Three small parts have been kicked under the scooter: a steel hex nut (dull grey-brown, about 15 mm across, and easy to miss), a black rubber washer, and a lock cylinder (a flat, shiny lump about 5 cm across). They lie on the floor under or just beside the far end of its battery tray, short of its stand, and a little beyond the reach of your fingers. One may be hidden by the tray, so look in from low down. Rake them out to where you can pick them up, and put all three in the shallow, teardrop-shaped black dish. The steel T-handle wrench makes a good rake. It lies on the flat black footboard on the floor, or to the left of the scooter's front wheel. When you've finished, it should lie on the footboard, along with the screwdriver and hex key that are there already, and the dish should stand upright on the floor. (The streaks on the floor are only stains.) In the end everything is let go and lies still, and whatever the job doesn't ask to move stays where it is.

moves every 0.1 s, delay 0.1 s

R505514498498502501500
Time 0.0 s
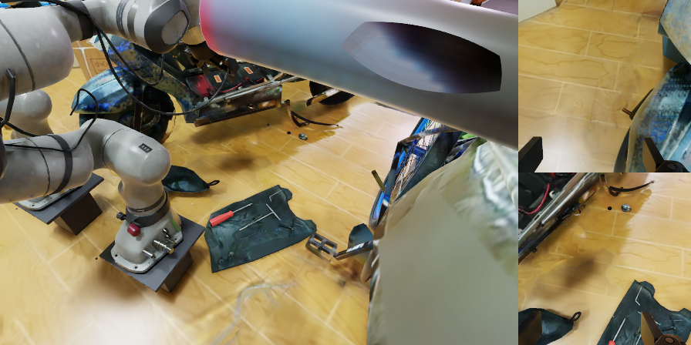C546 R468605451523587543589499454088e385560327 L308608539525588539587497451088e291549393

R511528497496504503500
R520549495494507505490
R524557495493508505490
R525562493492508505485
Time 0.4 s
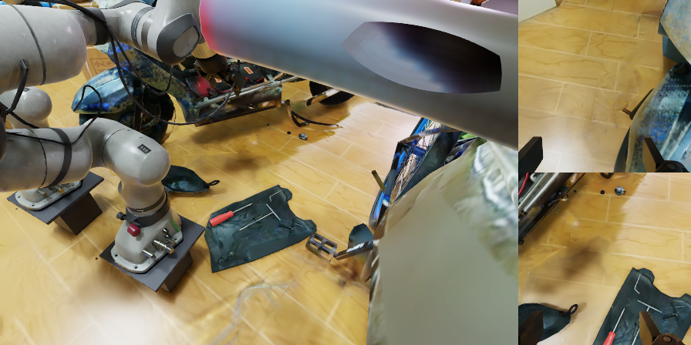C546 R474622448520592534585502447077e388553335 L308608539525588539587497451088e291549393

R525560494492509505493
R525559494492509506488
R525560494492508506494
R524560494492508505489
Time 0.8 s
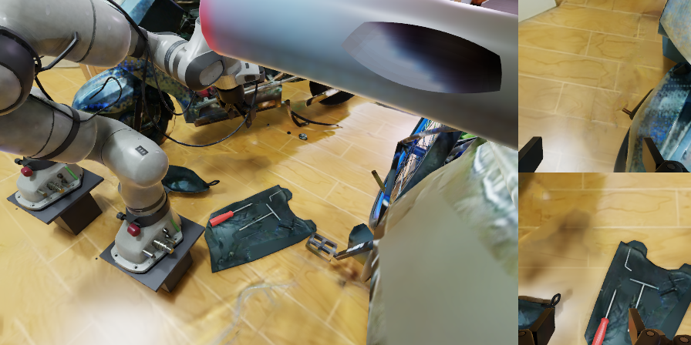C546 R484648445514597520577502436064e400540354 L308608539525588539587497451088e291549393

R524559493493508505493
R521561492494507504489
R519561491495507504494
R515562491495507504491
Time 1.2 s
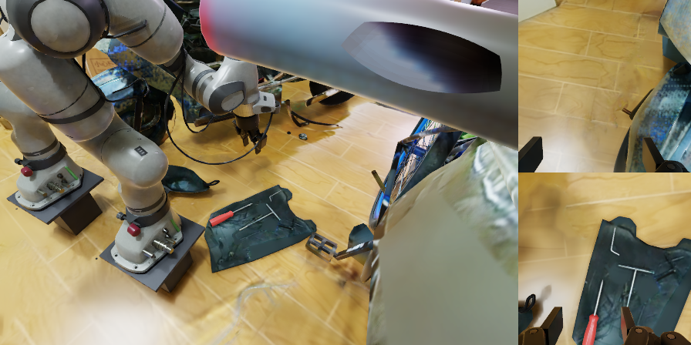C546 R491671441510599510570501428054e417534375 L308608539525588539587497451088e291549393

R515562491496506504495
R513563489497505503491
R511563488498505502495
R508563488498505502492
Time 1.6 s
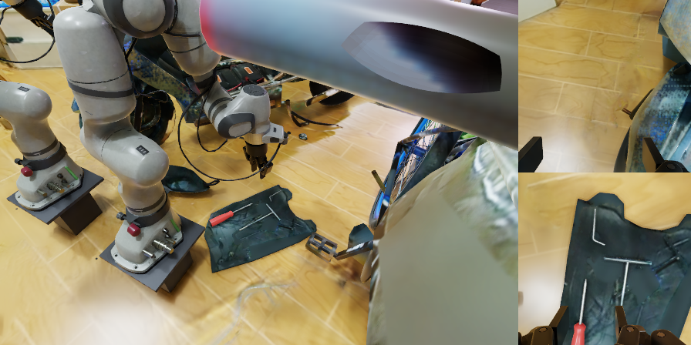C546 R496697436505600503563500422043e438539400 L308608539525588539587497451088e291549393

R508563488499505502500
R508562487499504502493
R506560487500504501500
R505551490500503501494
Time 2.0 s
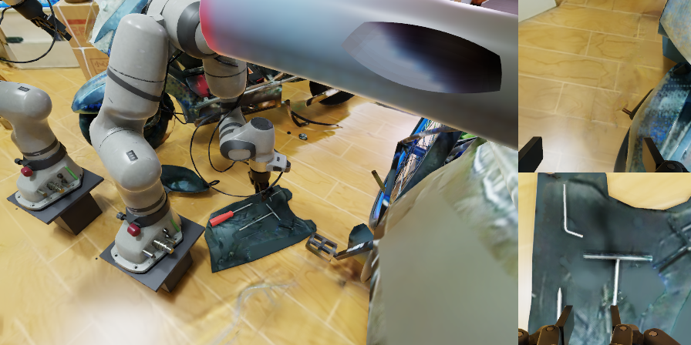C546 R498723430502600500558499418035e460556414 L308608539525588539587497451088e291549393

R504543492500503500500
R504530495
R502523497500501500500
R501511498
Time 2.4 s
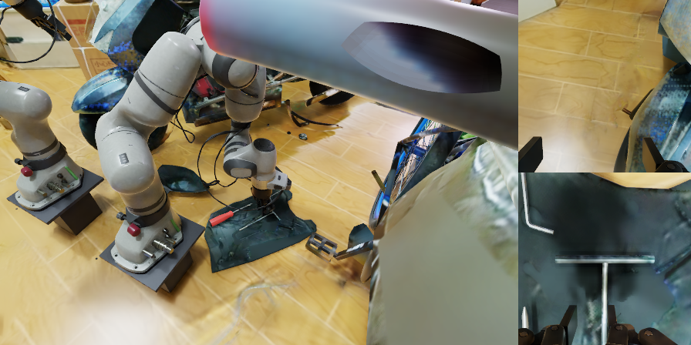C546 R499740426501600500554499416030e475570414 L308608539525588539587497451088e291549393

R502503500
R501499502
hold
hold
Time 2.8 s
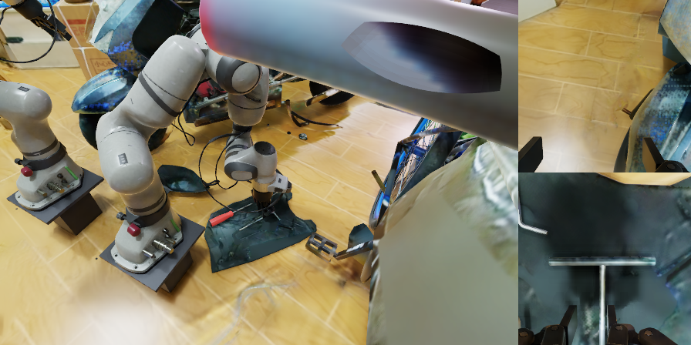C546 R500741426501600500554499416030e476573414 L308608539525588539587497451088e291549393

hold
R502500498
R505500497500498500500
R506500496
R504503498
R502506499
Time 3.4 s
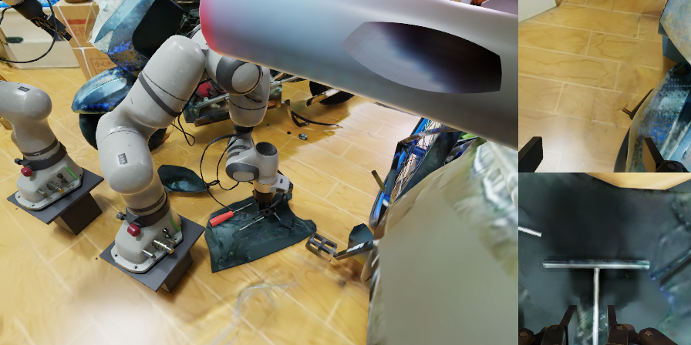C546 R501741425501600500555499417030e477573413 L308608539525588539587497451088e291549393

R501507499
R502508499
R501507500
R501507501
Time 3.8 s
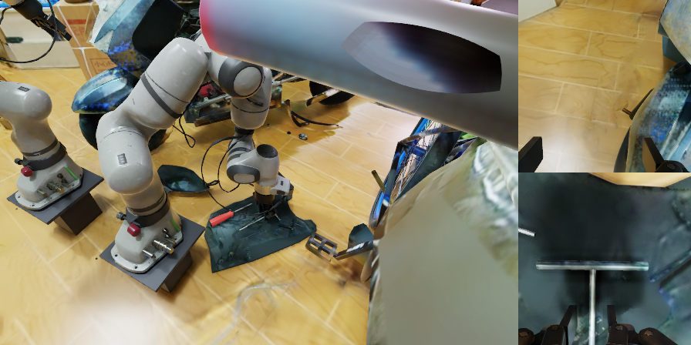C546 R502744424501600500556499417030e478575413 L308608539525588539587497451088e291549393

R500507501
R501506500
R501506500
R501506500
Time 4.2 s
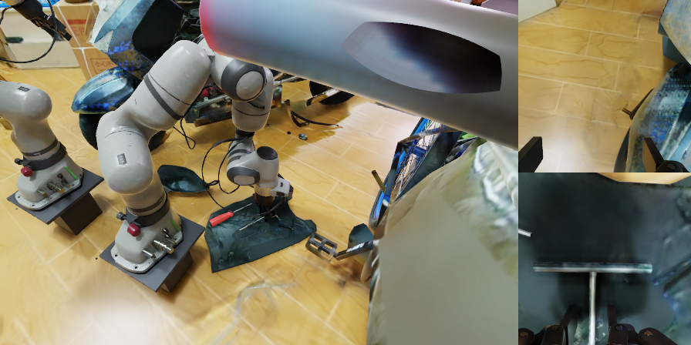C546 R502746424501600500556499417030e479577413 L308608539525588539587497451088e291549393

R500500500
hold
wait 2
R500500500500500500469
R500499500500500500469
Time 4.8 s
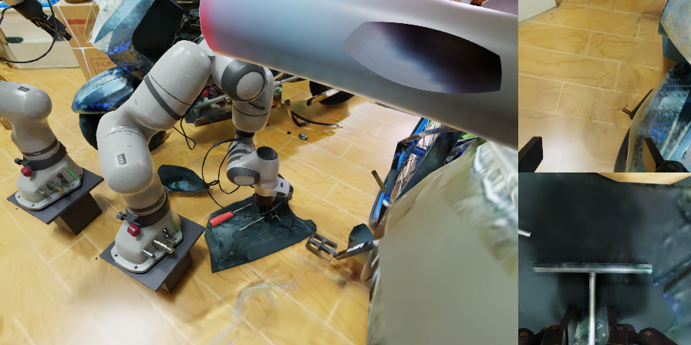C546 R502746424501600500556499417029e479577413 L308608539525588539587497451088e291549393

R500499500500500500472
R499500500500500500483
R500500500500500500493
R500500500500500500494
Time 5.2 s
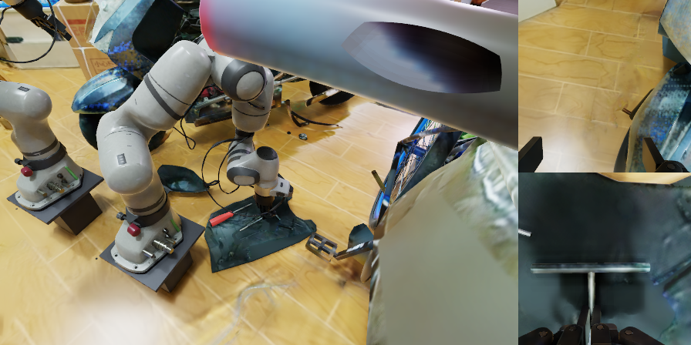C546 R502746424501600500556499417006e478575413 L308608539525588539587497451088e291549393

R500500500500500500494
hold
R500486500
R500473500
R504462518500493500494
R508464536500485501494
R513482556499478500494
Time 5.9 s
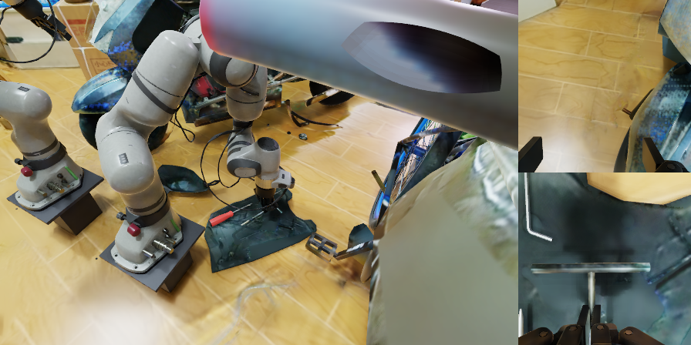C546 R504733432501600501565500424006e471568416 L308608539525588539587497451088e291549393

R516498560499475500494
R519507560499474500494
R520505559499474501494
R520501561499474500494
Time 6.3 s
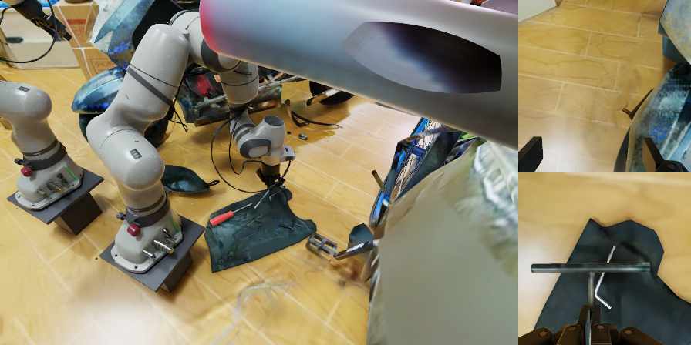C546 R510733457501600501589500455006e464570427 L308608539525588539587497451088e291549393

R518501563499475500494
R518504563499475500494
R519504562500474500494
R520503563500474501494
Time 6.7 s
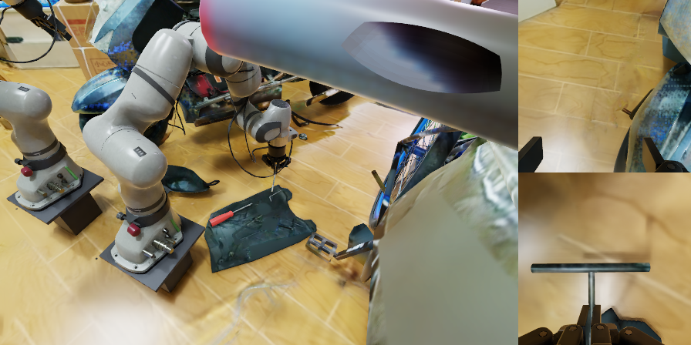C546 R516733480501600501599499487006e463577434 L308608539525588539587497451088e291549393

R518503563500474501494
R516510558499478501494
R514516551500482500494
R509526533500490500494
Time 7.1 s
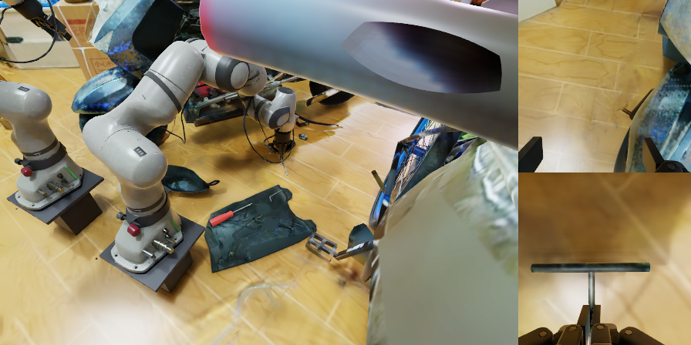C546 R523735504500600501597500523006e466591439 L308608539525588539587497451088e291549393

R506529521500497500494
R504525511
R503519511
R501509507
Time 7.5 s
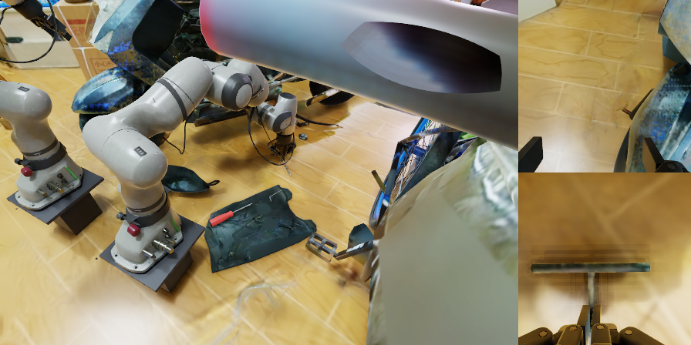C546 R526746512500600501596500528006e467606442 L308608539525588539587497451088e291549393

R500504503
R500501502500500500520
R500500501500500500520
R499500501500500500519
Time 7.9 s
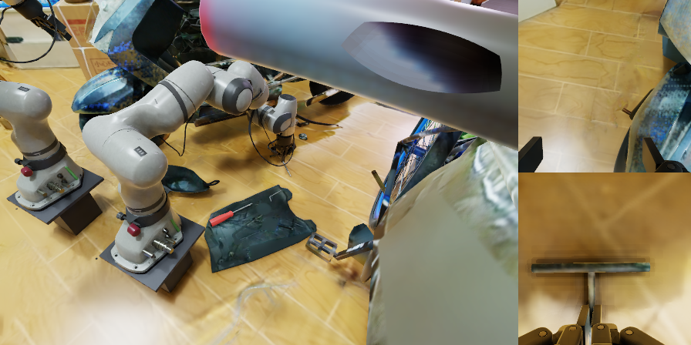C546 R526748513500600501596500528011e467609442 L308608539525588539587497451088e291549393

R499500501500500500509
R501493494503500501500
R503486487507500502500
R505486477517499506500
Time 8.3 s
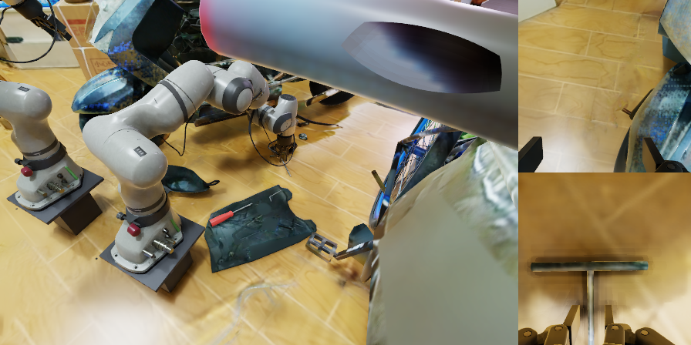C546 R527746511499600505596499528025e471606437 L308608539525588539587497451088e291549393

R506491473524499508500
R507497472528500508500
R506496474527500508500
R503493479527500508500
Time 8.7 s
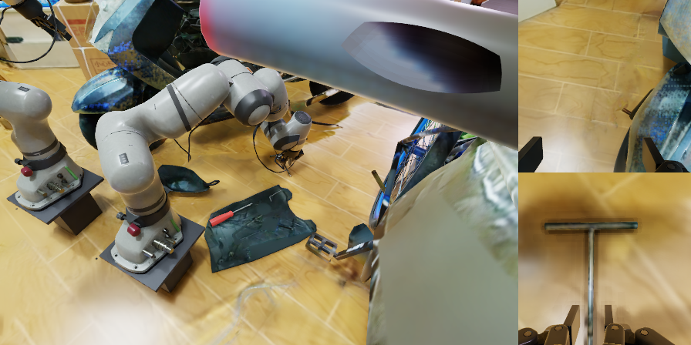C546 R531743499489591539596500528025e486602414 L308608539525588539587497451088e291549393

R505494478527500508500
R505496478525500507500
R505496480524499507500
R503496488518499505500
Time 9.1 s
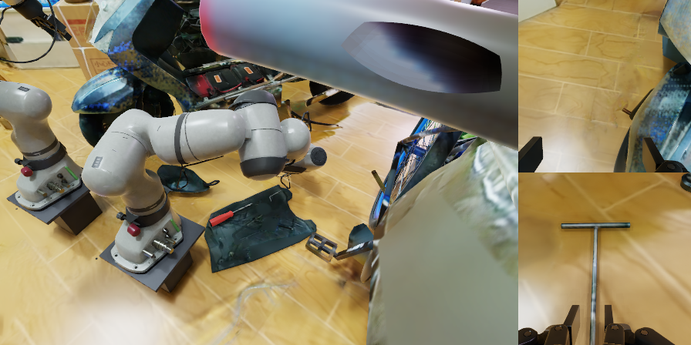C546 R533741489480570568596500528025e496612383 L308608539525588539587497451088e291549393

R503497492514500504500
R500499498506500502500
R500500503
R500500504
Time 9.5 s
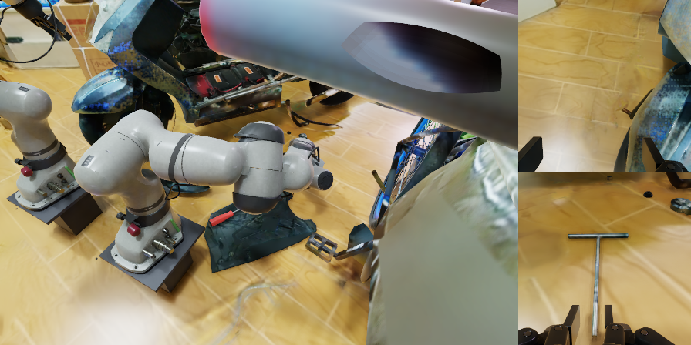C546 R534740486478560577596500527025e496620370 L308608539525588539587497451088e291549393

R499500502
hold
hold
hold
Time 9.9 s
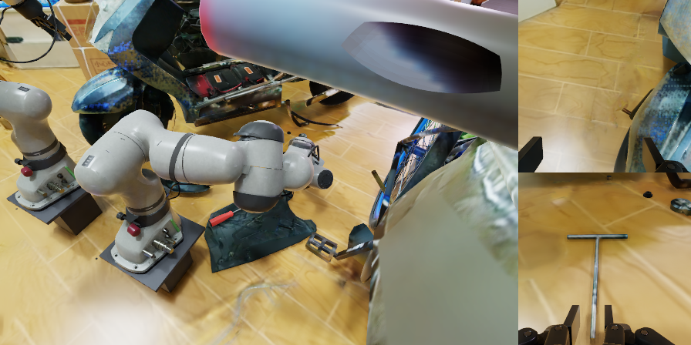C546 R534740486478561576596500528025e496620371 L308608539525588539587497451088e291549393

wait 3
R500504501
R500506502
R501507502
R502507502
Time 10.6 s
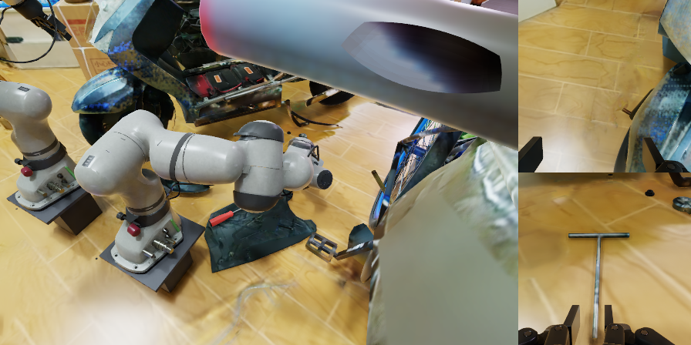C546 R533741487478561576596500528025e496621371 L308608539525588539587497451088e291549393

R501508501
R501506501
R500506501e500501506
R501505501e501499507
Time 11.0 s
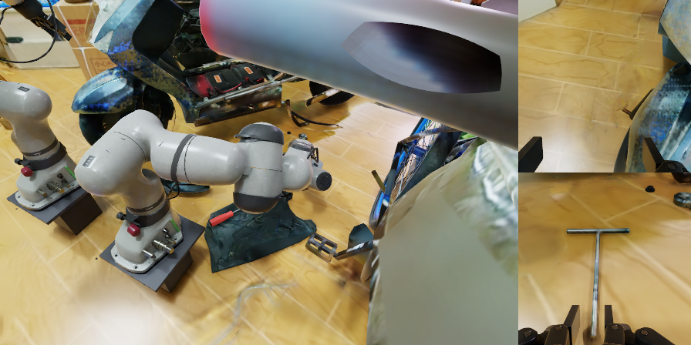C546 R534743487478561576596500527025e496623372 L308608539525588539587497451088e291549393

R500505501
R501505501
R501505499
R501506499
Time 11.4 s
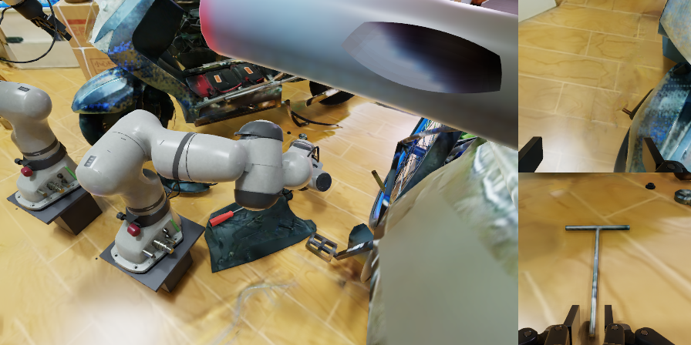C546 R534745487478561576596500527025e496623374 L308608539525588539587497451088e291549393

R500505501
R500505501
R500506501e500500508
R501506501e500500508
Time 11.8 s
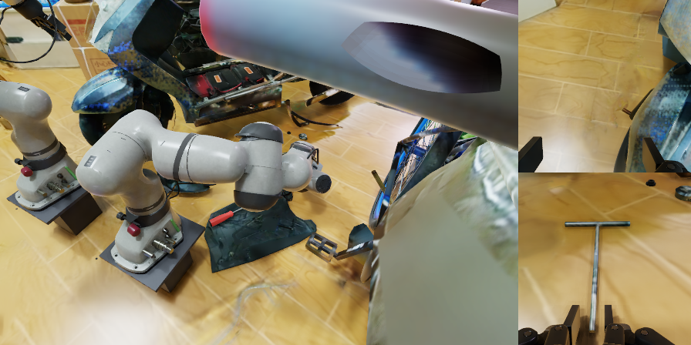C546 R534747487478561576596500527025e496624375 L308608539525588539587497451088e291549393

R500500500
R500500500
hold
hold
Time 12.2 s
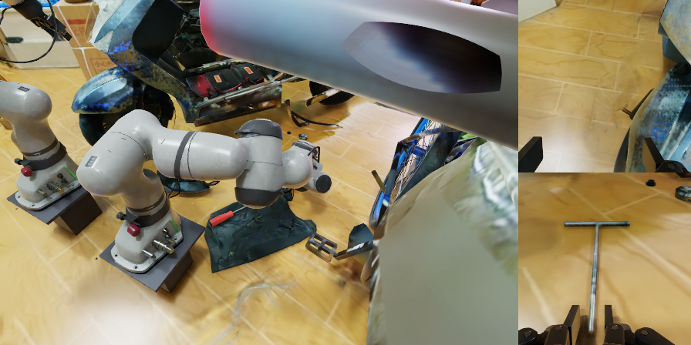C546 R534747487478561576596500528025e496623376 L308608539525588539587497451088e291549393

R500500499501500500474
R500500500501500500474
R500500500501500500477
R499501501500500500488
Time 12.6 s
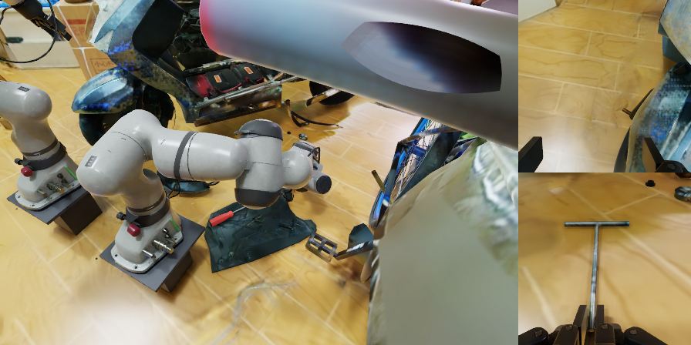C546 R534747487478560577596500528009e496623376 L308608539525588539587497451088e291549393

R500500501500500500494
R500500501500500500494
R500500500500500500494
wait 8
R499490503
R498480506
R492475522
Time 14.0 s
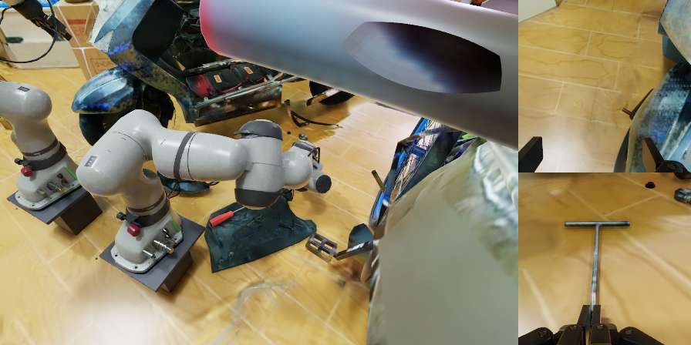C546 R534745488478560577596500527006e496622377 L308608539525588539587497451088e291549393

R487478536
R483491548498500500494
R484499550497500499494
R486500550
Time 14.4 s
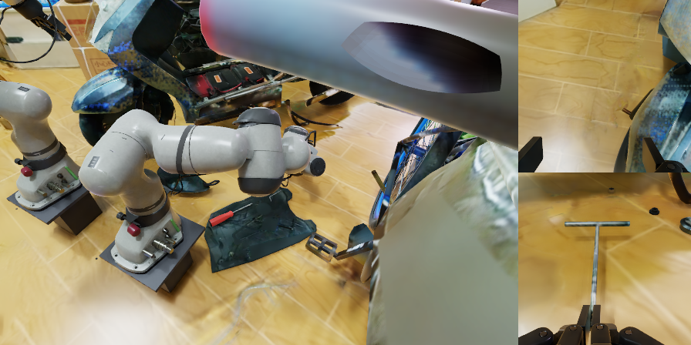C546 R528738503478561576596500528006e496619384 L308608539525588539587497451088e291549393

R487500549499500500494
R486501549499499500494e490504544
R486500550498499499494e487503547
R486500551
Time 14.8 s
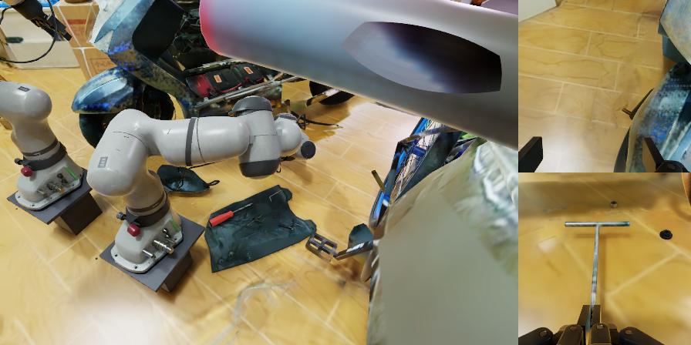C546 R522738524477563575596500529006e493621401 L308608539525588539587497451088e291549393

R486500549498500500494
R489502542
R490501538499500499494
R493499531
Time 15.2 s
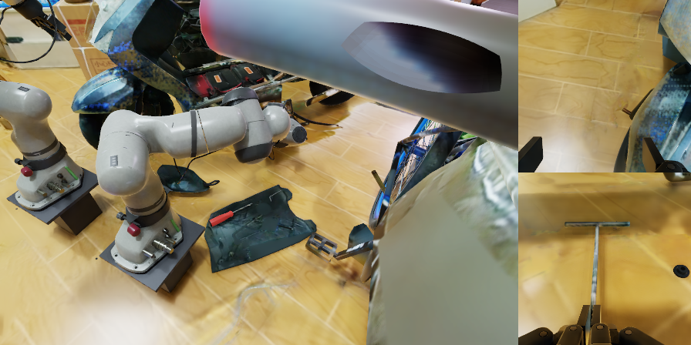C546 R515738545478564573596500529006e486625418 L308608539525588539587497451088e291549393

R494500525499500500494
R498500512e490501515
R500500503e495498508
R501498500
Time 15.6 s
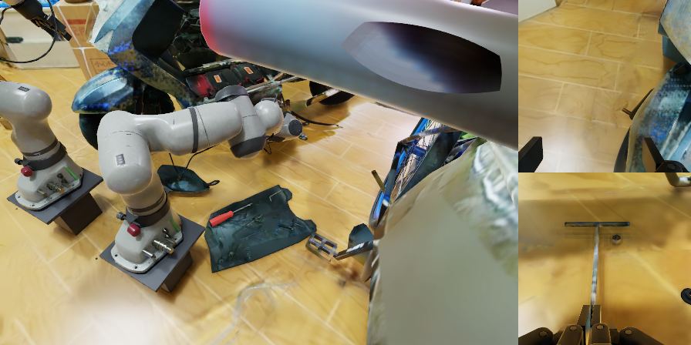C546 R514738551478565573596500529005e482627425 L308608539525588539587497451088e291549393

R500497500
R499498501
R499498501
R499498501
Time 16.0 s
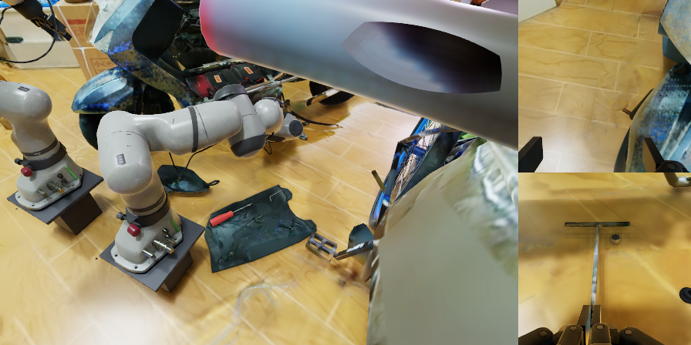C546 R514738551478565573596500529005e482626425 L308608539525588539587497451088e291549393

hold
hold
hold
hold
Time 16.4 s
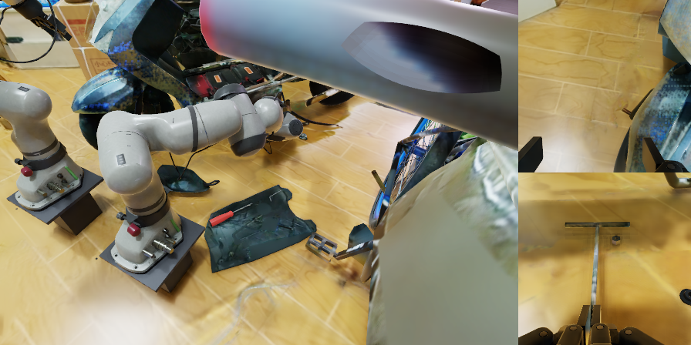C546 R514738551478565573596500529005e481626426 L308608539525588539587497451088e291549393

hold
R500500507497500499494
R500500513494500498494
R500504514495500498494
R500511509
R503518498
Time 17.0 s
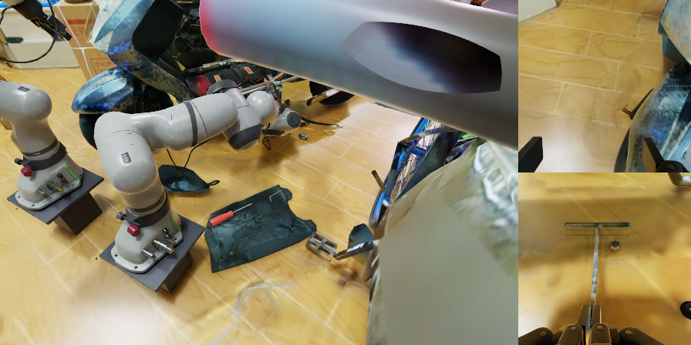C546 R513738556479569569596499529005e477626431 L308608539525588539587497451088e291549393

R504516497
R502506496
R503503491e503494499
R506502481e509488493
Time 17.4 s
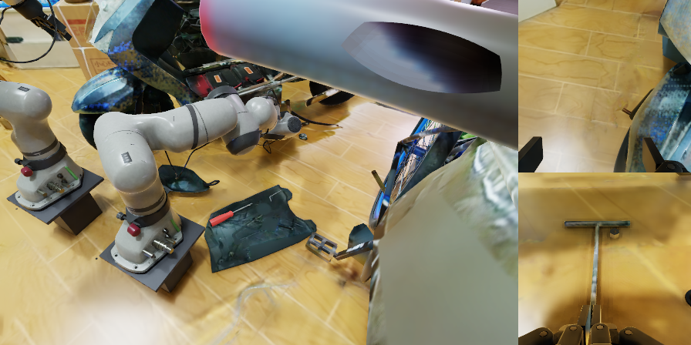C546 R514743553479569569596500529005e477629431 L308608539525588539587497451088e291549393

R507500477
R508499471
R510500466
R510499462
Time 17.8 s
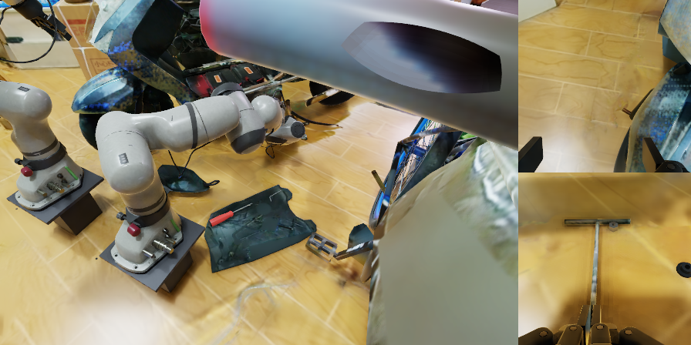C546 R518743544479569569596500529005e481624426 L308608539525588539587497451088e291549393

R509499461500501500494
R507497462499502499494
R505496462498503499494
R504494461496504499494
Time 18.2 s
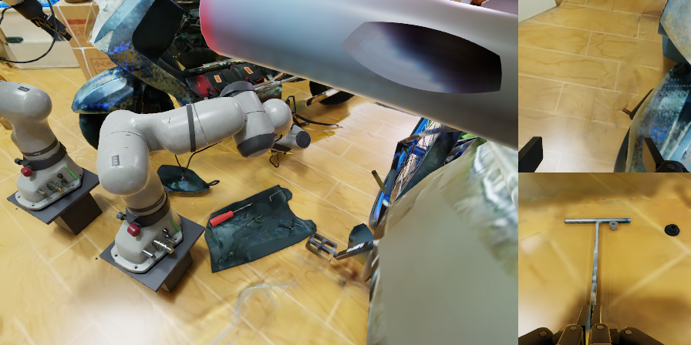C546 R522743527481570568596500527006e488618415 L308608539525588539587497451088e291549393

R504493461496504499494
R503492461496504499494
R502493461496503499494
R502493461496503499494
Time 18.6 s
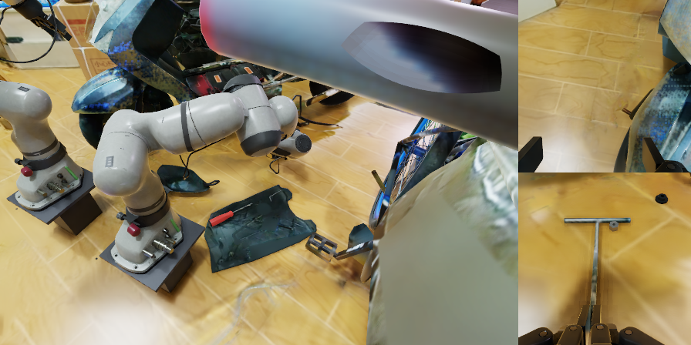C546 R524741511486575565598500522006e492608406 L308608539525588539587497451088e291549393

R502492462495504499494
R501492462495504499494
R500493462496503499494
R501495468498502499494
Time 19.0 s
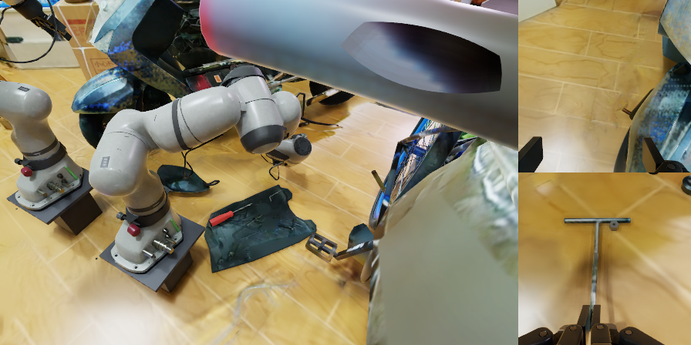C546 R525738493491580560599500516006e493599398 L308608539525588539587497451088e291549393

R502497473
R501498484
R501498490
R499499503
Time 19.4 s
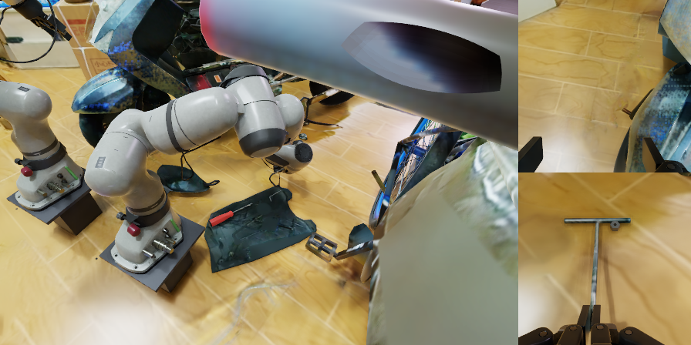C546 R526737484492580559599500515006e493596392 L308608539525588539587497451088e291549393

R497499513
R497494519
R500490520
R500479518
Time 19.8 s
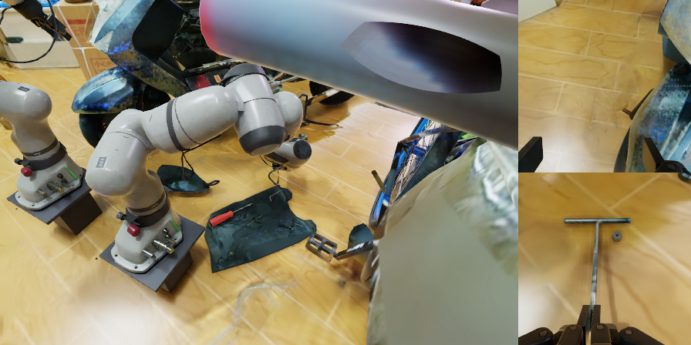C546 R525736488491580559599499515006e493595394 L308608539525588539587497451088e291549393

R500470517501499501494
R507479525501500501494
R516493532500503501494
R525506545499505500494
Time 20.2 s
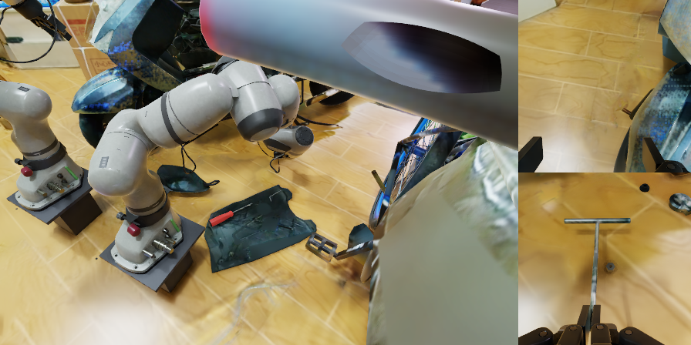C546 R527726497491579560599500514006e490590400 L308608539525588539587497451088e291549393

R528505554499506499494
R531501557500506499494e489527542
R530502553500506500494e488532538
R529505545500505501494
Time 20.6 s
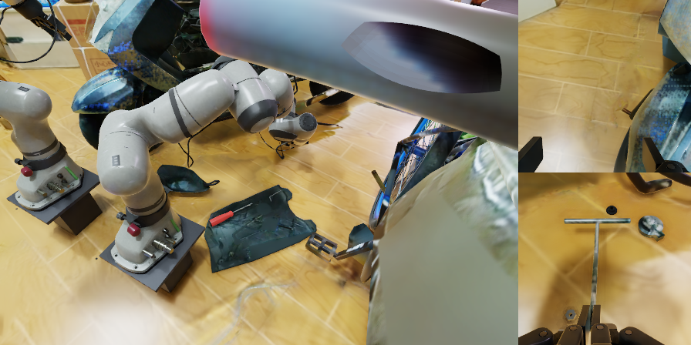C546 R538727518497580560600499506006e486598416 L308608539525588539587497451088e291549393

R527503543499504500494
R520502535499503500494
R515502527499503500494
R509503511
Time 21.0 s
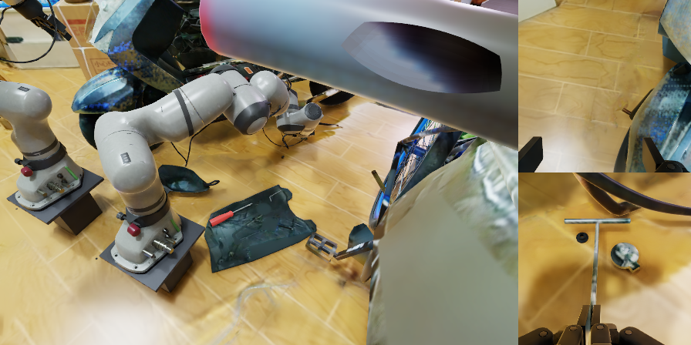C546 R548727535500580560600500499006e481610428 L308608539525588539587497451088e291549393

R505502502
hold
hold
hold
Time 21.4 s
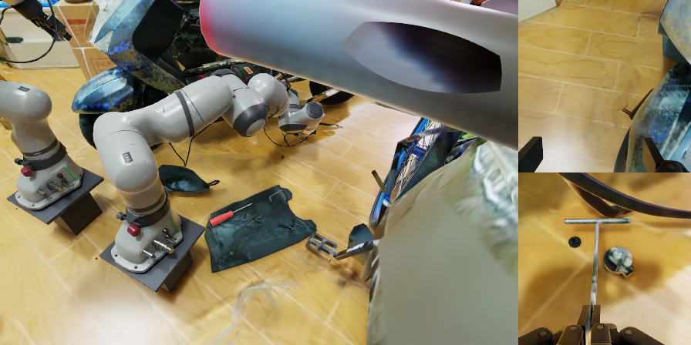C546 R549728535501580560600500499006e480613430 L308608539525588539587497451088e291549393

hold
hold
hold
hold
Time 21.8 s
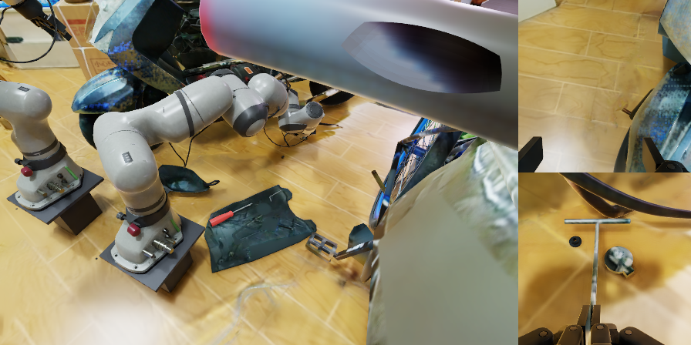C546 R549728535501580559600500499006e480614430 L308608539525588539587497451088e291549393

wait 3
R499507506
R497513511499500500494
R497518511
R499517508
R501514502
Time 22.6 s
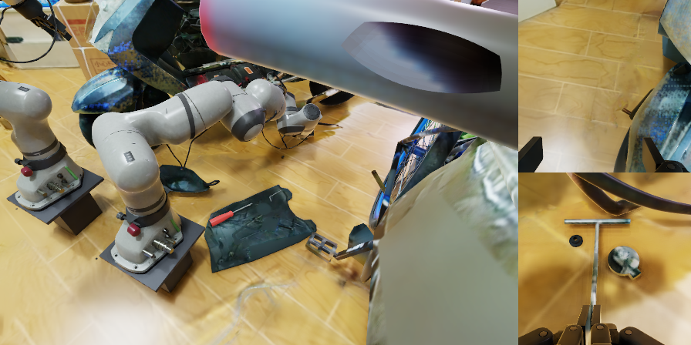C546 R548733539501581559600500499006e478620432 L308608539525588539587497451088e291549393

R502514500
R500508495
R500502490
R499499481
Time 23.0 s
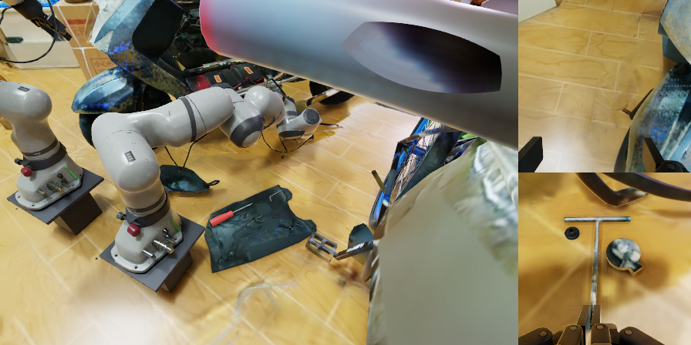C546 R548738537501581559600500499006e478623431 L308608539525588539587497451088e291549393

R499499476
R498498470499500500494
R498497465498500500494
R497495460497500500494
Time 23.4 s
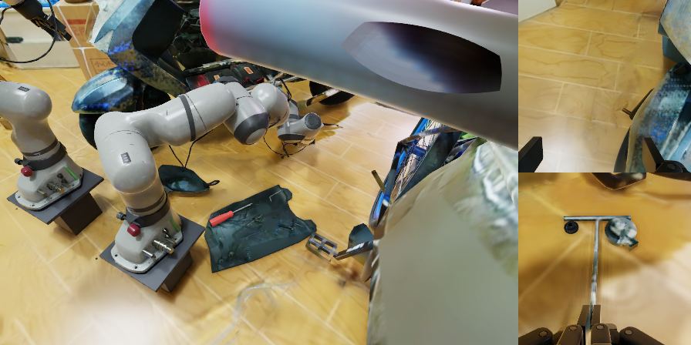C546 R548738528501582558600500498006e482617427 L308608539525588539587497451088e291549393

R497495459
R497496459498499500494
R498496459497499500494
R499496459497500500494
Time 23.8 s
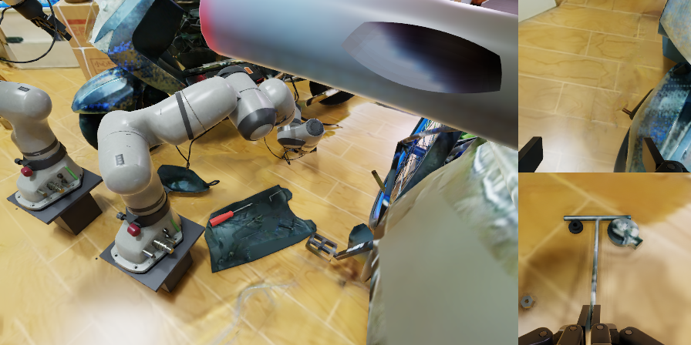C546 R548737511501583555600500499006e486606418 L308608539525588539587497451088e291549393

R498495459497500500494
R497496458
R498496458498500500494
R498496459498500500494
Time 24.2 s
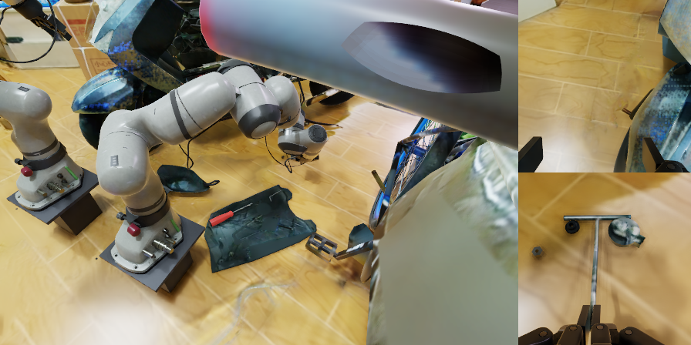C546 R548735492501586552600500499006e489597409 L308608539525588539587497451088e291549393

R497496459497500500494
R498495460
R498495459498500500494
R498497465
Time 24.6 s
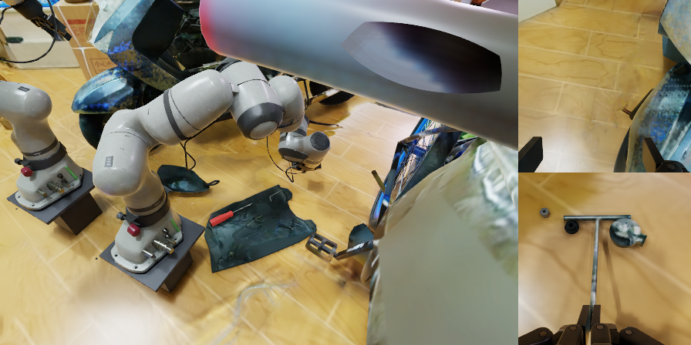C546 R548734478501587549600499499006e490591401 L308608539525588539587497451088e291549393

R498498472
R498499483
R499500486
R499499499
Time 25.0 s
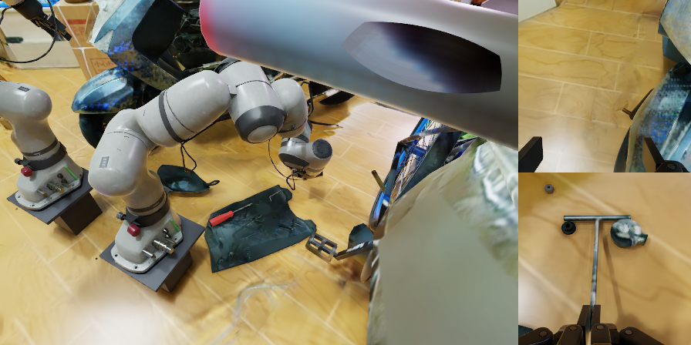C546 R547733468501587549600499499006e491588395 L308608539525588539587497451088e291549393

R499499509
R499494517
R500491517
R501480514
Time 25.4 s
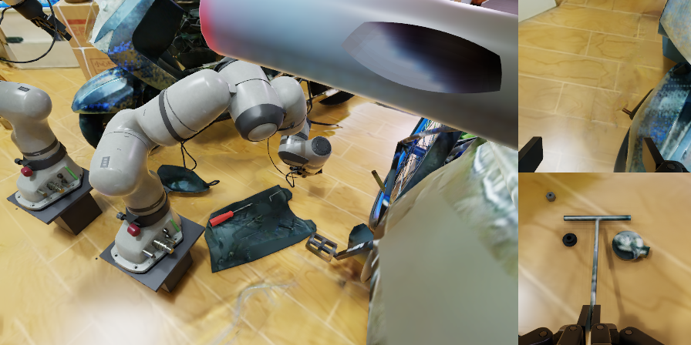C546 R547732472501587549600499499006e490587397 L308608539525588539587497451088e291549393

R500471512
R499479506
R498495499
R498506495
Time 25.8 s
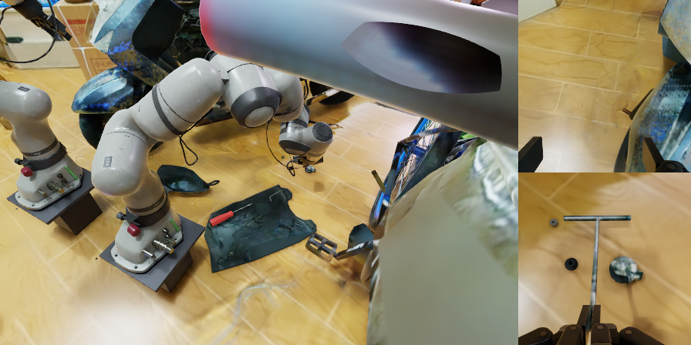C546 R547723477501587549600499499006e487582400 L308608539525588539587497451088e291549393

R501503497
R501498500
hold
hold
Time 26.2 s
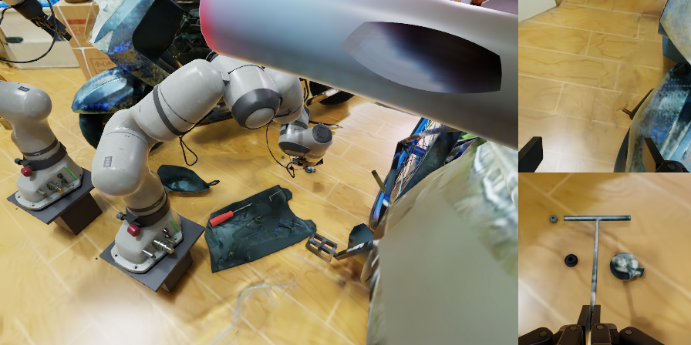C546 R547724477501587549600499499006e487582400 L308608539525588539587497451088e291549393

hold
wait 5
R492500485501502500494
R483500471501504500494
R475499455502505500494
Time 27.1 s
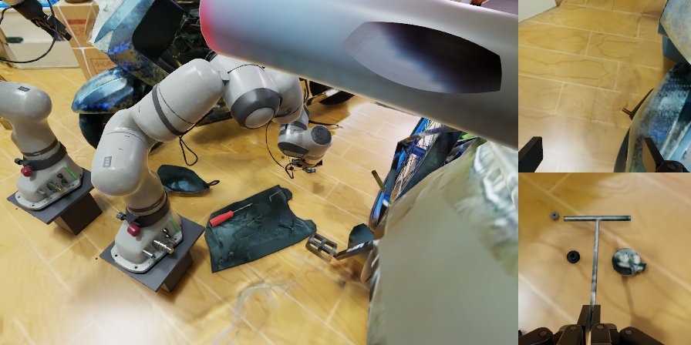C546 R544725471502587549600500496006e487581395 L308608539525588539587497451088e291549393

R473497453502505500494
R473497453502505499494
R472498454502505499494
R472498455503505499494
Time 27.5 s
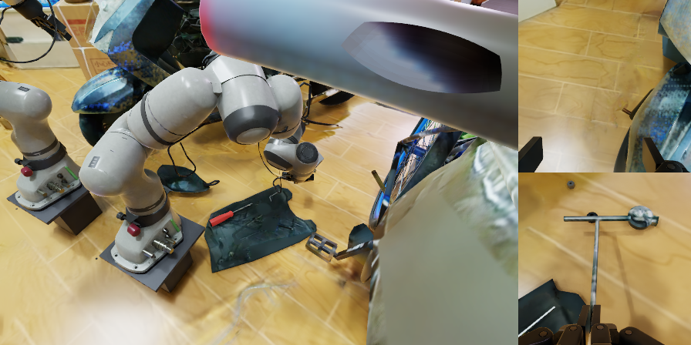C546 R532724450506587550599500488006e487577375 L308608539525588539587497451088e291549393

R473498454503505499494
R474498454503505499494
R473497455502505499494
R474497457502505499494
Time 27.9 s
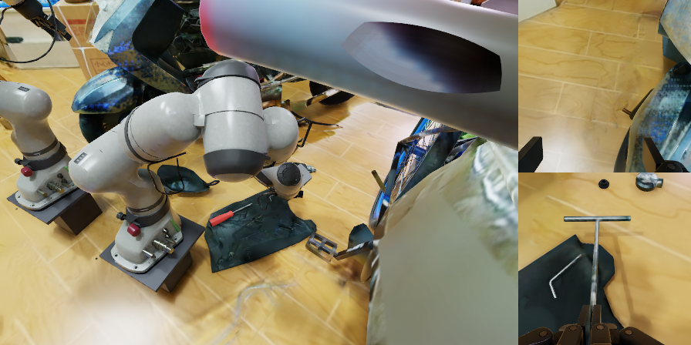C546 R522724433509585551598500482006e483578354 L308608539525588539587497451088e291549393

R474497456503505499494
R475497455503506499494
R476497454503506498494
R476500458503505498494
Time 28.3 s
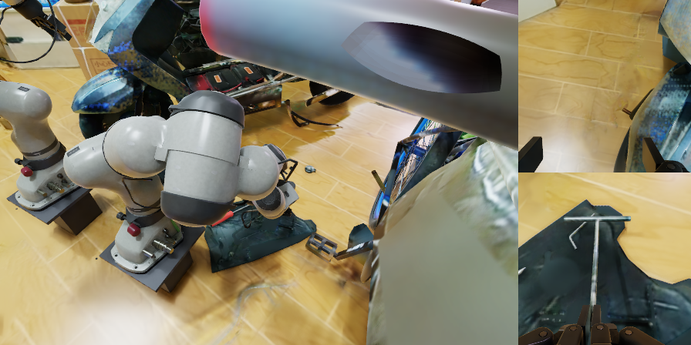C546 R510724413514584552596501474006e472580333 L308608539525588539587497451088e291549393

R478502461503504498494
R485512468503503498494
R490520476504502498494
R497528487505501498494
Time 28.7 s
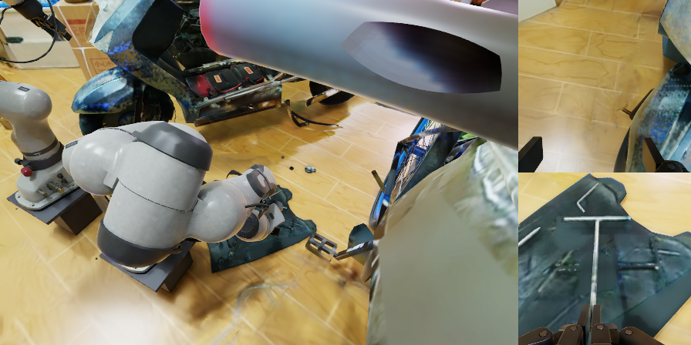C546 R500729396518582555595500468006e457586317 L308608539525588539587497451088e291549393

R500529490504500498494
R503523494503500498494
R503519497
R503515499
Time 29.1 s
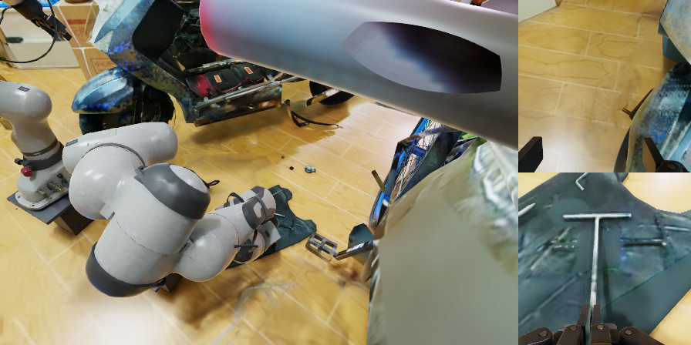C546 R499739393519579558595500468006e454596311 L308608539525588539587497451088e291549393

R503514499
R503509500500500500518
R503504500500500500518
R503501500500500499517
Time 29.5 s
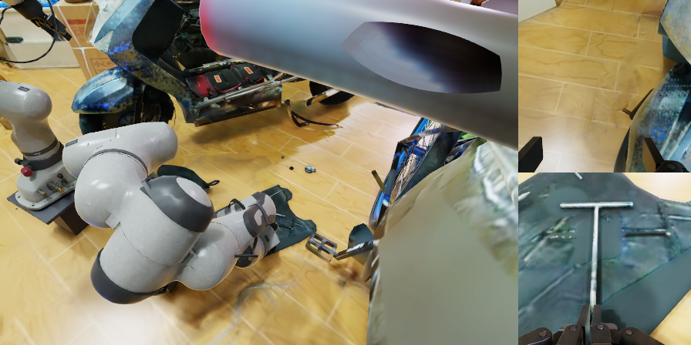C546 R499743392519579558595501468016e454600310 L308608539525588539587497451088e291549393

R503500500500500499508
R503500500
R503499501
R503499501
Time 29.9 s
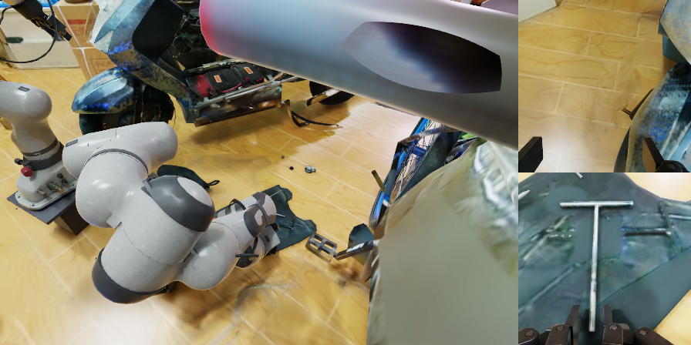C546 R499743392519579558595500468024e455600310 L308608539525588539587497451088e291549393

R503500501
hold
hold
hold
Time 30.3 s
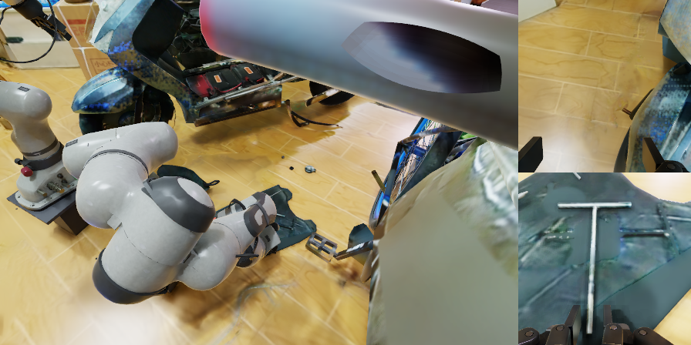C546 R500743392520579558595500468024e455600310 L308608539525588539587497451088e291549393

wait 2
R501487503
R503475506
R511467522497496500500
R518468536493492500500
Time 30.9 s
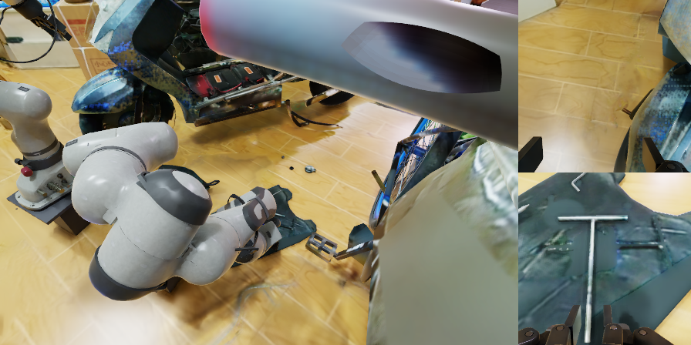C546 R501736395520579558595499469024e457596313 L308608539525588539587497451088e291549393

R527486553489487500510
R531500558486485499510
R534508558487485498513
R533507554487485498506
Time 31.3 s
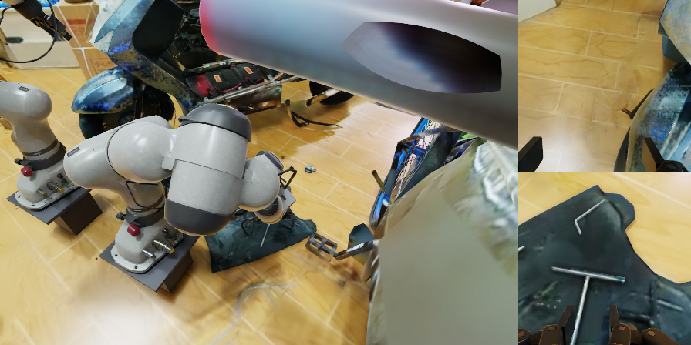C546 R514731420511587548599492491035e478583343 L308608539525588539587497451088e291549393

R530505549488485499511
R521503531492491500507
R521504532492491499505
R512504517495493499500
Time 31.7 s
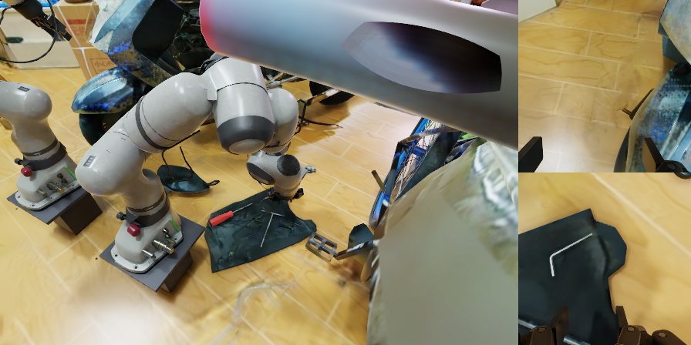C546 R523732435506592538599490507046e487576376 L308608539525588539587497451088e291549393

R521502532493491499506
R514500526494493499506
R522502537491491499505
R514501524494494499500e490502537
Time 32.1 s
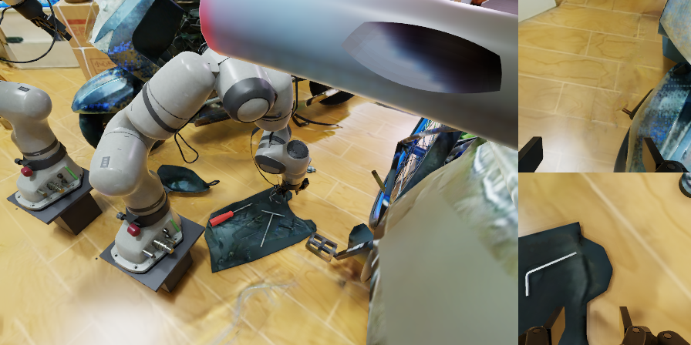C546 R530733446504595531597489520052e484575397 L308608539525588539587497451088e291549393

R522501535492491499506e486509547
R527503544490486498506
R537504560487484498512
R535504568487485497506
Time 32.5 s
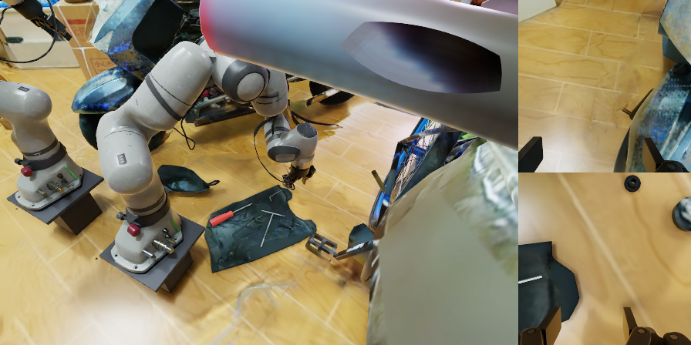C546 R539734462502598519592491538059e479580416 L308608539525588539587497451088e291549393

R534509552488488498509
R536510546491489499505
R529511543495493500500
R522513540498498500500
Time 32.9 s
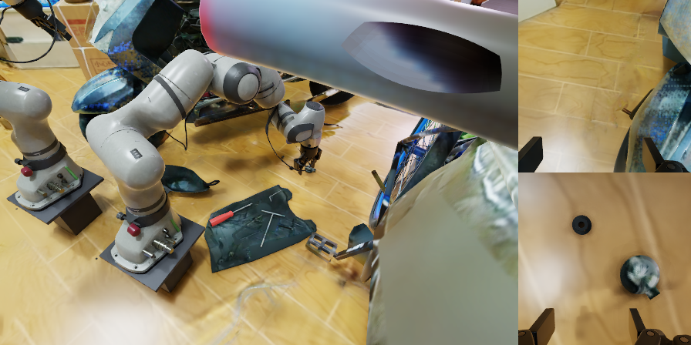C546 R552737485502600505583495555069e474597433 L308608539525588539587497451088e291549393

R515512527
R512508520
R506501511
R502498506
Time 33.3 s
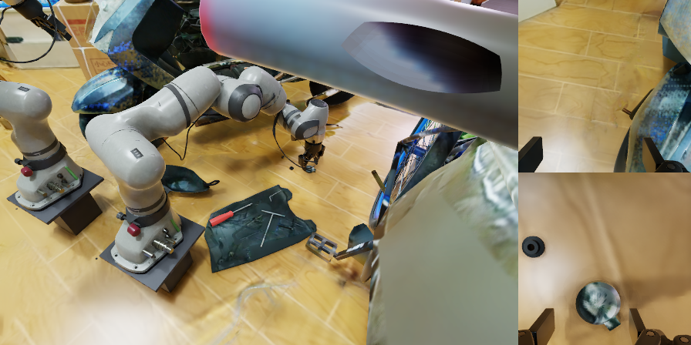C546 R558742495502600504583496556069e475612435 L308608539525588539587497451088e291549393

R500497502
R499497502
R499497502
R499498501
hold
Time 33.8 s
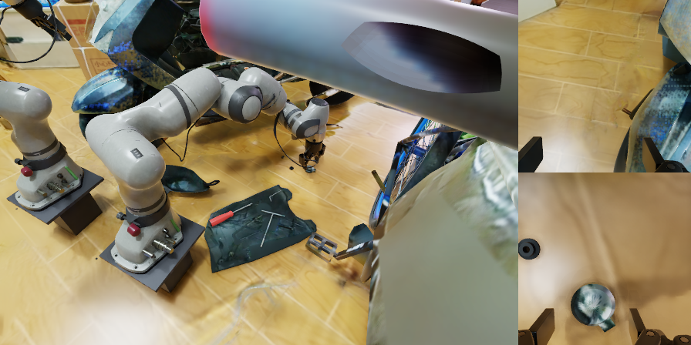C546 R558742495503600504583496556069e475613435 L308608539525588539587497451088e291549393

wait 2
R500503501500500500495
R500506501500500500495
R501507501
R502507501
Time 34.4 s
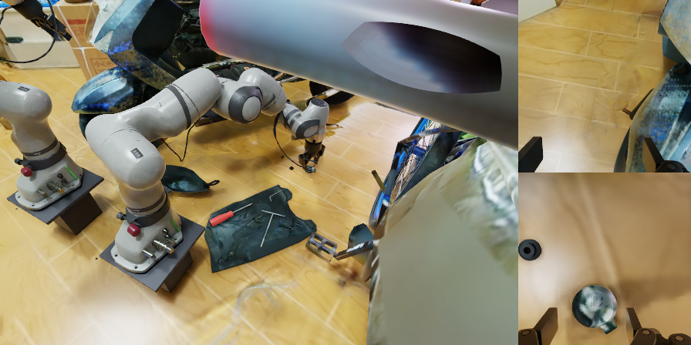C546 R558743495502600504583496556064e475614435 L308608539525588539587497451088e291549393

R503507501
R502507501
R501507502
R501507502
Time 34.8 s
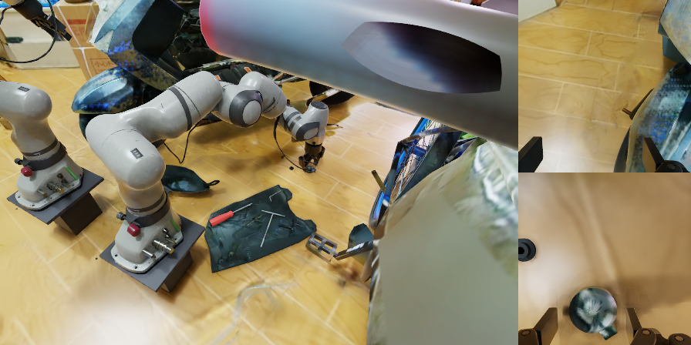C546 R558745495502600504583496556064e475617435 L308608539525588539587497451088e291549393

R501506502
R501507501
R502506501
R502506501
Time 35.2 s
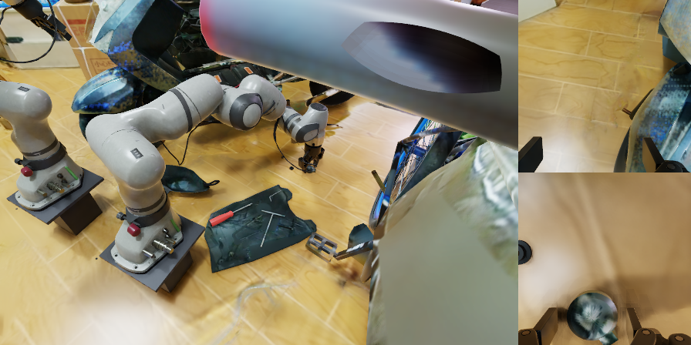C546 R558748495502600504583496556064e475619435 L308608539525588539587497451088e291549393

R501506501
R500506501
R501505501
R501506501
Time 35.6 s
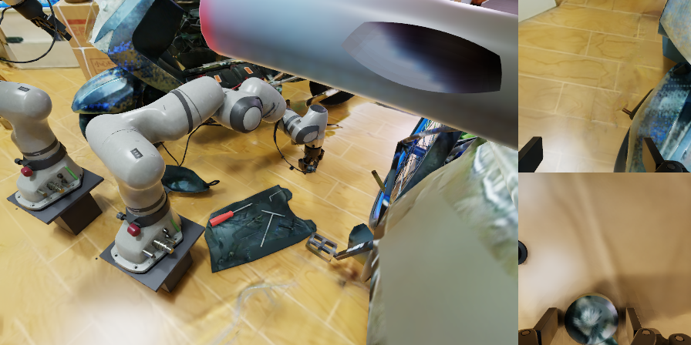C546 R558749495502600504583496556064e475622435 L308608539525588539587497451088e291549393

R501507501
R500500500
R500500500500500500500
hold
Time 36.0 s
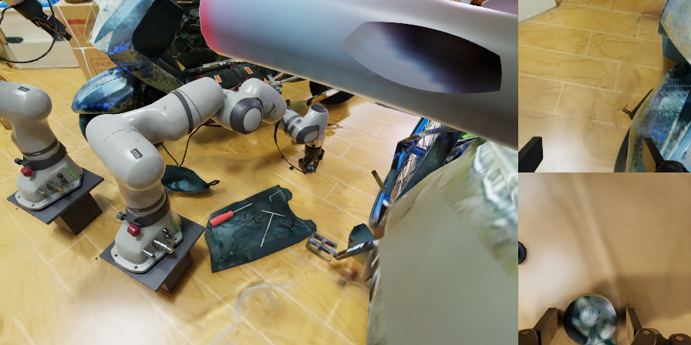C546 R558750495502600504583496556065e475622435 L308608539525588539587497451088e291549393

hold
R501499501
R501497501
R501497500500500500460
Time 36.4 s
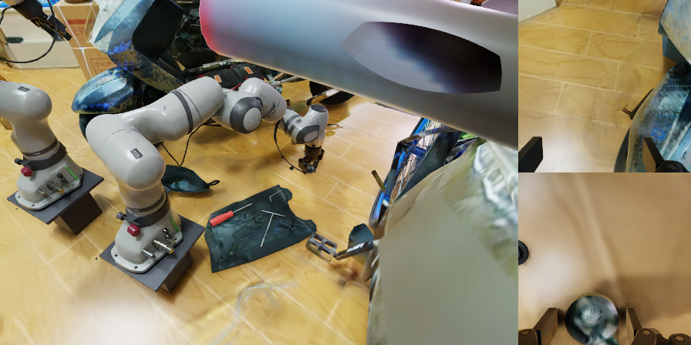C546 R558749495502600503583497556065e475622435 L308608539525588539587497451088e291549393

R500497500500500500460
R499499499500500500460
R500500500500500500460
R500500500500500500460
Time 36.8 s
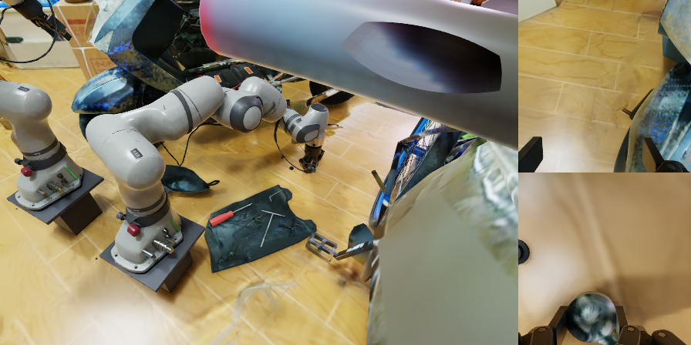C546 R558748495502600503583497556046e475621435 L308608539525588539587497451088e291549393

R500500501500500500460
R500500501500500500460
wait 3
R496488499
R492475498
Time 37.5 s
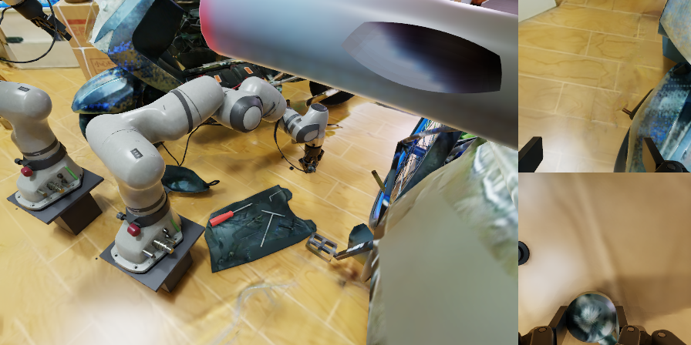C546 R558748495502600503583497556046e474616435 L308608539525588539587497451088e291549393

R471463494500503500490
R454462490499506501490
R437473485499509501490
R434480483499510501490
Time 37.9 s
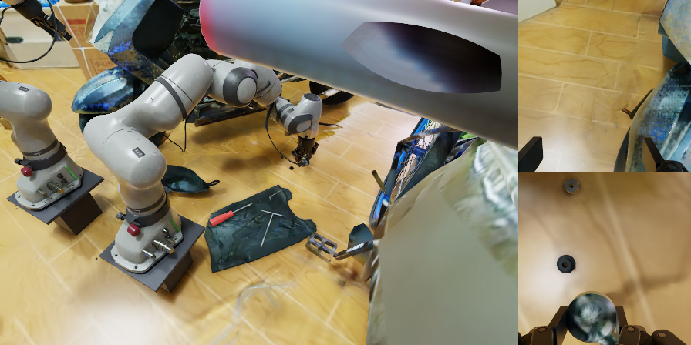C546 R542733493500600502587499549046e468596438 L308608539525588539587497451088e291549393

R434487482499509500490
R434487482499508500490
R434488482500506500490
R434490481500504500490
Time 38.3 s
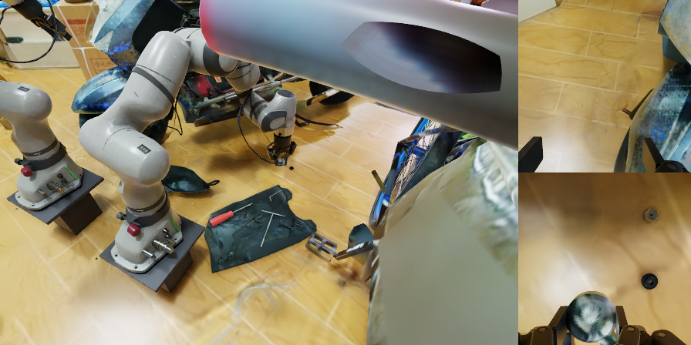C546 R518729488500600501592500540046e458579439 L308608539525588539587497451088e291549393

R434493480
R433493482
R433493482
R435494481
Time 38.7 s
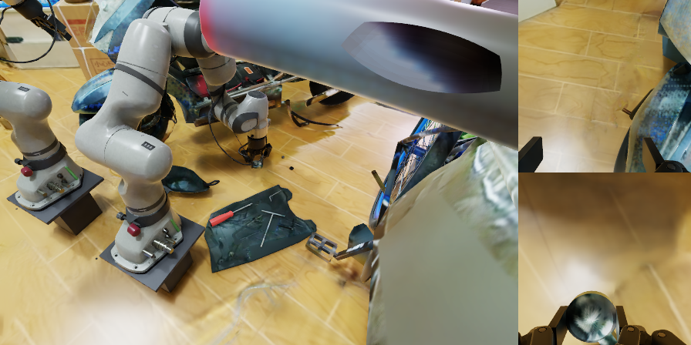C546 R487726481499600501593500538046e445566438 L308608539525588539587497451088e291549393

R435495481
R434495483
R434495486
R434496488e474489497
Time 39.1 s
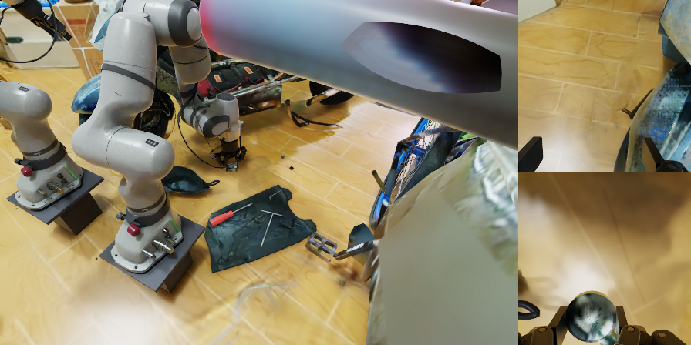C546 R462725476499600501593500538046e435560437 L308608539525588539587497451088e291549393

R434499491
R434501493
R434503499
R433504502
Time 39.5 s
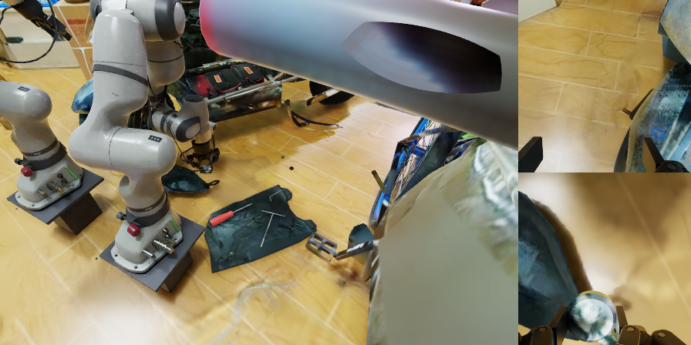C546 R434725473499600501593500538046e423558438 L308608539525588539587497451088e291549393

R436507504
R439509504
R453519505
R465529503
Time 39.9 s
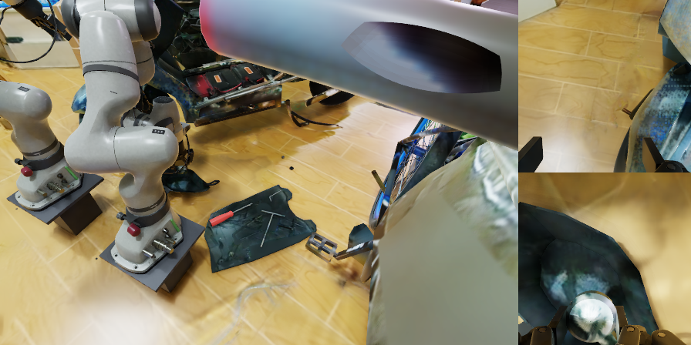C546 R404729476499600501593500538046e406563442 L308608539525588539587497451088e291549393

R486536501
R496536501
R499526501
R499520501
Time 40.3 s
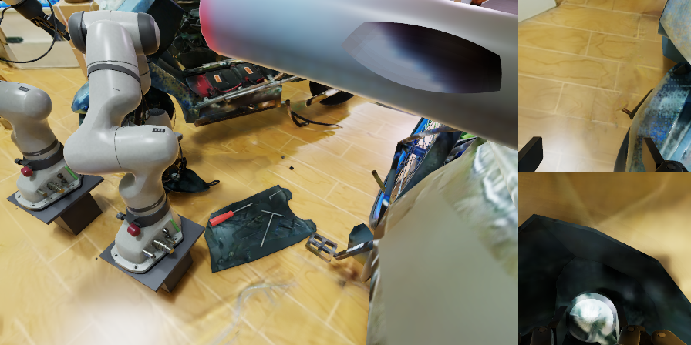C546 R399744476500600501593500537046e402573449 L308608539525588539587497451088e291549393

R499509500500500499514
R500503499500500499510
R502499499500500499510
R502499499
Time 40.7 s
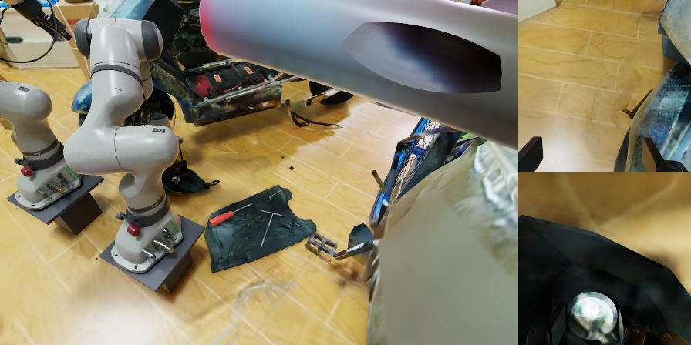C546 R398746476500600501593500537056e402577452 L308608539525588539587497451088e291549393

R503499499
R501499499
R501499499
hold
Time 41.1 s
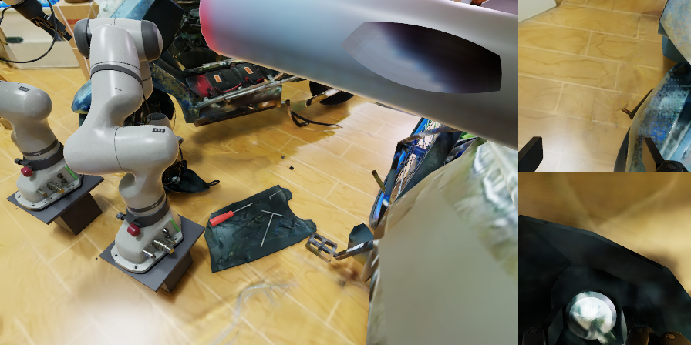C546 R399746476500600501593499537056e402577452 L308608539525588539587497451088e291549393

hold
hold
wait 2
R502487499
R504473499
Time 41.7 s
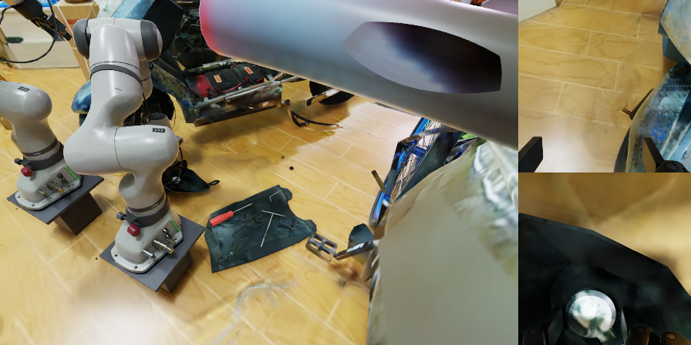C546 R399746476501600501593499537056e402575450 L308608539525588539587497451088e291549393

R514455498
R522448497
R544464494500500500495
R559482493500500501495
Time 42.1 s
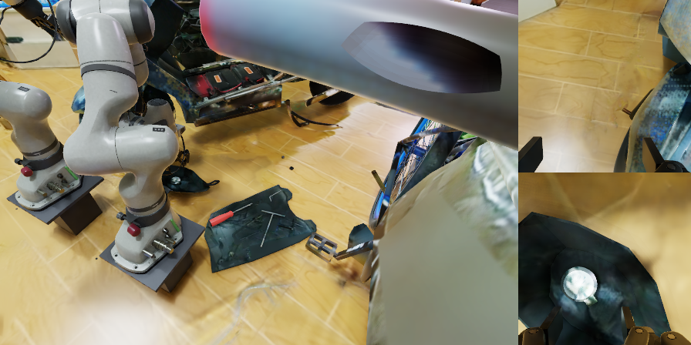C546 R406728476501600501593499537055e405562441 L308608539525588539587497451088e291549393

R571498493500500500493
R571498497
R564497501500499500495
R563498503
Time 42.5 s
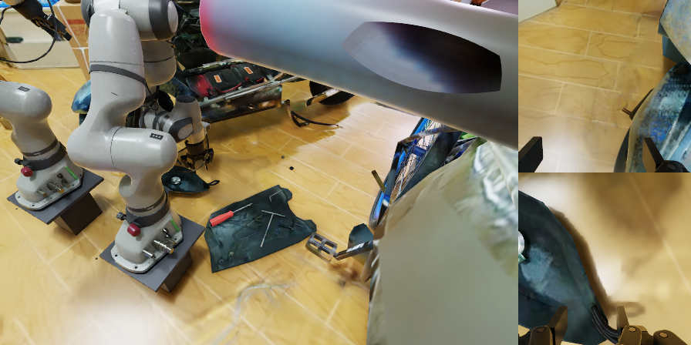C546 R435725473501600501593499537047e422558438 L308608539525588539587497451088e291549393

R567501508
R567504511e539510499
R565508516e537515502
R564509519
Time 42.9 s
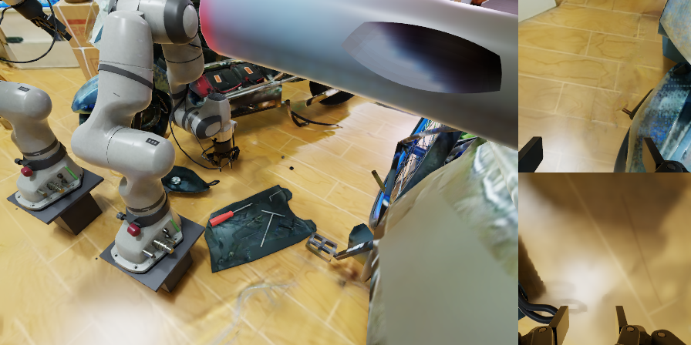C546 R462725476501600501593499537045e435559437 L308608539525588539587497451088e291549393

R564510522
R562510523
R562512522
R561512521
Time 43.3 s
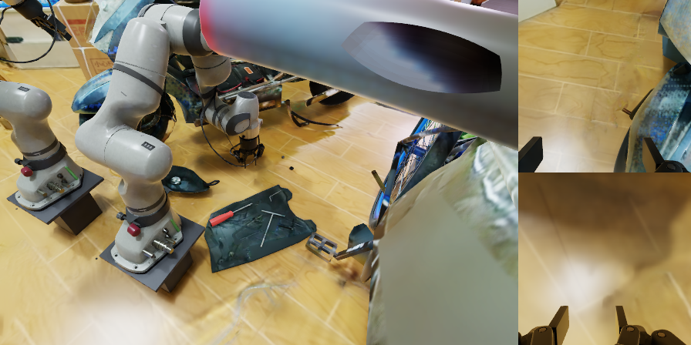C546 R489728484501600501593499537045e447567438 L308608539525588539587497451088e291549393

R559514521
R557515520
R556517519
R555517519
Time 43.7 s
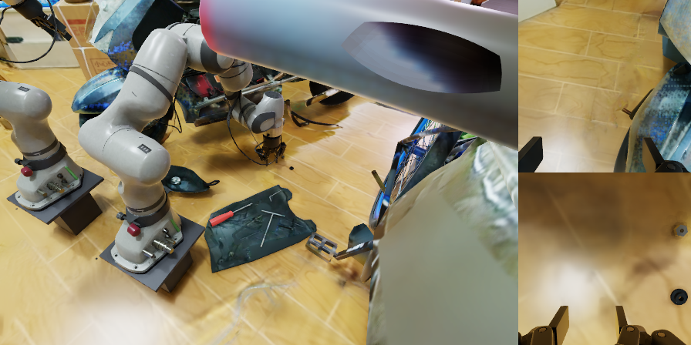C546 R513733491501600501593499537045e458580440 L308608539525588539587497451088e291549393

R549516517
R544514516
R532511511
R524509508
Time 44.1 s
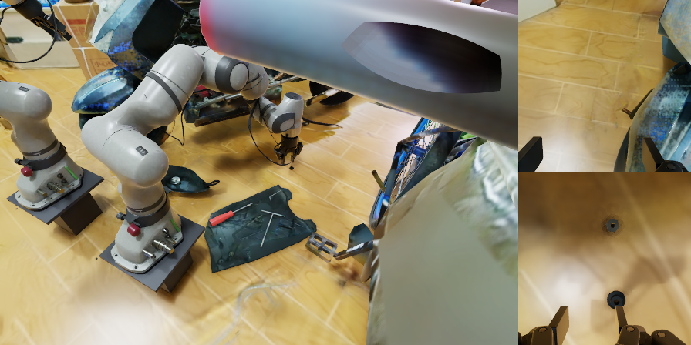C546 R532738498500600501593499537045e465594441 L308608539525588539587497451088e291549393

R511506503
R505503501
R501502499
R501501498
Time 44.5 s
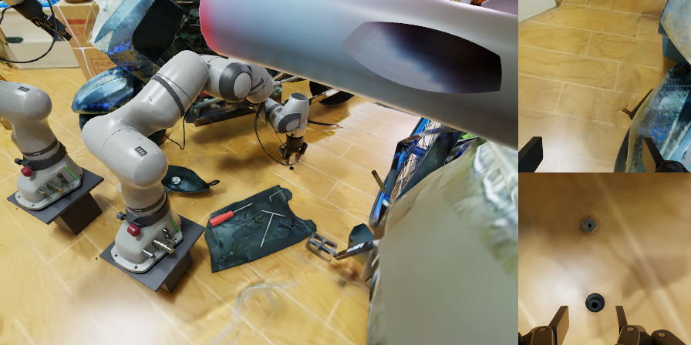C546 R536739499500600501593500537045e467599441 L308608539525588539587497451088e291549393

R501501498
R501501498
hold
hold
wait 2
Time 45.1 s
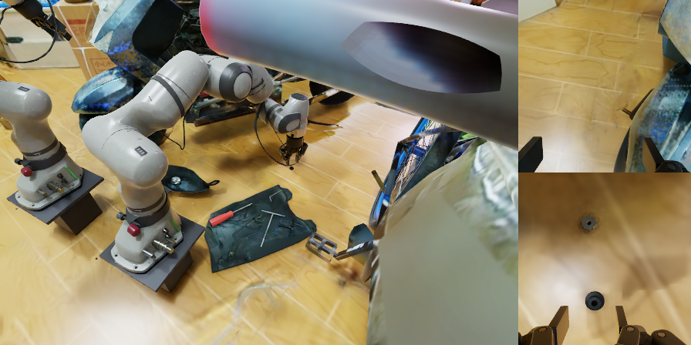C546 R536740499500600501593499537045e468600441 L308608539525588539587497451088e291549393

hold
R501508500
R501516501
R501520501
R501517502
R501508502
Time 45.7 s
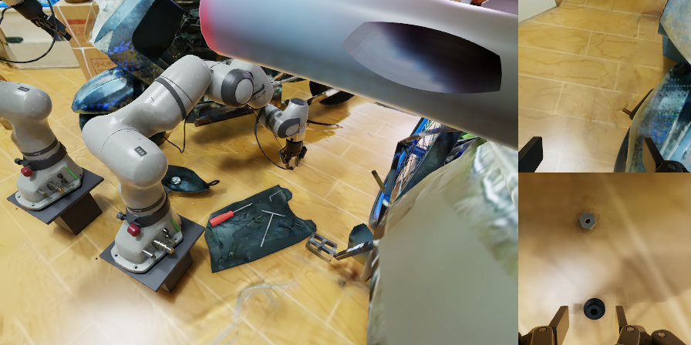C546 R536746499500600501593499537045e468604441 L308608539525588539587497451088e291549393

R502505502
R501503500
R500502500
R500501501500500501460
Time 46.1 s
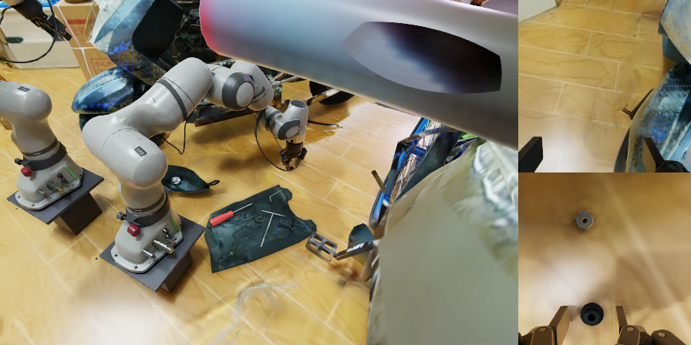C546 R537748499500600501593499537045e469606441 L308608539525588539587497451088e291549393

R500501501500500501460
R501501500500500500460
R500501500500500500468
R499501500500500500478
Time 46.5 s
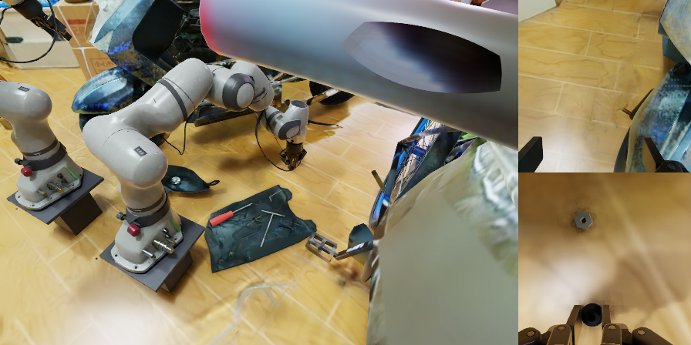C546 R537748499500600501593500537021e469606441 L308608539525588539587497451088e291549393

R500500500500500500480
R500500500500500500481
R500500500500500500481
R496489499
R492478498
R475466491
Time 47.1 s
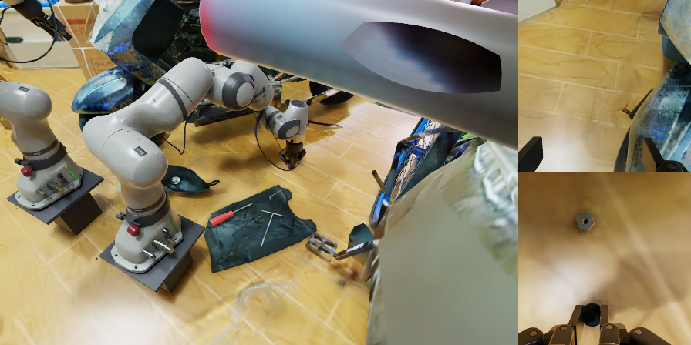C546 R536746499500600501593500537018e468603441 L308608539525588539587497451088e291549393

R461463485
R446472479
R441480479
R440486478
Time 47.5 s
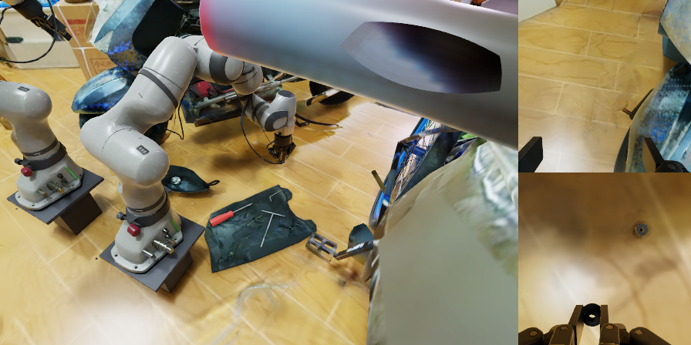C546 R516732493500600500593500537018e459582440 L308608539525588539587497451088e291549393

R440486478
R440487479
R439489479
R439491479
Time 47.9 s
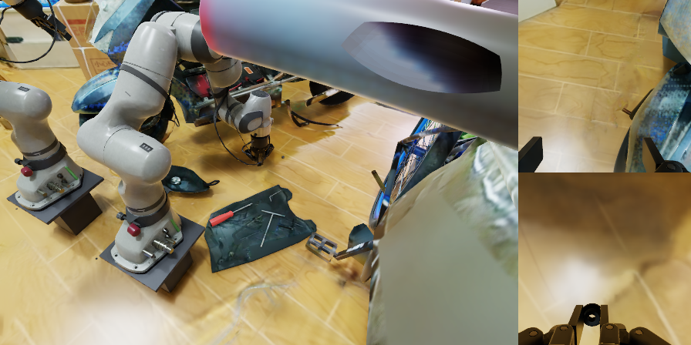C546 R494728486500600501593500537018e450569438 L308608539525588539587497451088e291549393

R440492479
R440492479
R440493480
R439494481
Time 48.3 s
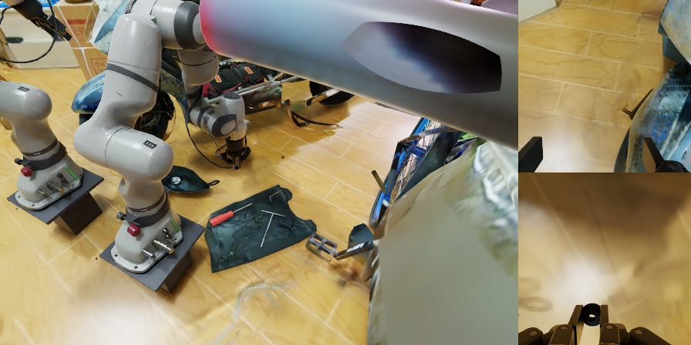C546 R468726477500600500593500537018e439561437 L308608539525588539587497451088e291549393

R438496482
R438499483
R439500484
R441505487
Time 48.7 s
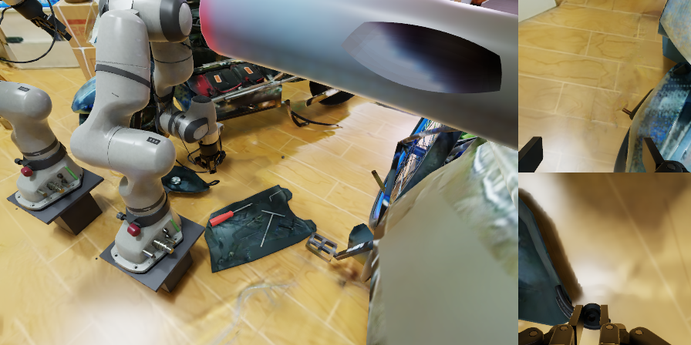C546 R442725470500600500593500537018e428557437 L308608539525588539587497451088e291549393

R443509488
R458521492
R473530495
R489535499
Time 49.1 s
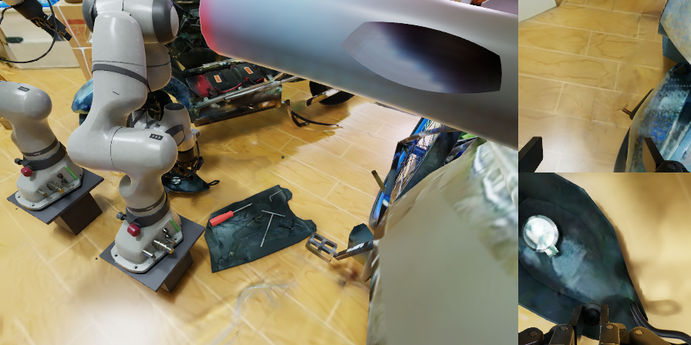C546 R421731466500600501593500537018e419561442 L308608539525588539587497451088e291549393

R495534501
R497525501
R497518501
R498508502501500500514
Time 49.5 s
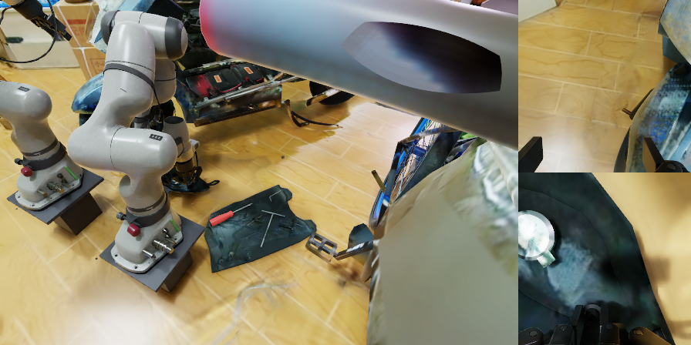C546 R418743465500600500593499537018e421574451 L308608539525588539587497451088e291549393

R499503502501500500510
R500500501500500500510
hold
hold
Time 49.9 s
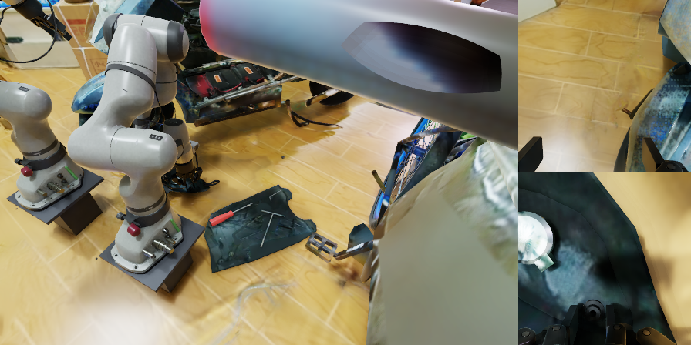C546 R418745466500600501593499537028e421576452 L308608539525588539587497451088e291549393

hold
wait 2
R502487500
R504474500
R514456501
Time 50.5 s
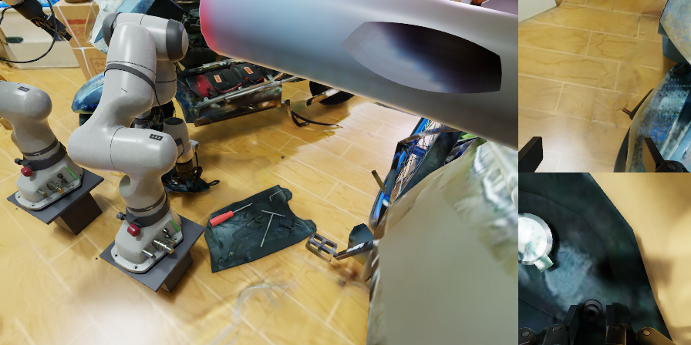C546 R419740466501600501593499537028e421571448 L308608539525588539587497451088e291549393

R523449502
R544464506499500501504
R557482509
R568499514500500500506
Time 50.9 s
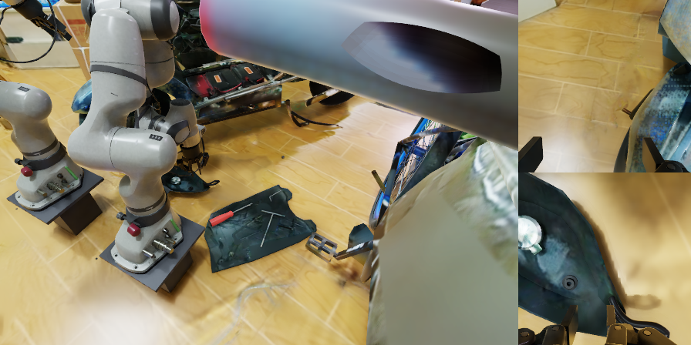C546 R431725468500600501593499537031e422557437 L308608539525588539587497451088e291549393

R566501517
R560503521
R561505521
R563508523
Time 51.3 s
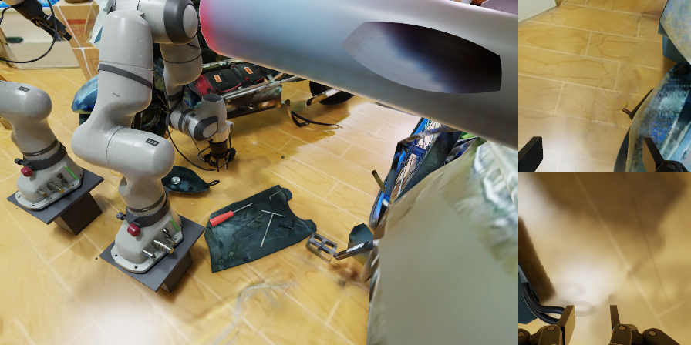C546 R462725476501600502593499536035e436560437 L308608539525588539587497451088e291549393

R562509523
R559510526
R558510527
R555511530e529528506
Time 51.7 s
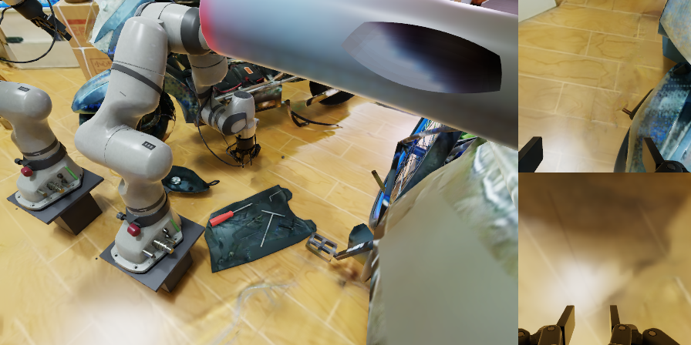C546 R488728486501600502593499537035e447568439 L308608539525588539587497451088e291549393

R552512532e528532507
R549514535
R545515538
R540516541
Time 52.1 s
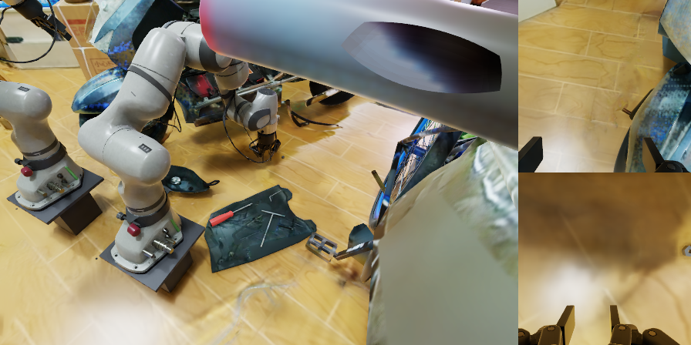C546 R507732497501600502593499537035e456579441 L308608539525588539587497451088e291549393

R540516541
R536515536
R532513533
R522509524
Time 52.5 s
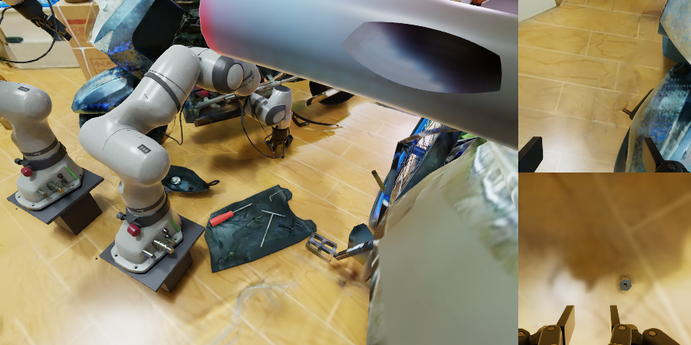C546 R522737513501600501593499537035e461597445 L308608539525588539587497451088e291549393

R517507518
R508504508
R503502503
hold
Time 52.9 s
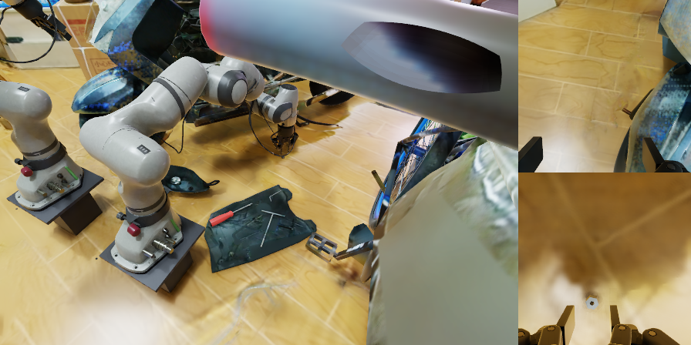C546 R528740519501600501593499537035e463607446 L308608539525588539587497451088e291549393

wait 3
R499509499
R499516499
R500520500
R501517502
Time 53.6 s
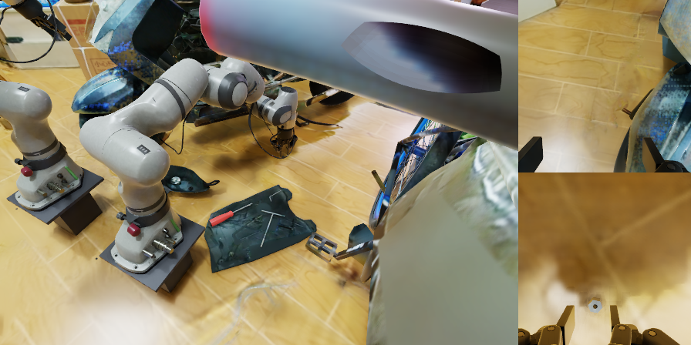C546 R527744518500600501593499537035e463609446 L308608539525588539587497451088e291549393

R501509502
R501506501
R501503501
R501502501
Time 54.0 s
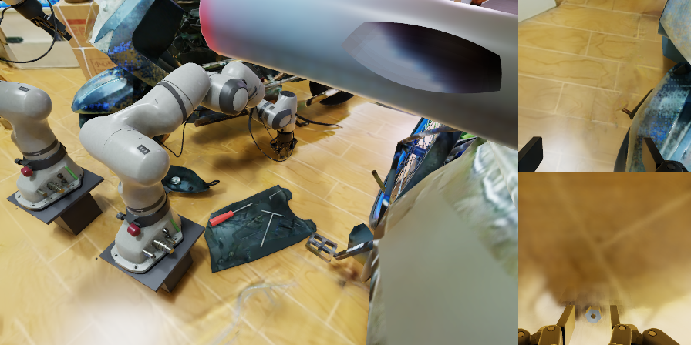C546 R527747518500600501593499537035e463613446 L308608539525588539587497451088e291549393

R500502501500500500465
R500502500500500500465
R500502500500500500468
R501501501500500500478
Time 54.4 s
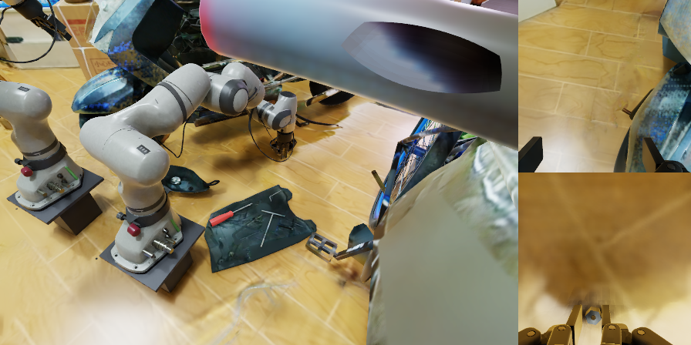C546 R527748518500600501593499537017e463614446 L308608539525588539587497451088e291549393

R501500501500500500486
R500501500500500500486
R500500499500500500486
hold
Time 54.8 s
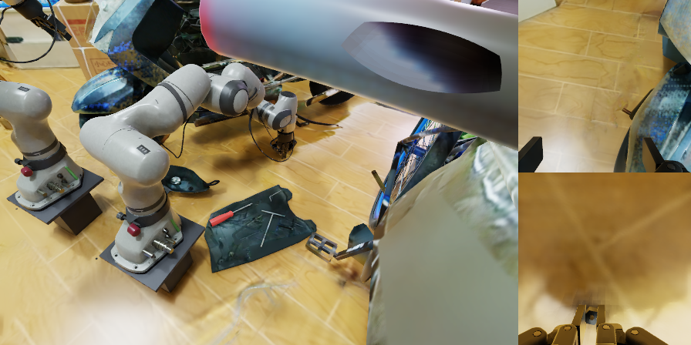C546 R528748518500600501593499537014e463613446 L308608539525588539587497451088e291549393

R497489496
R494477493
R480465480
R468463469
R457473456
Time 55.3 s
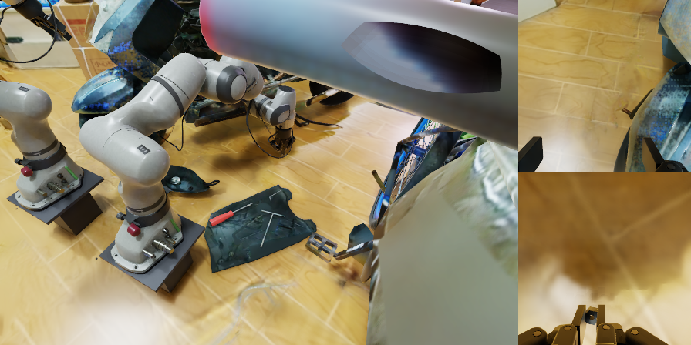C546 R521737512500600501593500537014e461597444 L308608539525588539587497451088e291549393

R454481453
R451487454
R449487458
R445487463
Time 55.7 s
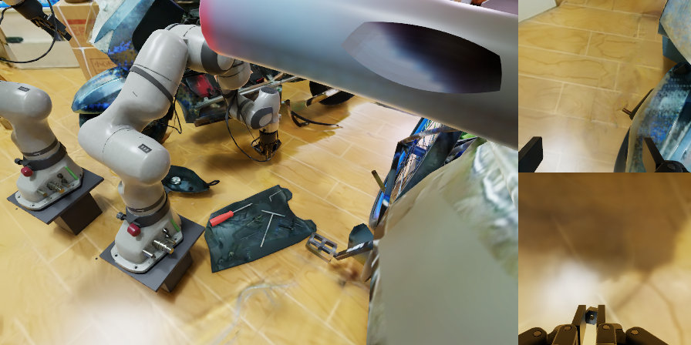C546 R503731496500600501593500537014e455577441 L308608539525588539587497451088e291549393

R444488466
R442490471
R440491473
R439493476
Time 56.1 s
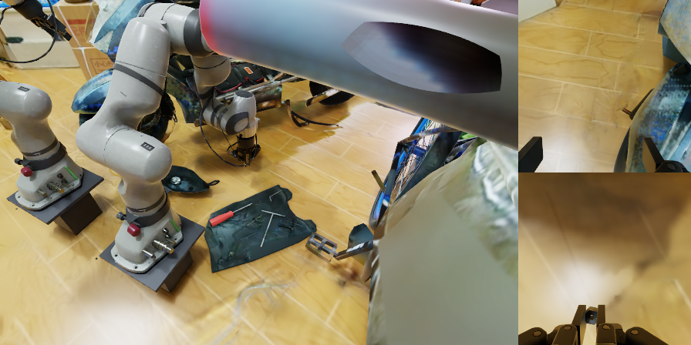C546 R476726482500600501593500537013e444564437 L308608539525588539587497451088e291549393

R439494477
R439495480
R438496482
R437499487
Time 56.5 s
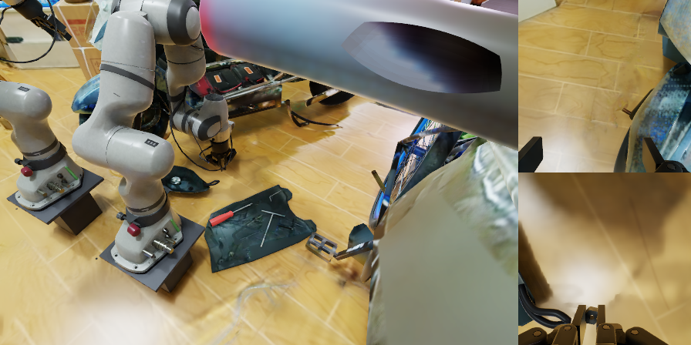C546 R449725473500600501593500537013e432558436 L308608539525588539587497451088e291549393

R437502490
R438506495
R440509497
R456521499
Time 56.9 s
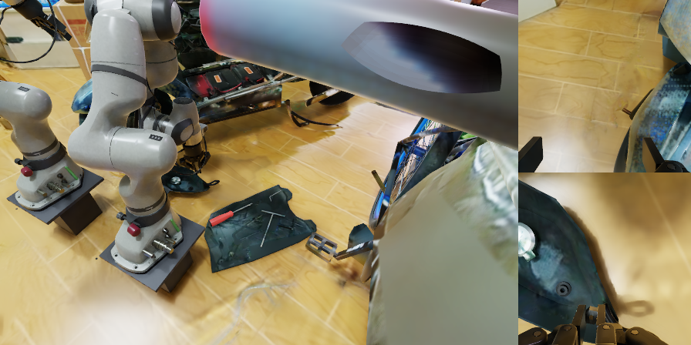C546 R426726471500600501593500537013e421559439 L308608539525588539587497451088e291549393

R470531500
R489537501
R495536502
R498526502
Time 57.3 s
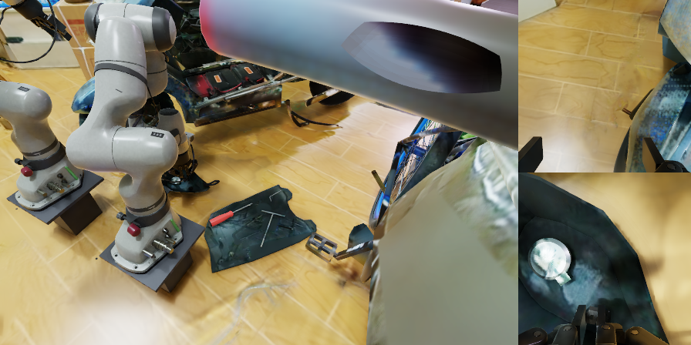C546 R414739470501600501593499537013e414569448 L308608539525588539587497451088e291549393

R499519502
R500509501500500500514
R501504501500500500510
R501500501500500500510
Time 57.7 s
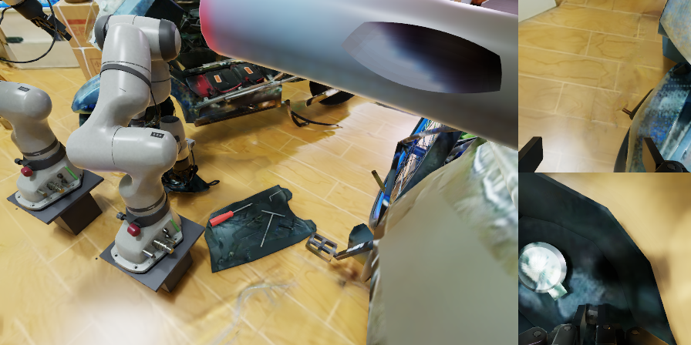C546 R413745471500600501593499537017e415576452 L308608539525588539587497451088e291549393

hold
hold
hold
R503485498
R505471495
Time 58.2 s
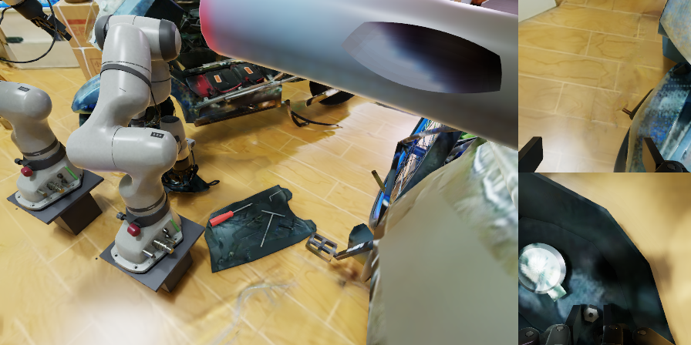C546 R413745471500600501593499537023e415574451 L308608539525588539587497451088e291549393

R507451492
R507444490
R507447490
R505454491
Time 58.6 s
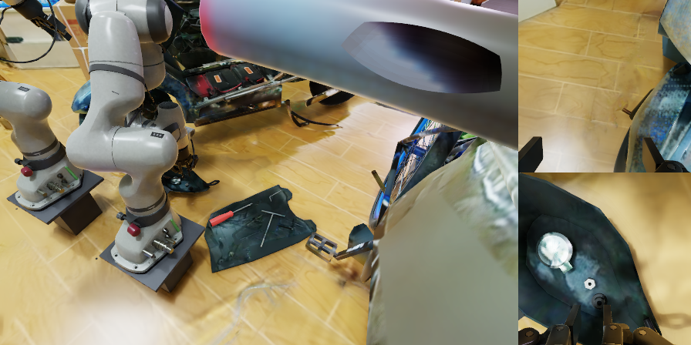C546 R416726469500600502593499537023e415558439 L308608539525588539587497451088e291549393

R504467493
R503475495
R502488497
R501497498
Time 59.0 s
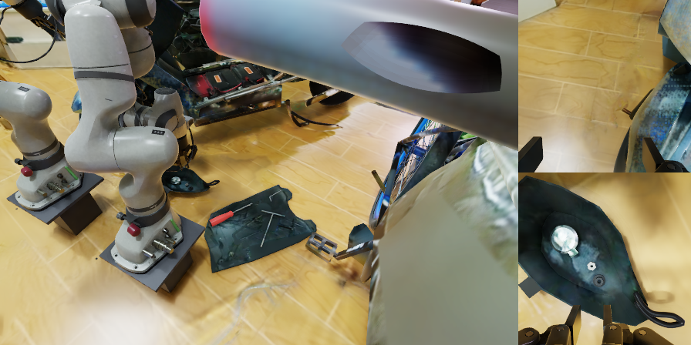C546 R417712466500600501593499537023e412546425 L308608539525588539587497451088e291549393

hold
hold
hold
hold
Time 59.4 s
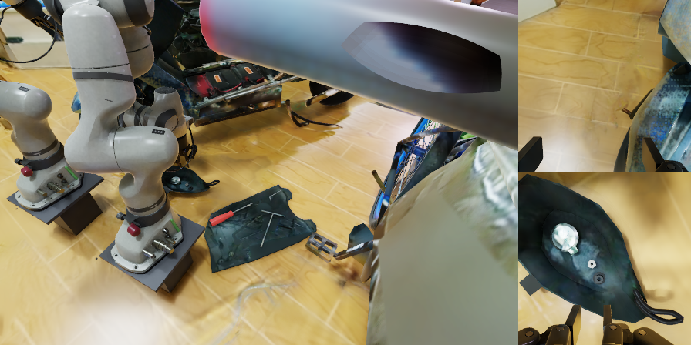C546 R418713466500600501593499537023e411546424 L308608539525588539587497451088e291549393

hold
hold
hold
hold
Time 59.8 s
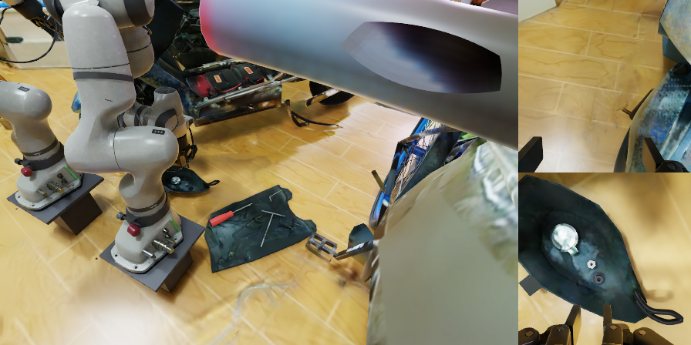C546 R418713466500600501593499537023e411546424 L308608539525588539587497451088e291549393

hold
hold
hold
hold
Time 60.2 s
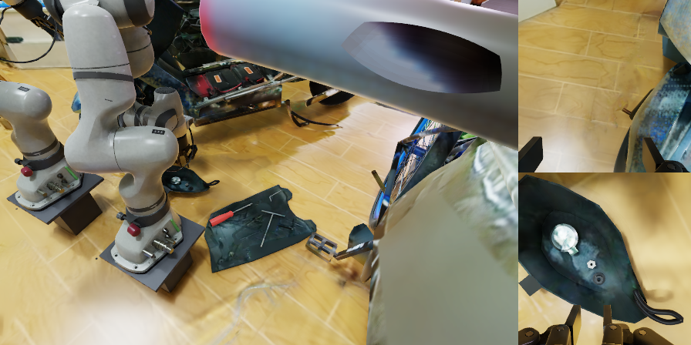C546 R418713466500600501593499537023e411546424 L308608539525588539587497451088e291549393

hold
hold
hold
hold
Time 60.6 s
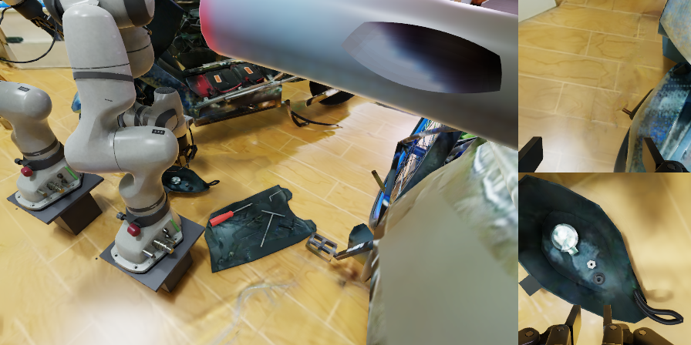C546 R418713466500600501593499537023e411546424 L308608539525588539587497451088e291549393

done
